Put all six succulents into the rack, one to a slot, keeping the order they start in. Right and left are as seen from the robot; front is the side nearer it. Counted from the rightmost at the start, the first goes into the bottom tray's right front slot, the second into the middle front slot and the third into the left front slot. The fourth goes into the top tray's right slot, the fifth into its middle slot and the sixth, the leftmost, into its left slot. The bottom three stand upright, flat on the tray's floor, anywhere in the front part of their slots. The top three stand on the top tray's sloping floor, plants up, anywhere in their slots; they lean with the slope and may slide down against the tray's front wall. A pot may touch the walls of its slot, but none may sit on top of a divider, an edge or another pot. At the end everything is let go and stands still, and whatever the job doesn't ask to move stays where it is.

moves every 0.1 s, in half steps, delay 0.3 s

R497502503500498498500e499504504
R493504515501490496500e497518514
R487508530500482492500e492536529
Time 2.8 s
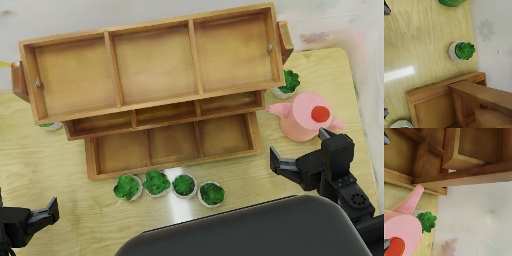C577 R553692290472556578594501534107e590632170 L415692258503582557600499495107e451648158

R492510547501478486500e488552547
R495508562499476484500e483560560
R505506571498476483500e481566572
R514498577495482485500e478564581
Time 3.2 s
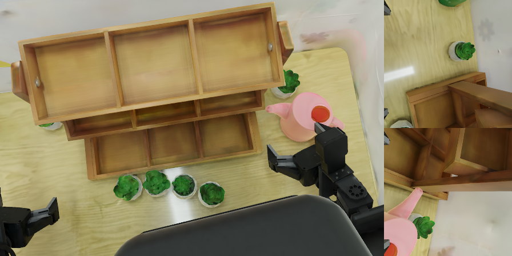C577 R551694293467558574590497543107e589636174 L415692258503582557600499495107e451648158

R524492577493488486500e478558585
R527482575494492489500e475550587
R530476570493498492500e476542581
R526474559493502496500e480532573
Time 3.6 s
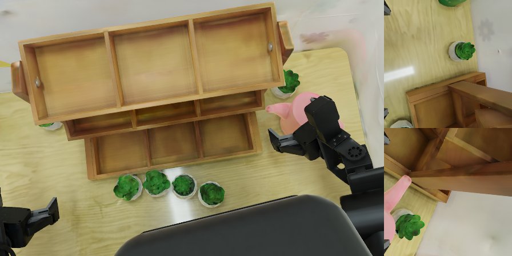C577 R553696307463567564580489559107e585649190 L415692258503582557600499495107e451648158

R520472547e485522558
R512480529500502500500e490512535
R506492511e495506515
R501498504
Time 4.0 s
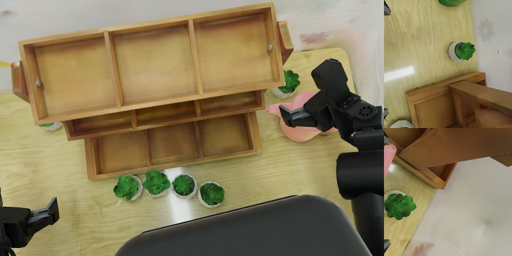C577 R559691318465572560579488560107e582656202 L415692258503582557600499495107e451648158

hold
hold
hold
hold
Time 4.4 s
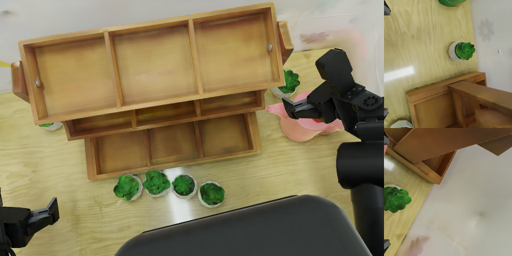C577 R559690319466572560579488560107e581657206 L415692258503582557600499495107e451648158

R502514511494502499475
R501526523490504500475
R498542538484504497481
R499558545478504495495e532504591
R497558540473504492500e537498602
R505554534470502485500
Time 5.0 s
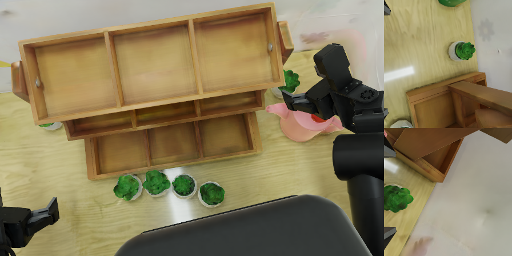C577 R560695322467576557581491558084e581658211 L415692258503582557600499495107e451648158

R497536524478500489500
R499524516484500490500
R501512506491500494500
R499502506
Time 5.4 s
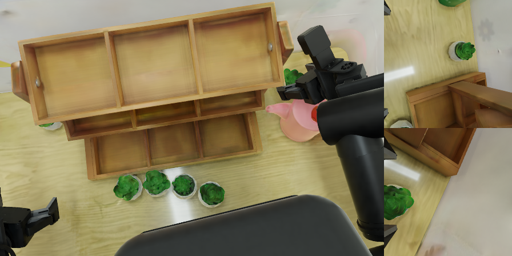C577 R560707328474587541583498556082e586658228 L415692258503582557600499495107e451648158

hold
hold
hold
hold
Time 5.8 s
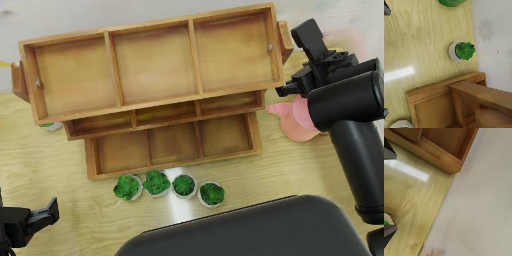C577 R560709329477590536583499556082e586657235 L415692258503582557600499495107e451648158

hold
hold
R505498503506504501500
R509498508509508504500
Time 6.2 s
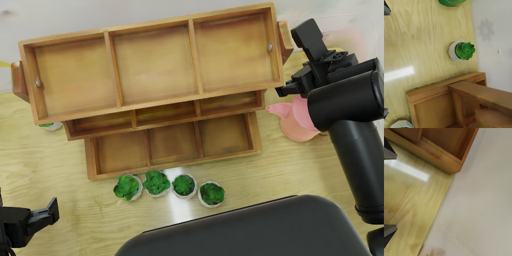C577 R560709329477590536583499556082e585658234 L415692258503582557600499495107e451648158

R514494509517518506500
R517490514523528507500
R519488508523538507500
R522488505522544505500e431508448
R518490500515540505500e462502465
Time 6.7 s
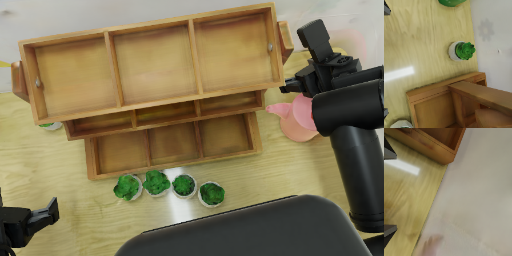C577 R563707333480584550589494546082e580659228 L415692258503582557600499495107e451648158

R519492498509536504500
R523492499506534501500
R521494498504532501500
R523494497500532502500
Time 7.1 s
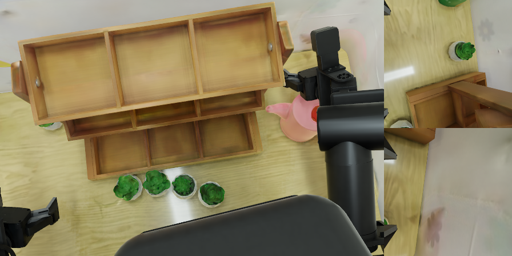C577 R566705334493578563597492521082e570660221 L415692258503582557600499495107e451648158

R523496497500532502500
R526494502500534502500
R527498500498534502500
R531498500497536503500
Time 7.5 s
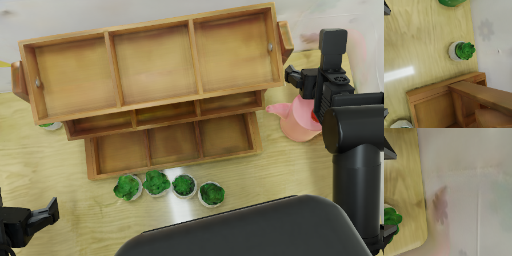C577 R571704333510576564599492494082e570660221 L415692258503582557600499495107e451648158

R531500500497538503500
R535502499497544503500
R535506499497548505500
R533510499494552507500
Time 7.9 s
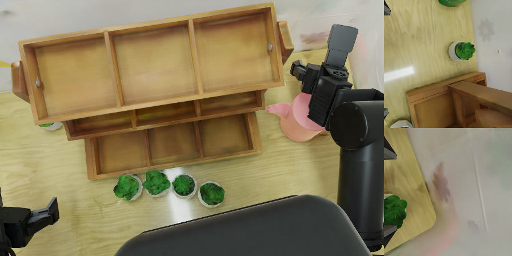C577 R575704333523578558596493472082e570661223 L415692258503582557600499495107e451648158

R531512498494552507500
R518512500497542505500
R508512500499530506500
R500508500499514504500e505500507
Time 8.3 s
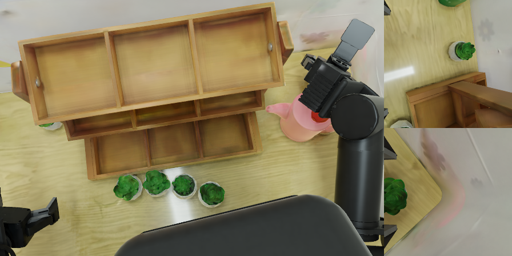C577 R583705332540581544580494440082e570661226 L415692258503582557600499495107e451648158

R498504500
hold
hold
hold
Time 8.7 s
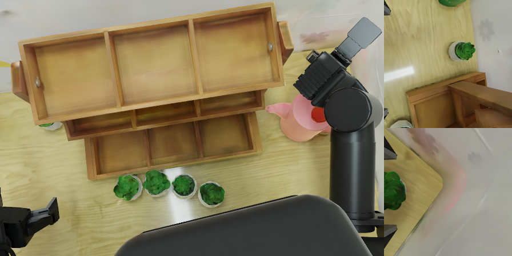C577 R584707332544582536568495427082e569660230 L415692258503582557600499495107e451648158

R504510501498510502493
R510520502495518503493
R502530502499532504495e495498525
R498534502502546502500e496496530
R488540497500544500500
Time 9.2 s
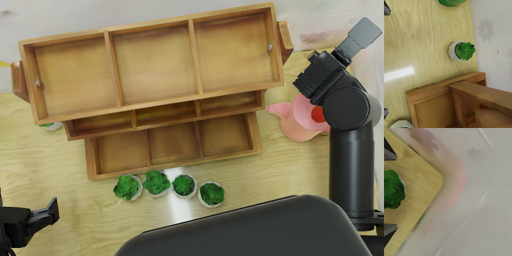C577 R585709332546583531563494423076e569660232 L415692258503582557600499495107e451648158

R486538499502542500500
R488540499502534500500
R491538502502522500500
R497534503502512500500
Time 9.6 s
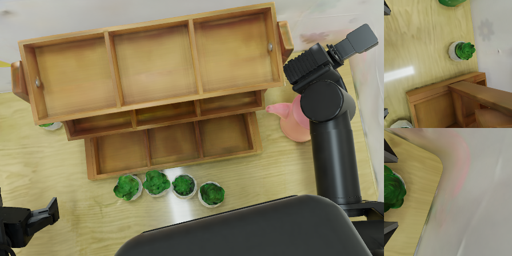C577 R586715331553583518538496407075e567660236 L415692258503582557600499495107e451648158

R502530502
R502522502500500500493e528496514
R502516502500500500493e534496513
R507506504498498498460
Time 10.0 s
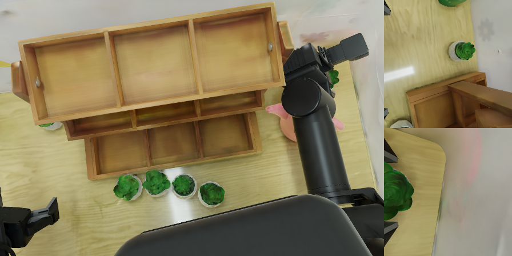C577 R585723332555583511524497403075e565659242 L415692258503582557600499495107e451648158

R502502502500500500460
R500500500500500500460
R500502500500500500460e512498503
R500502500500500500460e512498503
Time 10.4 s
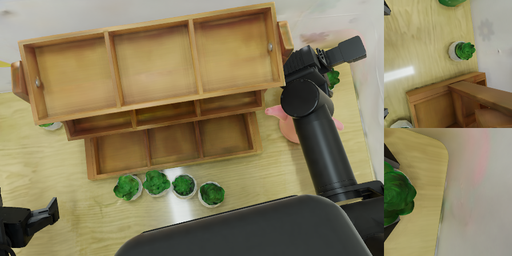C577 R585726332555583511524497403061e569658244 L415692258503582557600499495107e451648158

R500502500500500500460
hold
hold
R499480504500496500490
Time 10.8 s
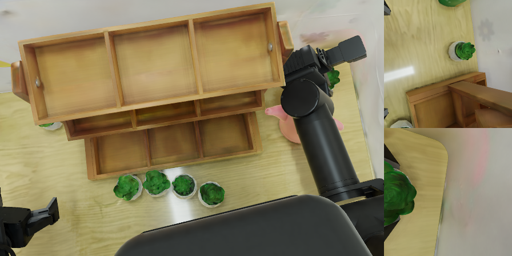C577 R585726332555583511524497403060e570658244 L415692258503582557600499495107e451648158

R500460508500490500490
R499440514502474500490
R495434513502460502490
R498424500500458502490e585492467
R499416487500460500490e585488467
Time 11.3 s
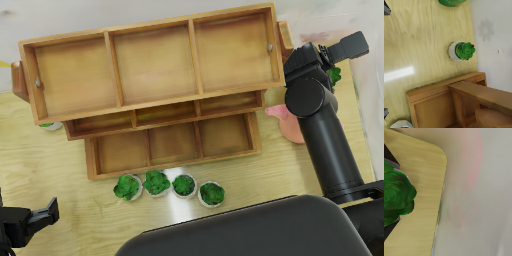C577 R585721333553584514529497404060e573658242 L415692258503582557600499495107e451648158

R500420480500468498490
R500432473500478498490
R500440469500484498490
R495446464502488502490
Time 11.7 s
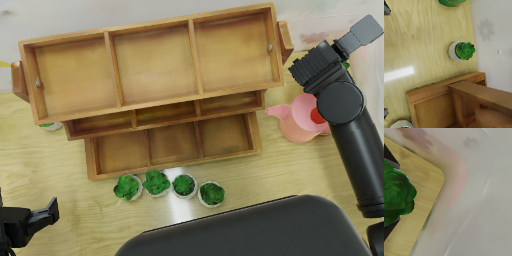C577 R583706332546585527555497417060e585657236 L415692258503582557600499495107e451648158

R491446449504482501490
R489442436507472497490
R483460427507464497490
R483474427507460495490
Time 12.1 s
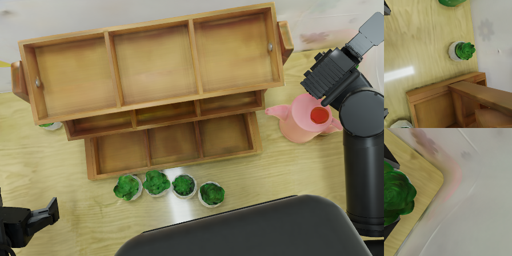C577 R582692324542584535568496427060e579659224 L415692258503582557600499495107e451648158

R477490426507458495490
R475496427509458496490e594444404
R467504425509458496490e595432408
R459508424507456495490
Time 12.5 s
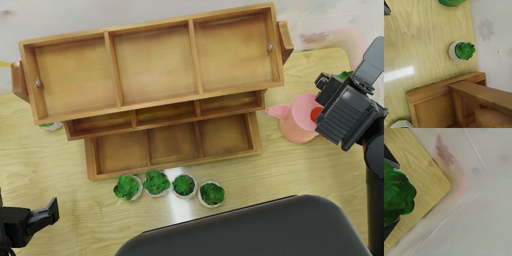C577 R578686311531581551586500448060e587655208 L415692258503582557600499495107e451648158

R441512424504458499490
R430510428504462499490
R405516437504466499490
R389522445502470500490
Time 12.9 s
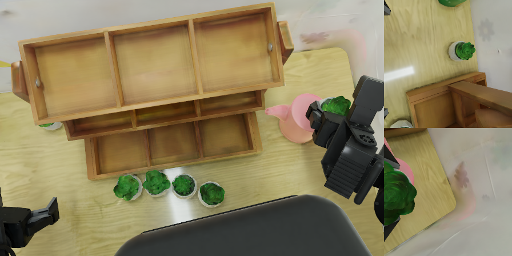C577 R572686299518576562596501472060e600645193 L415692258503582557600499495107e451648158

R378540470501478504490
R381554493503484505490
R383566512503482505490
R389570521502480502490
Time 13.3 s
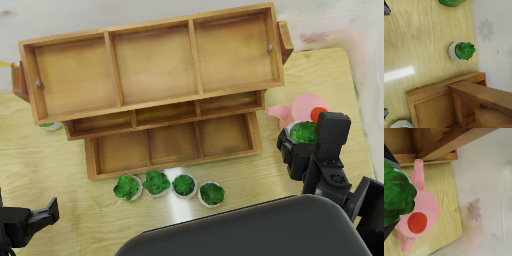C577 R552692288504574567600499495060e603641189 L415692258503582557600499495107e451648158

R401572530500476498490
R407570531500472498490
R433562526501478496490
R453554519500484498490
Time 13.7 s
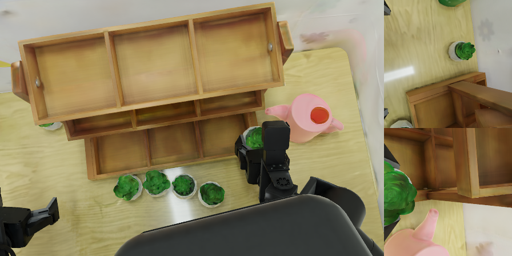C577 R531707291494574568600499509060e595649197 L415692258503582557600499495107e451648158

R469542512500490500490
R482534508500494498490
R487522505
R491516502
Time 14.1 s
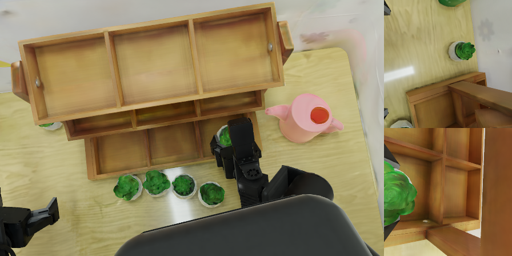C577 R521719295488574566598497522060e591654206 L415692258503582557600499495107e451648158

R493506503502498502514e507500514
R496502501502498502509e511500515
R498498502500500500507
hold
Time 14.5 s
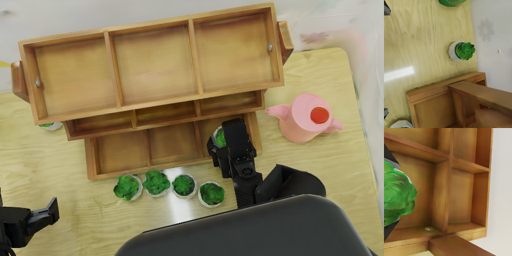C577 R520723295487574566597497523061e590655208 L415692258503582557600499495107e451648158

R496498499
hold
hold
hold
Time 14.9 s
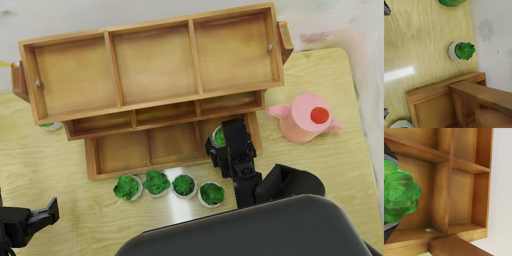C577 R520723296487574566597496523068e591655209 L415692258503582557600499495107e451648158

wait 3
R504486491500500500506
R506472481500500500506
R510466472498502502500
R513462468496506501500
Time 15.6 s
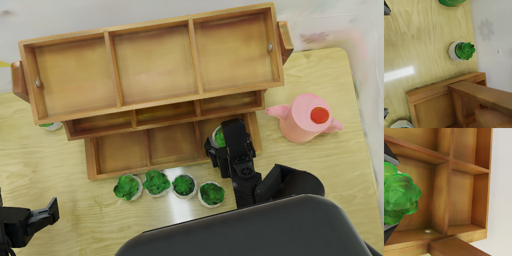C577 R520722295487574566597497523070e591655209 L415692258503582557600499495107e451648158

R527450461490516506518
R539442453485526513518
R556446449488526520513
R568454443491520521500
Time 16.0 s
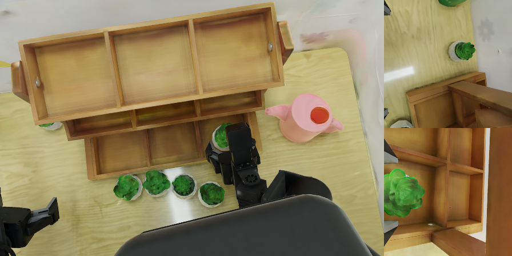C577 R521715290488575565598499519076e594652204 L415692258503582557600499495107e451648158

R579472435502504517500
R575482434511490517500
R566498422516476512500
R554504422523468509500
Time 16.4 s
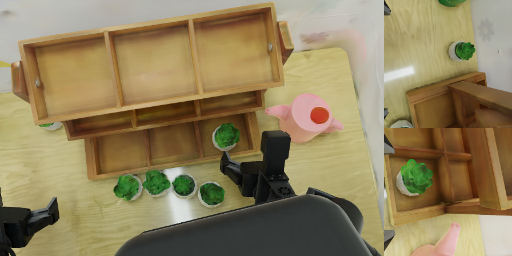C577 R533702280484575564598517505092e603640190 L415692258503582557600499495107e451648158

R527522414523462505500
R504530413526460502500
R472536420529460500500e488502487
R452542428529462498500e470528487
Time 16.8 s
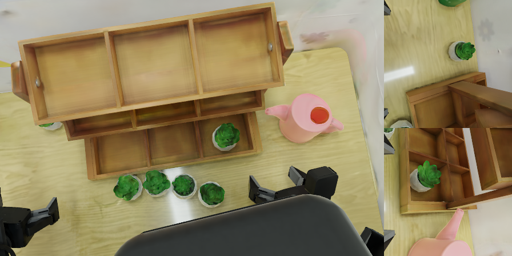C577 R541700269466562570594523525092e617624184 L415692258503582557600499495107e451648158

R432546455524466495500
R420550475520468492500
R428538501514476491500
R442530512506484491500
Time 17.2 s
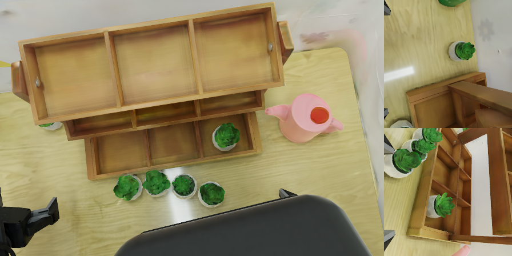C577 R535707254446547569582514555092e617623183 L415692258503582557600499495107e451648158

R468514514501492494500
R489504506
hold
hold
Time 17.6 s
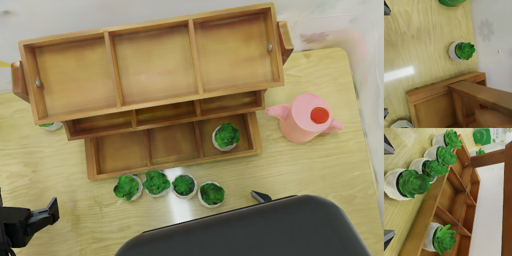C577 R522714254438546564573504568092e611632185 L415692258503582557600499495107e451648158

hold
R478512506499496496500
R456522515500492492500
R444526531502492492500
R447534538501492494500
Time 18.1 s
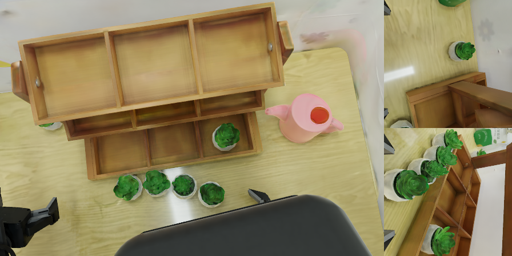C577 R520716254438548562572503569092e609635187 L415692258503582557600499495107e451648158

R460532532
R472526527
R482520517500500498476
R489512512500500498476
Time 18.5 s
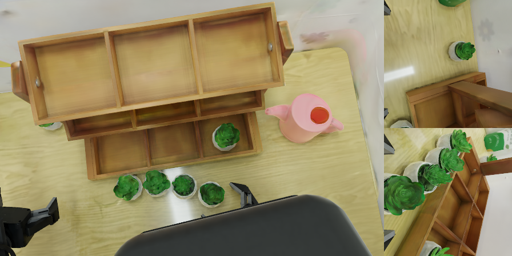C577 R511721259437550559569500573092e604641189 L415692258503582557600499495107e451648158

R494506507500500500460
R497504503500500500460
R498502502500500500460
R500502500500500500460
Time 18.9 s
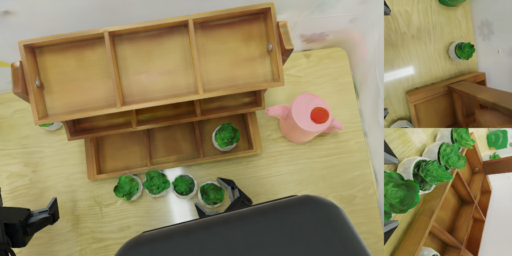C577 R508725262437551559568499573062e600645192 L415692258503582557600499495107e451648158

R500502500500500500460
R500502500500500500460
R504480499500502500490
R507458497
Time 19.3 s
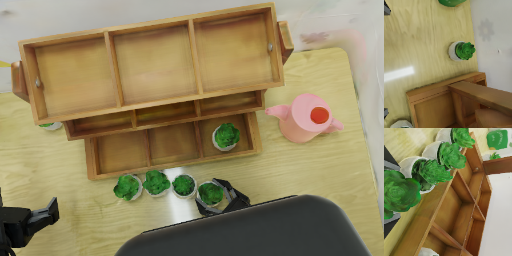C577 R508725262437550559568499573055e600645192 L415692258503582557600499495107e451648158

R518432504502510500490
R529422508502518500490
R516424522503518503490
R505432534503514503490
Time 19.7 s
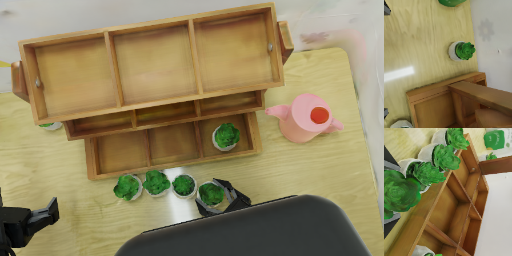C577 R509718263439551561571499571055e602642189 L415692258503582557600499495107e451648158

R481442561507510506490
R461450577509506508490e461534512
R440476587506498510490e449554538
R431496592507492508490
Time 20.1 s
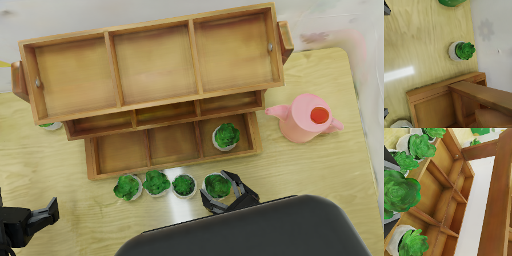C577 R510705269445549568577499563055e601641187 L415692258503582557600499495107e451648158

R427522582504484501490
R421534573500478498490
R427544562497476495490
R433546555497478495490
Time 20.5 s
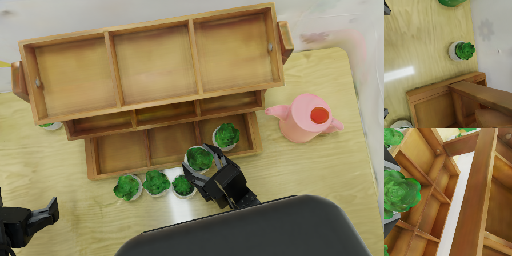C577 R497705284439545565573500568055e592650196 L415692258503582557600499495107e451648158

R451544539499484496490
R465540527499490496490e483514568
R478532516500494498490e495508552
R489524514502494498490
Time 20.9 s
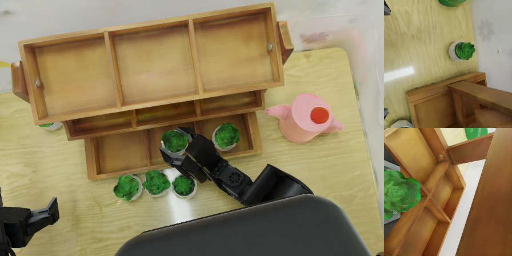C577 R485715293432549555563500578055e585657210 L415692258503582557600499495107e451648158

R496522507
R497516503
R496504501500500500514
R496498501500500500512e510498519
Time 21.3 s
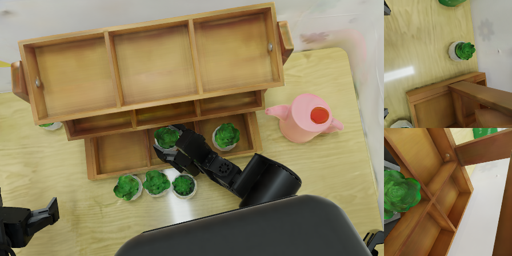C577 R482722296431551551559499581055e582659219 L415692258503582557600499495107e451648158

R498498502500500500510e512498519
hold
hold
hold
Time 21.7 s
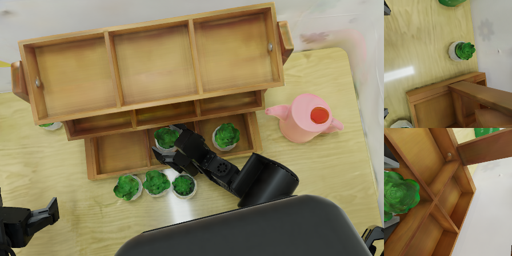C577 R481723296431551551559500581065e583659221 L415692258503582557600499495107e451648158

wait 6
R512488492500500500509
R522478484500500500509
R529474480498504500506
R530472482496506499500 Le477492491
R528458492490516498516 Le472490488
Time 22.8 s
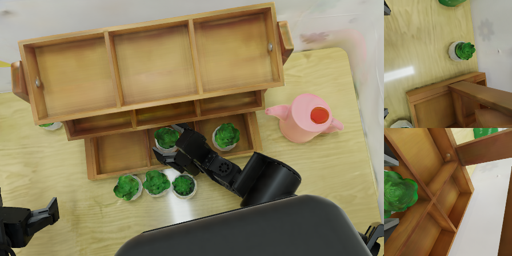C577 R483720295431551551559499581072e585658220 L415692258503582557600499495107e450648158

R530446502484524497516 L495498497
R530432513480536500512
R537430520477548501500
R556442516478550506500 L519508498504506501485
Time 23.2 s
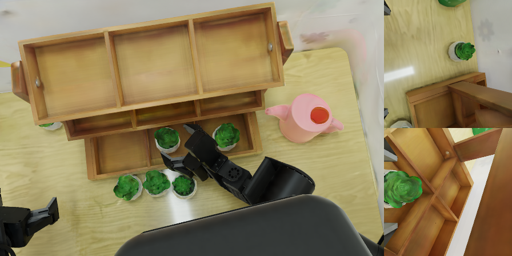C577 R489713293438556555567503574087e588657214 L415692258503582557600500495107e448647156

R578456511482548506500e488488442 L534514495506514501485e490470463
R600478501487546505500e515478442 L565532485509520498488e498454444
R606484494490544506500 L578542478513526499500
R610500483491544504500 L598554474513526495500
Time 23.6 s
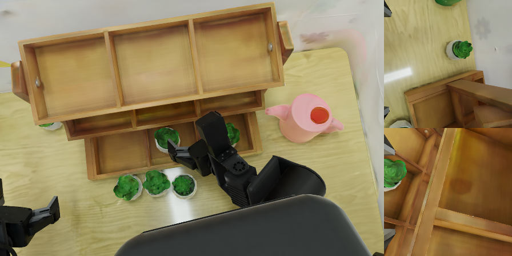C577 R501701296457564564588514545090e584655202 L419693259505580559600500491095e449644153

R607502478493544505500e521460431 L602558475516522493500e496450454
R603510469495544505500e524456438 L598558480519516490500e480462467
R600514464495544503500 L592560481517514487500
R591516458493544505500 L572552491515510489500
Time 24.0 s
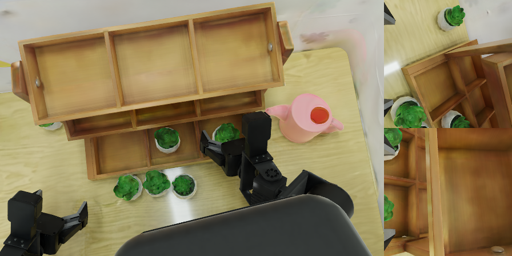C577 R521699294476566571597520514090e586649189 L436700258517571568596503473092e451637145

R587512459494544507500e503458449 L549540498512506492500e468504507
R573510467497536505500e518468471 L522520503507502495500e454498504
R555512471496524501500 L507510497
R526508483498512502500
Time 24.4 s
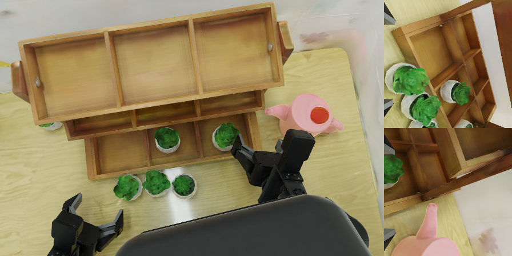C577 R540700288497566575595524482090e587641178 L450710256527561575594501466092e449634142

R510504494e506496499
Re509500504
L496500501
hold
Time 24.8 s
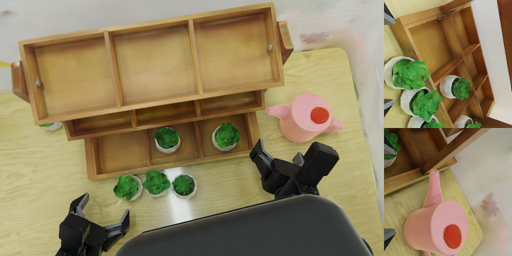C577 R547701285504567574593525472090e589638175 L452711256529561574593500464092e445634142

hold
hold
hold
L517514508507502497500
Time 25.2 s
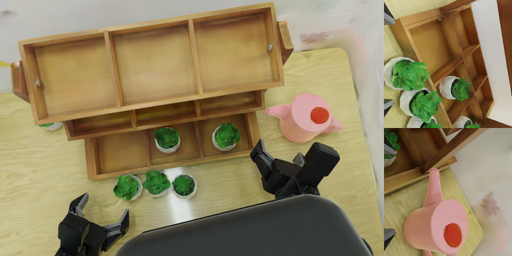C577 R547701284504567574593525472090e590638175 L451711256528560575594500465092e444634143

L532530515513504495500
L540546525514504493500
L538550535511504494500e484544548
L529540537507502497500e476536544
L518530530
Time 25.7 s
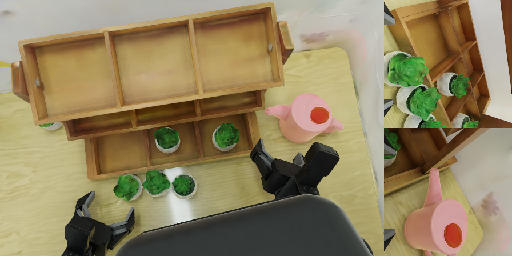C577 R547701284504567574593525472090e590638175 L456716258532554578593499463092e444637146

L511518523502502498476
L506512518502500498476
L506508510500500500460e483506513
L505502505500500500460e478500508
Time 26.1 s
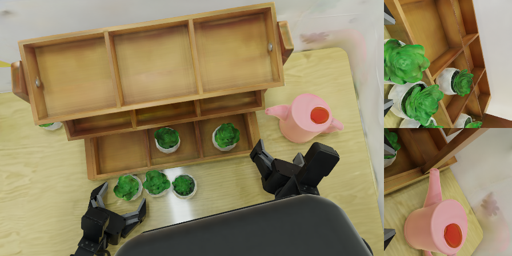C577 R547701284504567574593525472090e590638175 L460722264533551579593499462089e442643152

L502500500500502500460
L502502500500502500460
L502502500500500500460
L502502500500500500460
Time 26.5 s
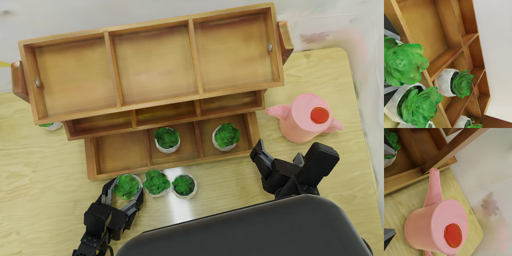C577 R547701284504567574593525472090e590638175 L460724266533551580593499462057e440644155

hold
L498482498
L495464497500498500490
L480444496502492500490
L472436498502490500490
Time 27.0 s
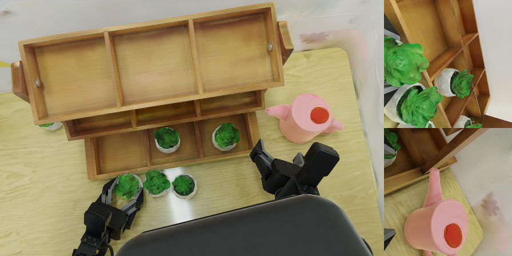C577 R547701284504567574593525472090e590638175 L461723266533551579593499462057e440643154

L453420498502484498490
L439408497502478498490
L431406499502472498490
L429406505502470498490
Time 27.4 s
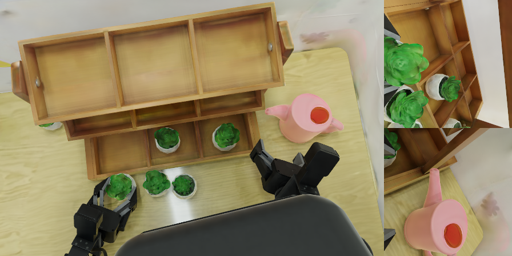C577 R547701284504567574593525472090e590638175 L455711265527551582595499469057e440638148

L428406513505470497490e507470475
L428406519505470497490e503480484
L431408528505470497490
L433404537507470495490
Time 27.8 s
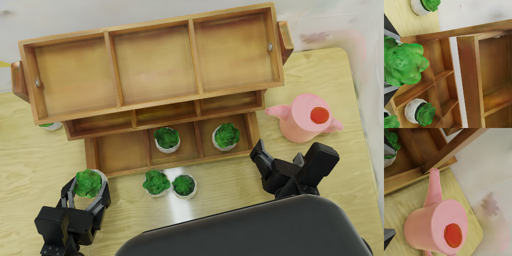C577 R547701284504567574593525472090e590638175 L441693266510549586599497490057e442632142

L435402547508470493490
L435400554510470494490e490540537
L438394562513470497490e476550552
L441398563511474496490
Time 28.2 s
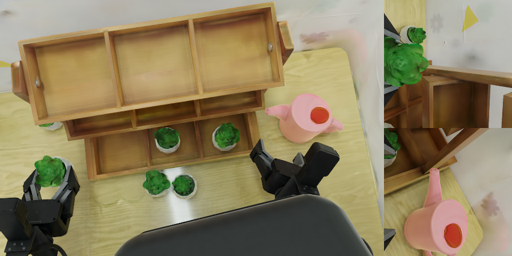C577 R547701284504567574593525472090e590638175 L428677272494549587599492512057e443634143

L448390571513476497490
L446384572517476498490
L455376574518482500490e455560621
L460372573518484502490e439544632
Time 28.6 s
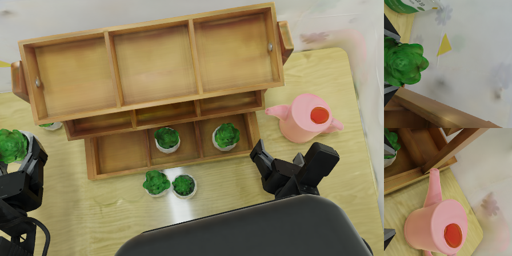C577 R547701284504567574593525472090e590638175 L417660283478547586594487531057e440644156

L471370569517492506490
L485366568519498506490
L509368561518506510490e429494620
L529372555517512514490e421476602
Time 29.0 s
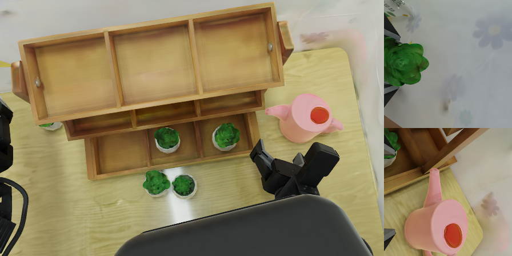C577 R547701284504567574593525472090e590638175 L410639296470540587590483539057e433654179

L560398544513516515490
L586416537511518515490
L611442528508522512490e478484563
L620456522508522510490e488486555
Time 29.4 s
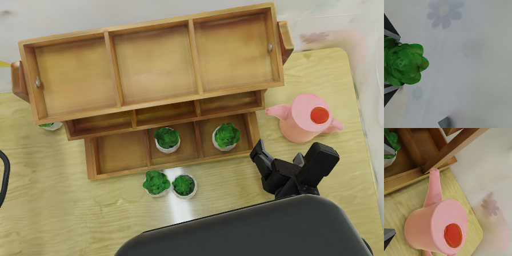C577 R547701284504567574593525472090e590638175 L416617306472529592594487532057e423654201

L628478515506520510490
L631490510504518509490
L635502502503520507490
L633510500505520507490e526506524
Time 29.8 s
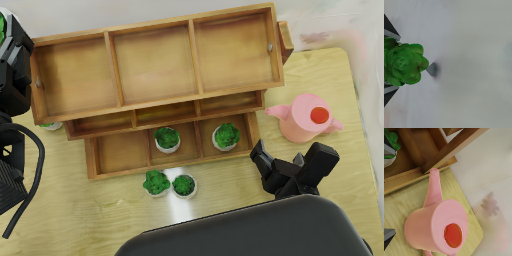C577 R547701284504567574593525472090e590638175 L438610311483524596598493519057e421652213

L629524491502520509490e518506504
L628538485500522510490
L613552479500522508490
L604566475500522508490
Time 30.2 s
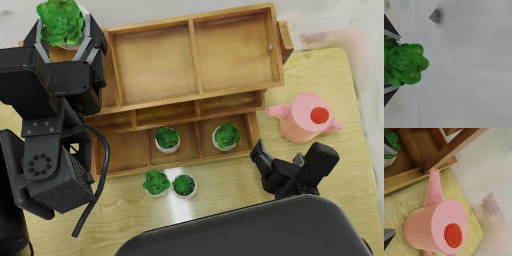C577 R547701284504567574593525472090e590638175 L460612311491522597600499509057e426653218

L572572481498516508490
L548570488497512505490
L521558496497506503490
L512546501
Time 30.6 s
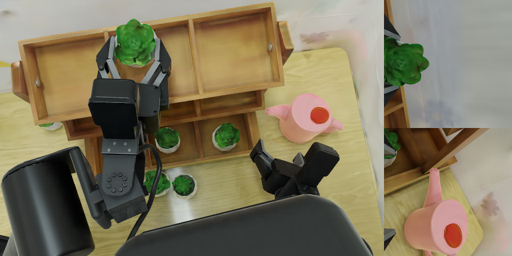C577 R547701284504567574593525472090e590638175 L482623308504520598600506494057e426654213

L503530503
L502522502
L500510502500500500514
L500504500500500500510
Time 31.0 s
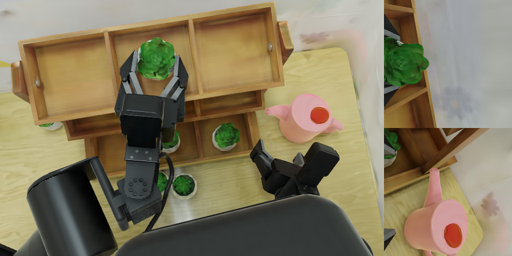C577 R547701284504567574593525472090e590638175 L485633308506522597599507492057e422653209

L500500500500500500508
hold
hold
hold
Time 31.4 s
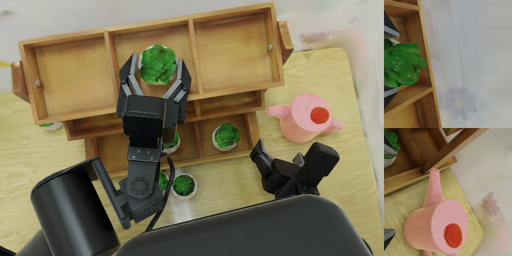C577 R547701284504567574593525472090e590638175 L485634308506522597599508492066e422653208

hold
hold
L499494484500500500508
L497490469500500500508
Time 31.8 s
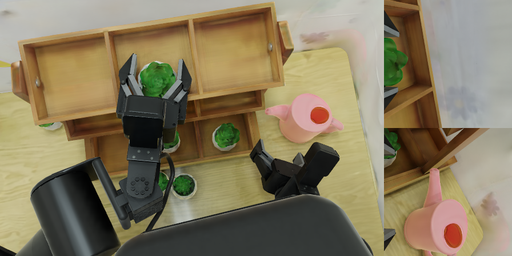C577 R547701284504567574593525472090e590638175 L485634308506522597599508492066e422653207

Re536504524 L499488459500500500506
Re545504530 L499488457498498500500
L503486456493498496517
L505482456491496492517
L508490455485488484512
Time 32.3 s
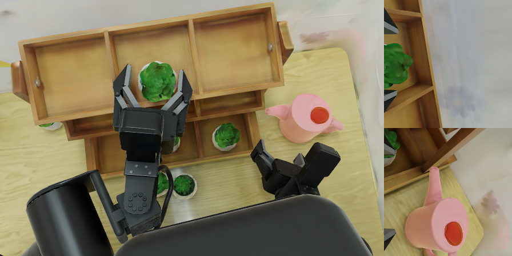C577 R547701285504567574593525472090e593638177 L485632301505522597599508493073e423654205

Re533502526 L511506451476486480500
R500502492502496498491e544496526 L501536455473484476500
R496502489507488497491 L486562460473482474500
R494508472511480498493 L470588469470480477500
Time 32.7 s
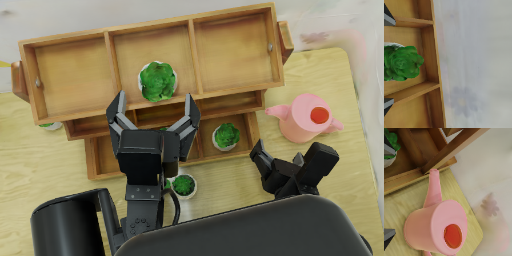C577 R547701284504568574593525472090e595638178 L486631293502531595600501498090e430657201

R492512459515472497500 L460598479471476482500
R487518444517464496500 L452604488475474484500
R483520437521460496500 L450604487477474485500
R477522434522458494500 L442604483480472488500e512480427
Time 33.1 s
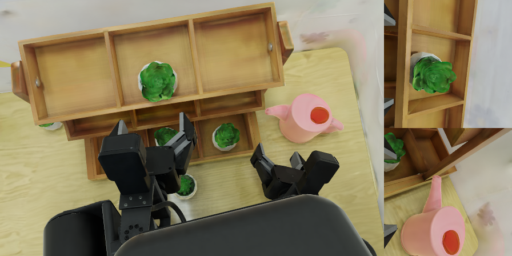C577 R545701281494560580596526488081e603635181 L481645287495550586597484515090e438658186

R473522437520458494500 L439604479482472488500e512476427
R461520445520458494500 L439604462488472489500
R452518449518460492500e502508511 L434598453495472493500
R438516456517462489500e496516511 L441596432498476498500
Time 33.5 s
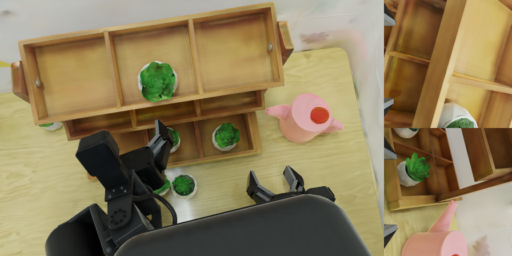C577 R539704270470546583595522522081e609630181 L470664285486562577591476535090e439653172

R430514464513464488500 L441588422504476501500
R422514473509464488500 L446584411505480503500
R420512481505464487500 L444582406507484506500
R422512493501466486500 L444576406507486506500
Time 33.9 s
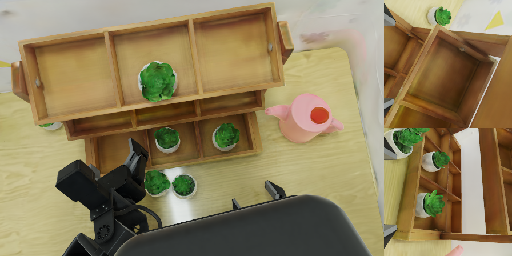C577 R528707261452541578587512548081e609632183 L458679277474560576582472550090e439646157

R423510504499468485500 L444572406507488506500e523450450
R442508512498476489500 L455556423503492503500e520464465
R458504515498482491500e486524519 L462546437500494502500
R477500511501492496500e488512508 L478522469
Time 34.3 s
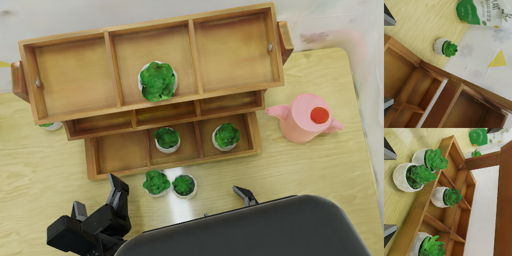C577 R510712256437548561570502571081e608637188 L446694259463551578577469556090e440634144

R494494511 L493512486
R501498504
R502498502
R502496502
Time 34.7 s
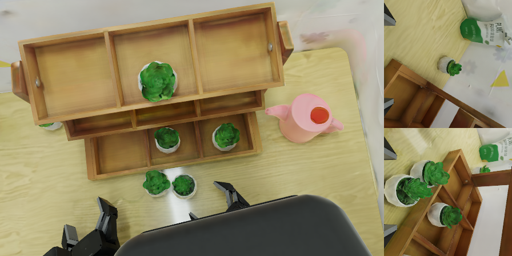C577 R505713258434551555564500577081e605641191 L441700251461551577576470558090e442630140

R502496502
hold
hold
hold
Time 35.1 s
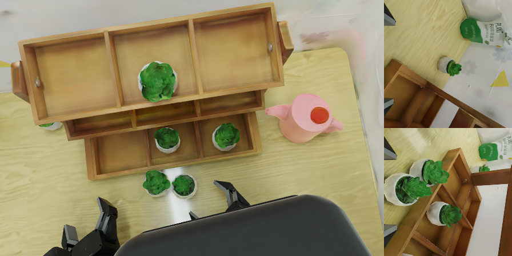C577 R505713258434550556565500576081e605641191 L441700251461551577576470558090e442630140

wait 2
R485508505497498497505
R469514510493496494505
R456518523493488492500
R454522531494480490500
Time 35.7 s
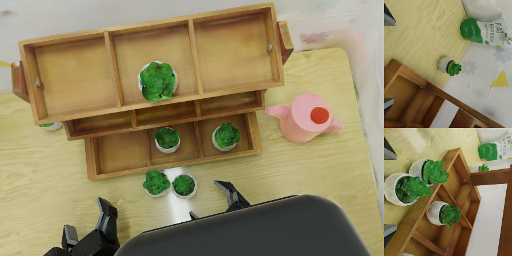C577 R504714258434552555564500577082e605642193 L441700251461551577576470558090e442630140

R462524535499484494500
R469526530500492498500
R476528515
R481520514
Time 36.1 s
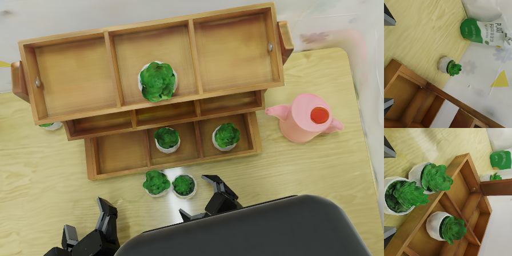C577 R497718262433558546556500583086e601647197 L441700251461551577576470558090e442630140

R484514507500500500482
R489510506500500500482
R491506502500500500460
R495502503500500500460
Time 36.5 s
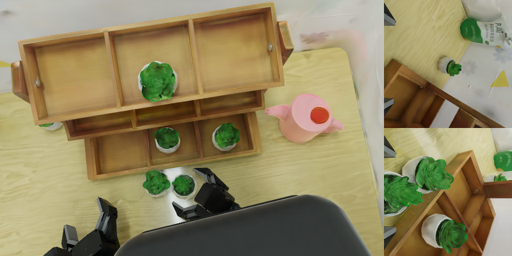C577 R493723266432558545554499584081e596651202 L441700251461551577576470558090e442630140

R496500501500500500460
R498502500500500500460
R498502500500500500460
R498502500500500500460
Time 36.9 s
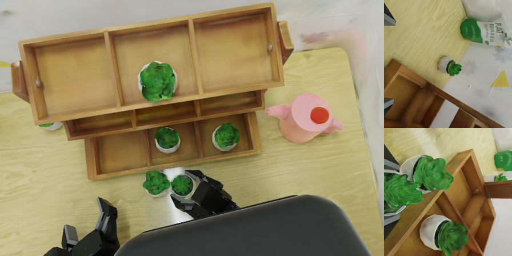C577 R492724266432558545554499584058e595652202 L441700251461551577576470558090e442630140

hold
R504482499498504502490
R510462500497508503490
R529442508492520509490
R547438512487532512490
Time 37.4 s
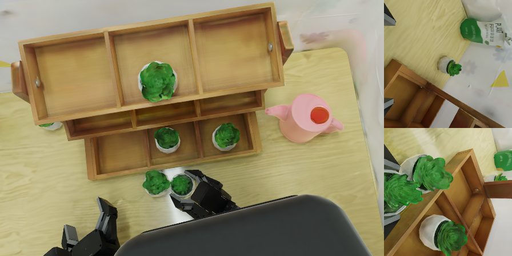C577 R492723266432558545555500583058e595651201 L441700251461551577576470558090e442630140

R548432523483534513490
R543432528479530514490
R517426545484516509490
R495430550485502503490
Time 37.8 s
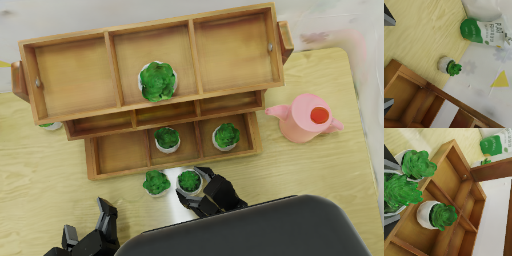C577 R498713268436558551567509574058e597648195 L441700251461551577576470558090e442630140

R461434557494488501490
R440442559501480496490
R412466547507474495490
R394480538515472497490
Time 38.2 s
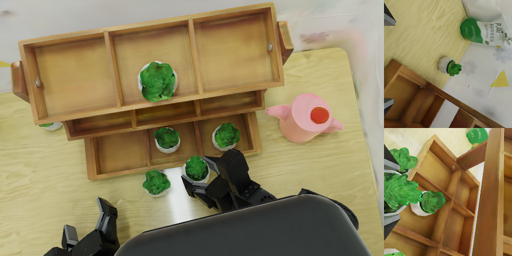C577 R499701274438563546571522567058e595648195 L441700251461551577576470558090e442630140

R387508523518474494490
R386518516519476496490
R387530511519482498490
R391542511519488498490
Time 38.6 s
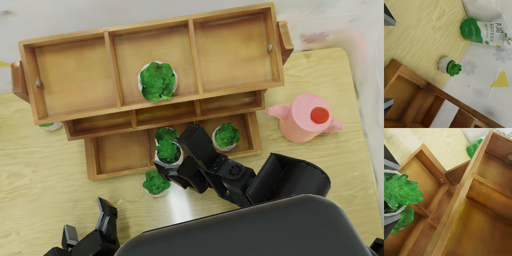C577 R480698282433564538558513580058e584658213 L441700251461551577576470558090e442630140

R402552508515498499490e435506543
R416560511512508501490e436502531
R445558511508510502490
R464552505502510500490
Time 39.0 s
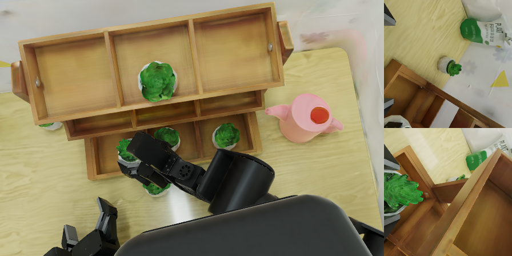C577 R461705284431561540552503586058e573660223 L441700251461551577576470558090e442630140

R485542505500508500490
R489532504e491498525
R495522505502502500490e503498533
R500516508
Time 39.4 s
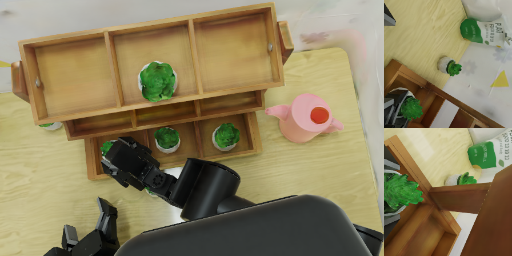C577 R451718285434559547558500582058e563660227 L441700251461551577576470558090e442630140

R501506504502500500514
R502500502500502500509
R500498502500502502507e508498520
Re508498520
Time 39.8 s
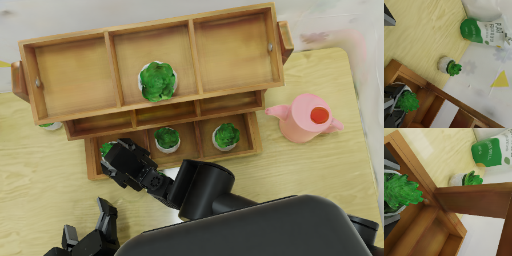C577 R450722286434558548558499581058e562660231 L441700251461551577576470558090e442630140

R503500505
hold
hold
hold
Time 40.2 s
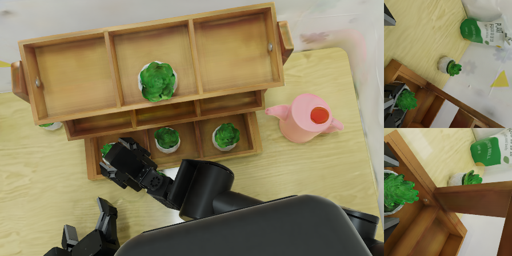C577 R450721286434558548559500581066e562660233 L441700251461551577576470558090e442630140

hold
R510488492500500500508
R520478484500500500508
R527472479500500500506
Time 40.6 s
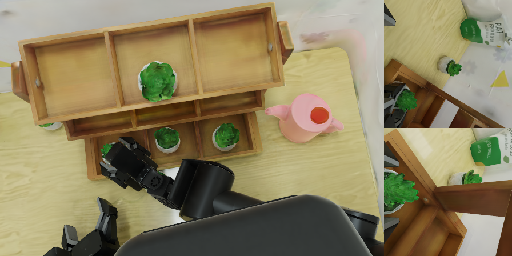C577 R450721286434558548559500581066e563660232 L441700251461551577576470558090e442630140

R529472478498502498500e540500503
R536456477493506496516e541498499
R542440476491510494516
R557432490487522495512
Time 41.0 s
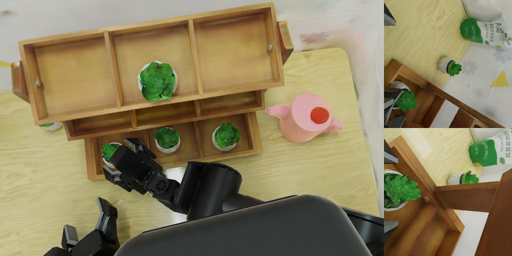C577 R455716283436559549560500580074e569660230 L441700251461551577576470558090e442630140

R572438497482530496500
R587454515482538500500
R591470524481542502500
R596488529483542502500e527492451
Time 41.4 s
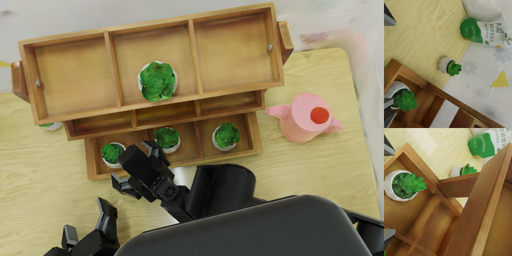C577 R464705280444565551569503573090e574660227 L441700251461551577576470558090e442630140

R595494533486542507500e532490458
R602504538488542508500
R603506534490542508500
R603508532494544509500
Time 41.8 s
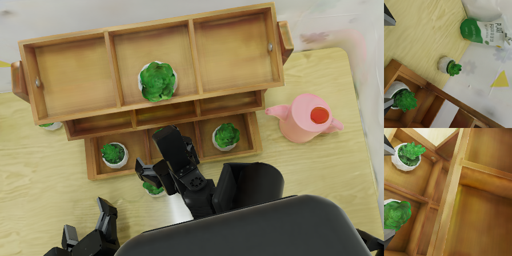C577 R485699286459571558588513546090e579659214 L441700251461551577576470558090e442630140

R602510528496542509500
R602512520500542508500e537478459
R603510518504542509500e539476461
R599512505509538508500
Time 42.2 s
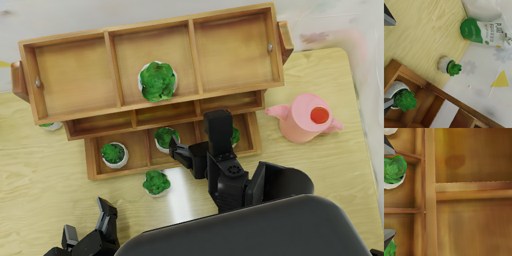C577 R505700294473571565596521517090e585655204 L441700251461551577576470558090e442630140

R597510498513538505500
R587512484518534502500
R576508478522530501500e514472456
R555510471516522499500e516480475
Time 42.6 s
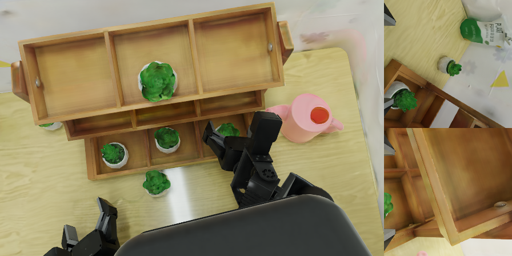C577 R525700297490563577596527491090e590651195 L441700251461551577576470558090e442630140

R535508473513514497500
R516504485507506497500 L514502501500506502500
R502506490 L528506502497514505500
Re519504518 L554514504496528509500
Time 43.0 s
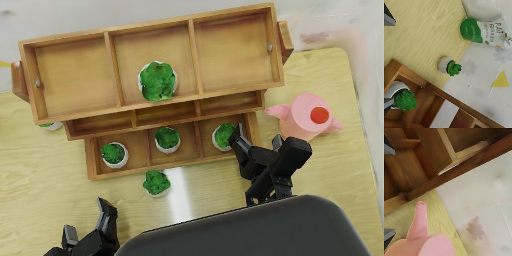C577 R537700294504551586593529478090e592647189 L441700251461551577576470558090e442630140

Re524504523 L572516505495536513500
L583522506493540515500
L586524508495542515500
L579528515497540516500
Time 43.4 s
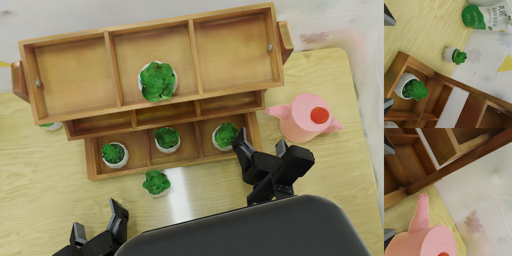C577 R538701293505551586593529478090e593646189 L450702252471551581586477546090e440631141

L574530518499538516500
Re517502518 L557524522499530512500
Re516504520 L541520519500524510500e504522519
L519510514501512506500e506512510
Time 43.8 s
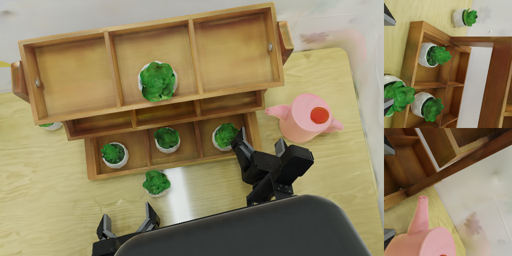C577 R537701293504551586593529478090e594647190 L467708254489551585597489520090e437634144

L503504505
hold
hold
hold
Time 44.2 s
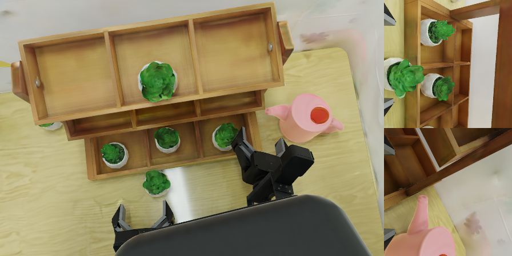C577 R537701293504551586593529478090e596647192 L472710256495551586599493510090e437637147

hold
hold
hold
L514512513501510504500
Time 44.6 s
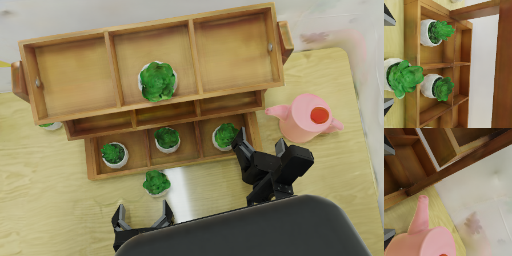C577 R537701293504551586593529478090e596647192 L471710256495551586599493510090e437637148

L529526525500518508500
L528540541500520508500
L524546552502518509500
L510540549503510507500
L506532540
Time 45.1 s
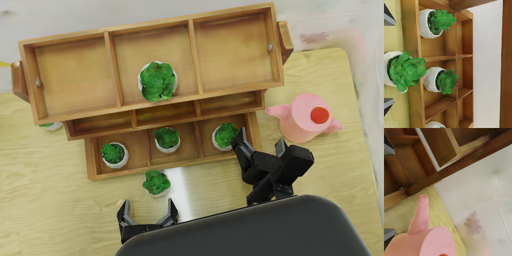C577 R537701293504551586593529478090e596647192 L475714259500551586600496502090e437640151

L502520527500500500478
L502514519500500500478
L502508511500500500460
L501504504500500500460
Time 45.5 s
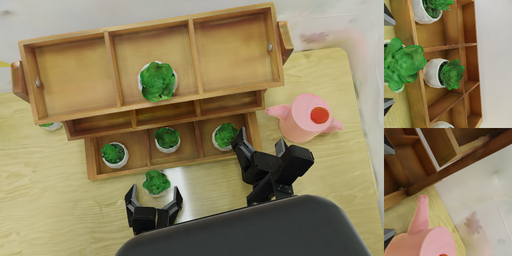C577 R537701293504551586593529478090e596647192 L477722267504551586600500496085e439647158

L502502502500500498460
L502502500500500500460
L500502500500500500460
L500502500500500500460
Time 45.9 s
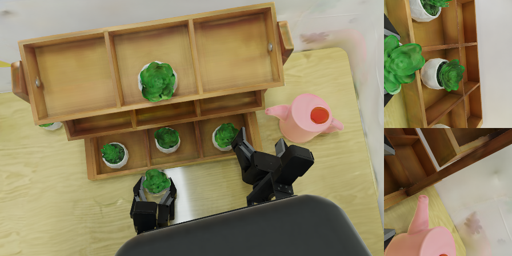C577 R537701293504551586593529478090e596647192 L477723269504551586600499496058e440648160

hold
L500482500
L502460502498500498490
L502436509497498493490
L503426513498498491490
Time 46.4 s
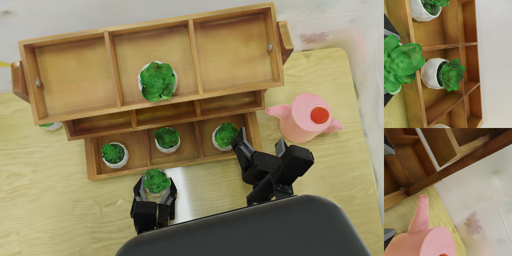C577 R537701293504551586593529478090e596647192 L478722269504551586600500496058e439647159

L508402522496498489490
L508386528495498487490
L518374532495502487490e510496492
L522376531494506489490e522508503
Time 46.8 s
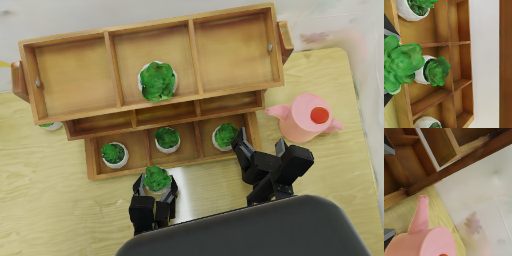C577 R537701293504551586593529478090e596647192 L479709270506555583600494497058e438645157

L531378535498512489490
L537382539500518492490
L547394539505528497490
L551402540510536502490
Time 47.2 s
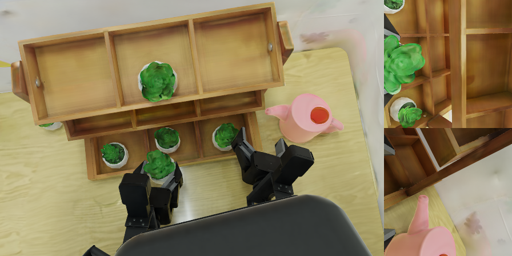C577 R537701293504551586593529478090e596647192 L484687275515560579599485492058e438646159

L559418531511542504490
L563422530516544503490
L567428523518546504490
L566432518520546504490
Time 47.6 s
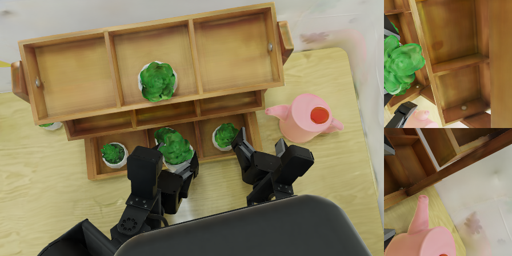C577 R537701293504551586593529478090e596647192 L495671280534560572593486468058e437653173

L569428513520544500490
L570428509521540498490e461494606
L569418505522534494490e475492595
L564412506522528492490
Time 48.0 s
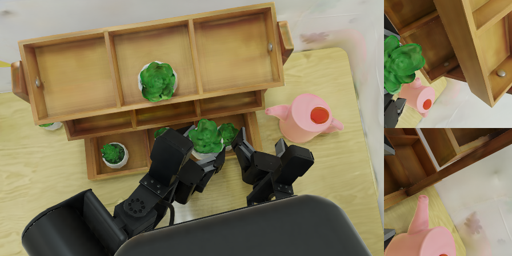C577 R537701293504551586593529478090e596647192 L509658282557553563578491438058e432657193

L563398503523520487490
L558388506524512483490
L540392523522500484490
L523398538521490486490e534496559
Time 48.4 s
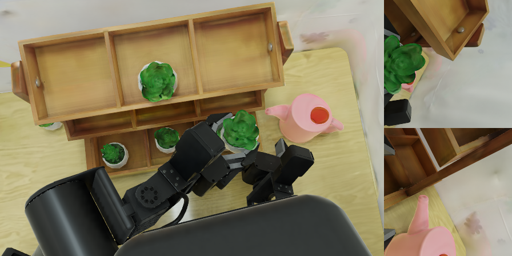C577 R537701293504551586593529478090e596647192 L522643283571541557563497423058e431657209

L500418555522478492490e523492554
L482440572521468498490
L478470573516464501490
L479490571511462504490e522494529
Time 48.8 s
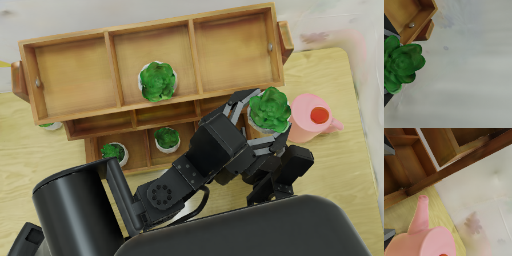C577 R537701293504551586593529478090e596647192 L527624290569526567569503427058e438657219

L482516566505462507490e519494525
L485526562502464509490
L489534549501472506490
L496532536501480504490
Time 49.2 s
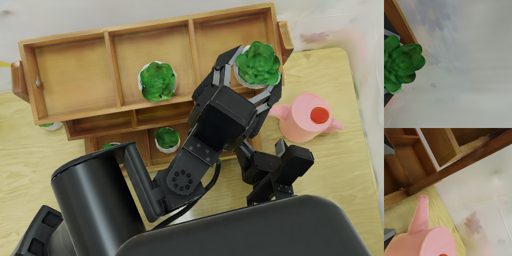C577 R537701293504551586593529478090e596647192 L521622305546522586586511450058e443656225

L496532526500486502490
L499528516500492502490e484494507
L497522512e475492511
L496516511
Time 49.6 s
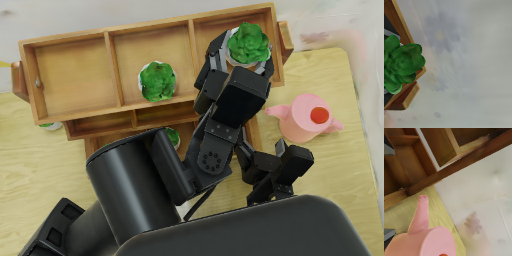C577 R537701293504551586593529478090e596647192 L520629313531524592592515465058e445656226

L497506505500498500514
L500500500500498500509
L500500500500498500508e490494508
Le488494508
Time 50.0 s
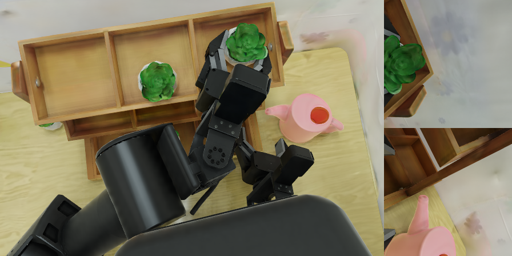C577 R537701293504551586593529478090e596647192 L519632315529524593593516467058e443655227

hold
hold
hold
hold
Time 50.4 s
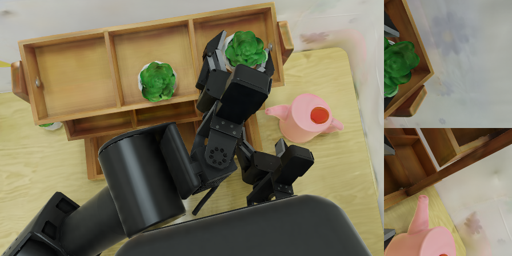C577 R537701293504551586593529478090e596647192 L519633315528524593593516468066e442655228

hold
hold
hold
hold
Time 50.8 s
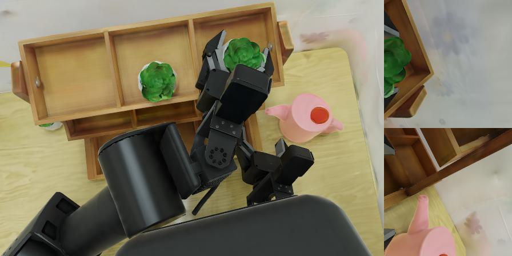C577 R537701293504551586593529478090e596647192 L519633315528524593593516468066e442655228

L495494485500500500508
L490488469500500500508
L488484463500502498506
L488482463
L485478464499500496500
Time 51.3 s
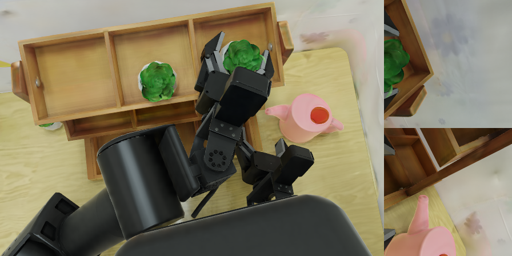C577 R537701293504551586593529478090e596647192 L518631312528524593593516468072e442655227

L487474466499502494500e489500496
L485466474500502492500e483496502
L481460484502502490500
L468444495499504484500
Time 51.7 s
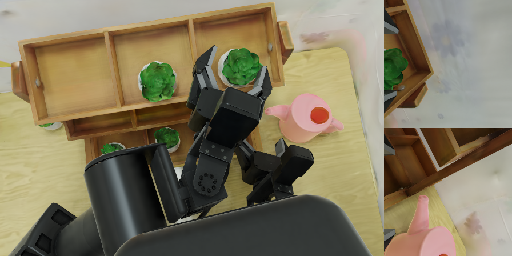C577 R537701293504551586593529478090e596647192 L516627305530524592593513466074e441656224

L457438501498504479500
L423432514499494475500e477492503
L402440516495490476500e460488504
L376452523498482483500
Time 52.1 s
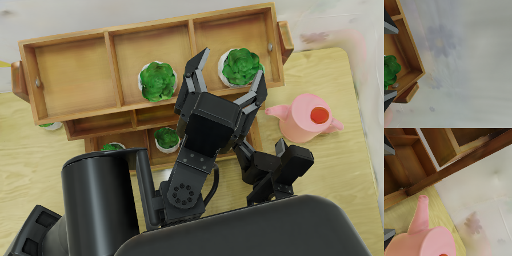C577 R537701293504551586593529478090e596647192 L511617303536521591593503463074e438655224

L371460521499476487500
L370476513496476489500
L371480511496476491500e431482471
L369490509495474493500e431480461
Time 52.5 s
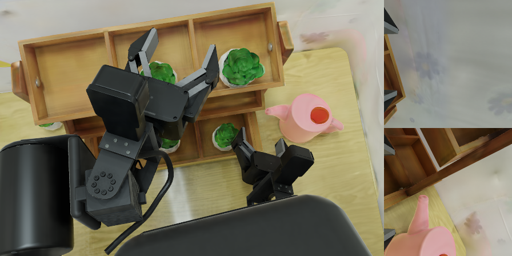C577 R537701293504551586593529478090e596647192 L490607305530519593595488471074e431653223

L369496509495474495500
L371504503495474495500
L371506501495474495500
L374518497495474495500
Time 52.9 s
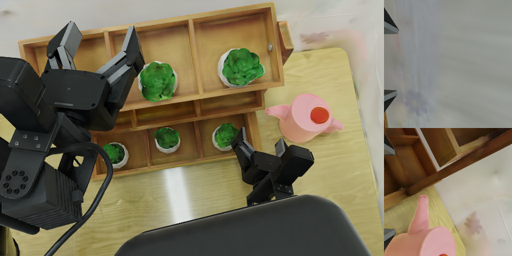C577 R537701293504551586593529478090e596647192 L468604307518520596597482485074e421651218

L374524495495474495500
L375538490493474494500
L378546486493474494500
L388566478493474494500
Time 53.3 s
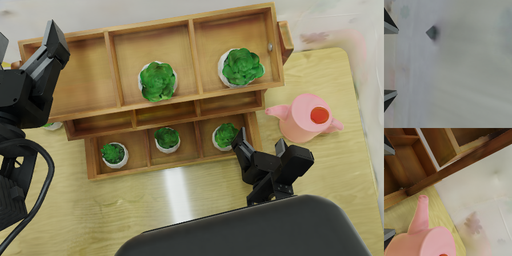C577 R537701293504551586593529478090e596647192 L441606306500523597597478505074e416650205

L397580474493476494500
L415598467491480496500
L426608464491482496500
L443622461491486496500
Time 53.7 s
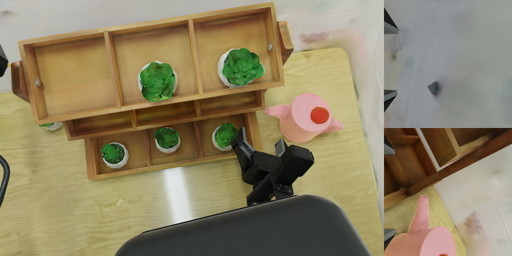C577 R537701293504551586593529478090e596647192 L421614304486525596595475520074e420652193

L454632459490490498500
L472642461485494501500e533470403
L483644464485496501500e523468421
L496646472485500503500
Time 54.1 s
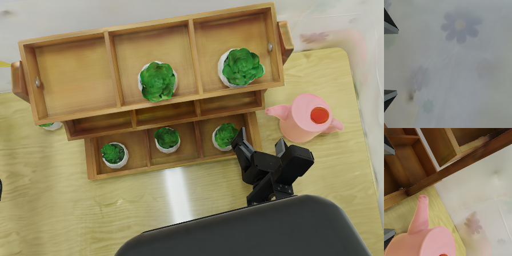C577 R537701293504551586593529478090e596647192 L405636297475528593592476532074e431652174

L501646476485502505500
L510642484484504507500
L515640489482506506500
L522636503482506506500
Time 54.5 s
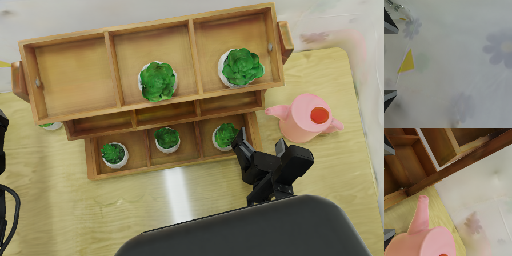C577 R537701293504551586593529478090e596647192 L402660293472533590592481535074e436648162

L522630513484504509500
L527620528486502507500e492524545
L527612538487500505500e496528558
L520584539489500504500
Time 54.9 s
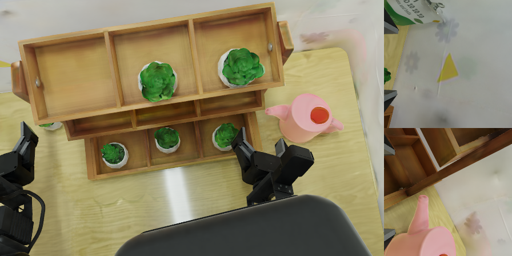C577 R537701293504551586593529478090e596647192 L404690292472542586594493534074e437649164

L514560538494498501500
L505528524
L504510509
hold
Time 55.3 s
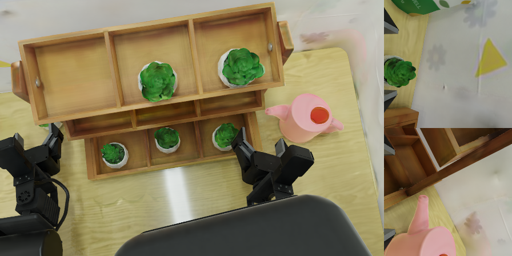C577 R537701293504551586593529478090e596647192 L408707298470548583594498535074e437653172

hold
hold
L501522515498498500500
L504544529496496501500
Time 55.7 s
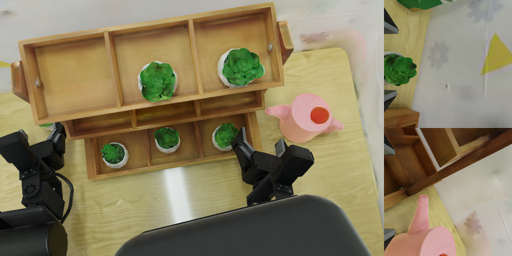C577 R537701293504551586593529478090e596647192 L409709300470548582593498536074e438655176

L501550541496496501500
L499548545496496499500e487512561
L492538539e478506553
L490528535
L491518525500502500494
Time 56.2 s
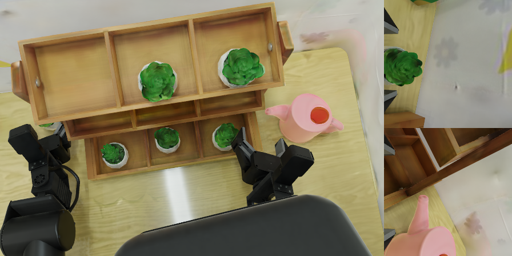C577 R537701293504551586593529478090e596647192 L409719306467551579592499539074e438657184

L496512518500502500494
L498506510500500500460
L501504506500500500460e482496506
L500502502500500500460e481496502
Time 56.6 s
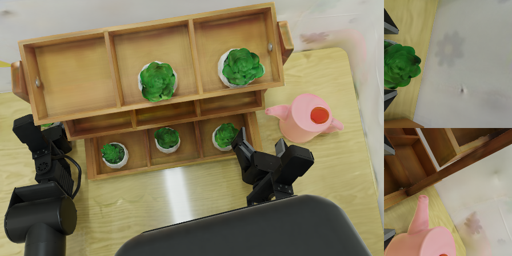C577 R537701293504551586593529478090e596647192 L407723311467551579592499538071e436658190

L498502500500502502460
L500502498500500500460
L500502498500500500460
hold
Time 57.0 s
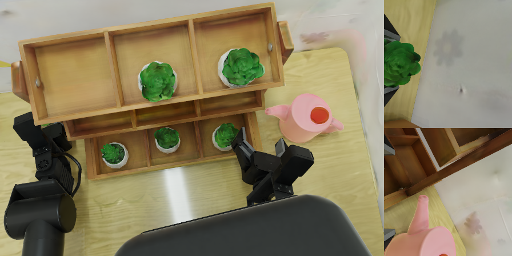C577 R537701293504551586593529478090e596647192 L407723312467551580592499538057e434658192

L498478498
L498456498500498500490
L493412503502494498490
L490384506503490497490
L486366509507488497490
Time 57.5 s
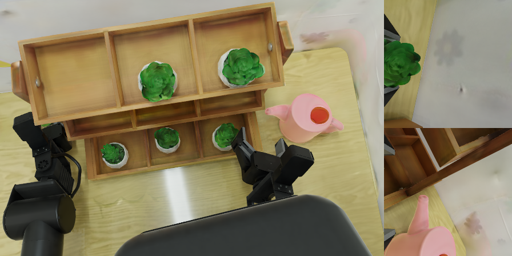C577 R537701293504551586593529478090e596647192 L407720311467552579592500539057e433657190

L486364507507488497490
L487364503507488497490
L487360503508488500490
L488360499508492500490
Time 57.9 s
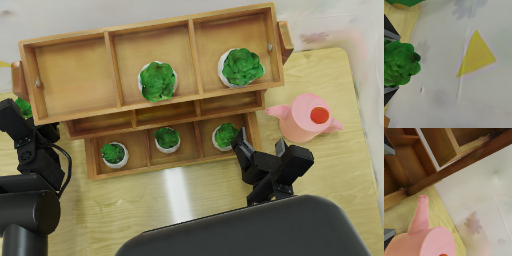C577 R537701293504551586593529478090e596647192 L405698312462552576588497547057e431656187

L490358500510496500490
L490356498514498503490
L496358499515500505490
L502360500515502507490
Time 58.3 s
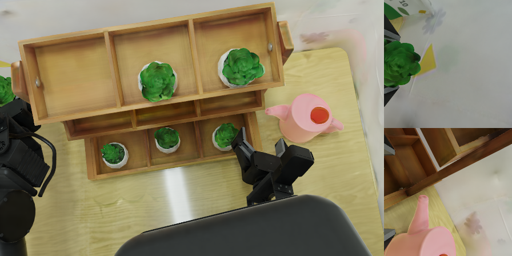C577 R537701293504551586593529478090e596647192 L403672311458551575586494552057e430656188

L505360505517504508490
L513362507521506509490
L519364508521506509490
L535370508521506507490
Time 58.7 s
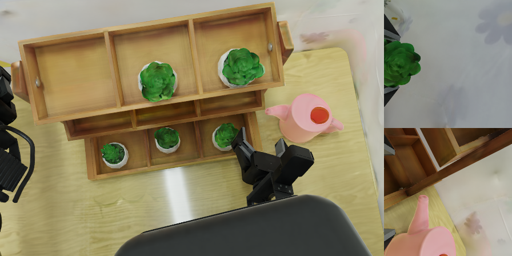C577 R537701293504551586593529478090e596647192 L404646310458543580587493549057e428656195

L545370510523504507490
L570392509521504507490
L590408509520504504490e499492553
L616440504516504501490e511498533
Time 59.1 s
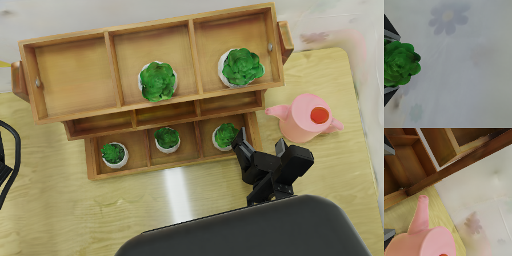C577 R537701293504551586593529478090e596647192 L410622311459530586589492545057e427656205

L625466498514502503490
L625502488508502500490
L613524479505500497490
L589558468498500498490
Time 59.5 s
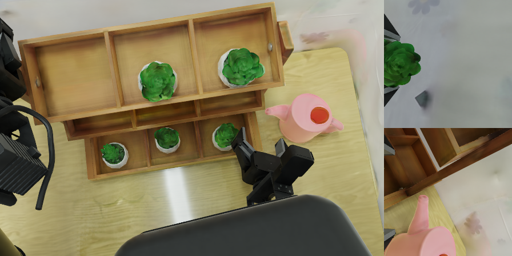C577 R537701293504551586593529478090e596647192 L429610312457519588589490545057e431656212

L572580460495502497490e500508412
L544586467493502496490
L527580477493502496490
L510562490
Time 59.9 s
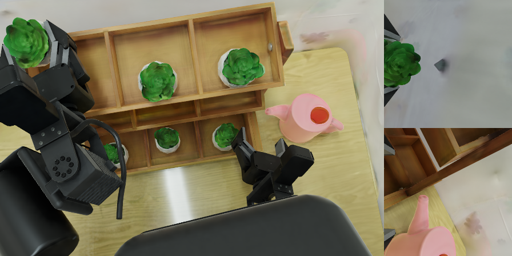C577 R537701293504551586593529478090e596647192 L446618306455518587587488547057e437658205

L507548495
L502530500
L502524502
L500510502500500500514
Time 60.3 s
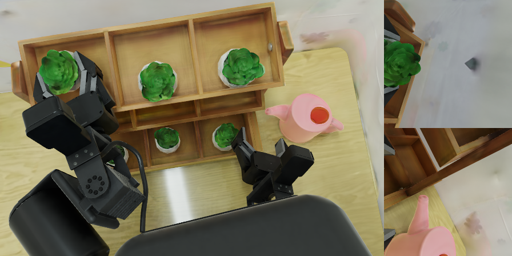C577 R537701293504551586593529478090e596647192 L449631304456521587587487547057e435658194

L502502500500500500510
L502500498500500500508
hold
hold
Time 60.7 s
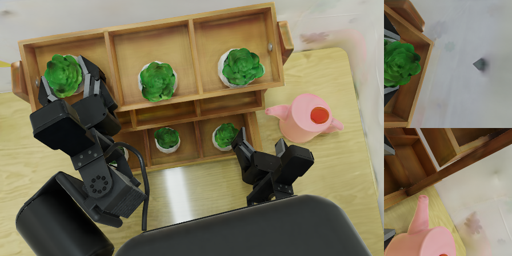C577 R537701293504551586593529478090e596647192 L449633304456522587587488547065e434658192

hold
hold
hold
hold
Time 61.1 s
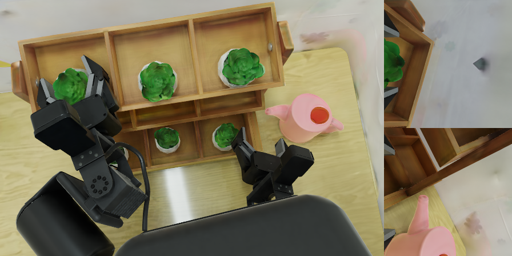C577 R537701293504551586593529478090e596647192 L449633304456522587587488547066e434658191

L505494487500500500508
L512490474500500500508
L517486467500502500506
L517486467
L513480468503502503500
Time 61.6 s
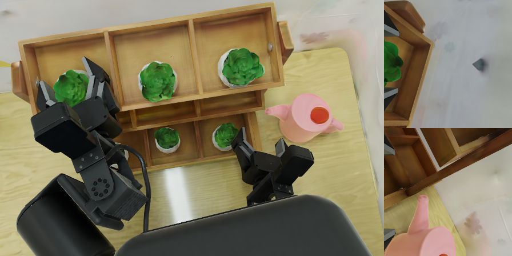C577 R537701293504551586593529478090e596647192 L450633302456522587587488547070e434658191

L513476468507502504500e502494470
L513460468513502507522e496494471
L517448467519504508522
L520450474517502508516
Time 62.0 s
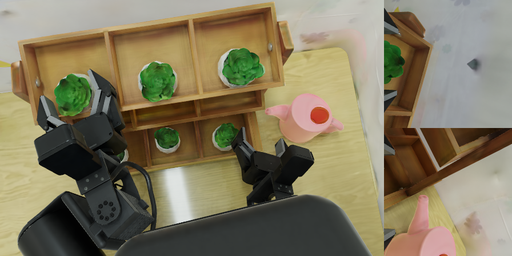C577 R537701293504551586593529478090e596647192 L453628295456518588588489547073e433657187

Re500500500 L515478487507502504500e493498505
Re500500500 L509492498e490498510
L510482494506498501500
L509482496
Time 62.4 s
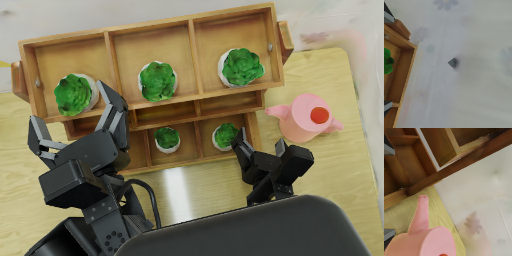C577 R537701293504551586593529478090e596647192 L455620290456507589589488545095e431656185

L506492499
hold
hold
hold
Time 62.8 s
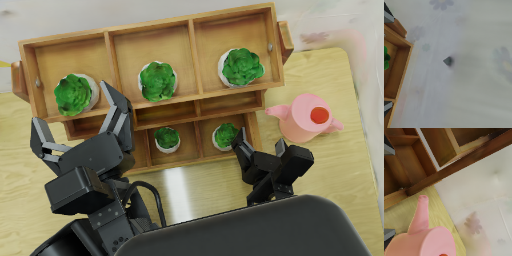C577 R537701293504551586593529478090e596647192 L456618289455505589588487545095e430656187

hold
hold
hold
hold
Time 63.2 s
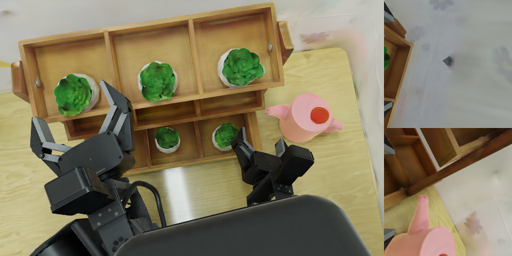C577 R537701293504551586593529478090e596647192 L456618289455505589588487545095e430656187

hold
hold
hold
hold
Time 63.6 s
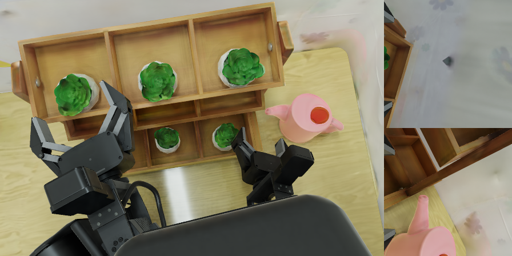C577 R537701293504551586593529478090e596647192 L456618289455505589588487545095e430656187

hold
hold
hold
hold
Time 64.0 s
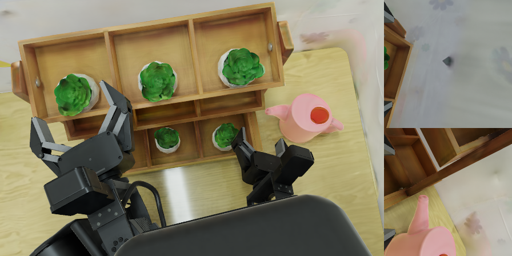C577 R537701293504551586593529478090e596647192 L456618289455505589588487545095e430656187

done
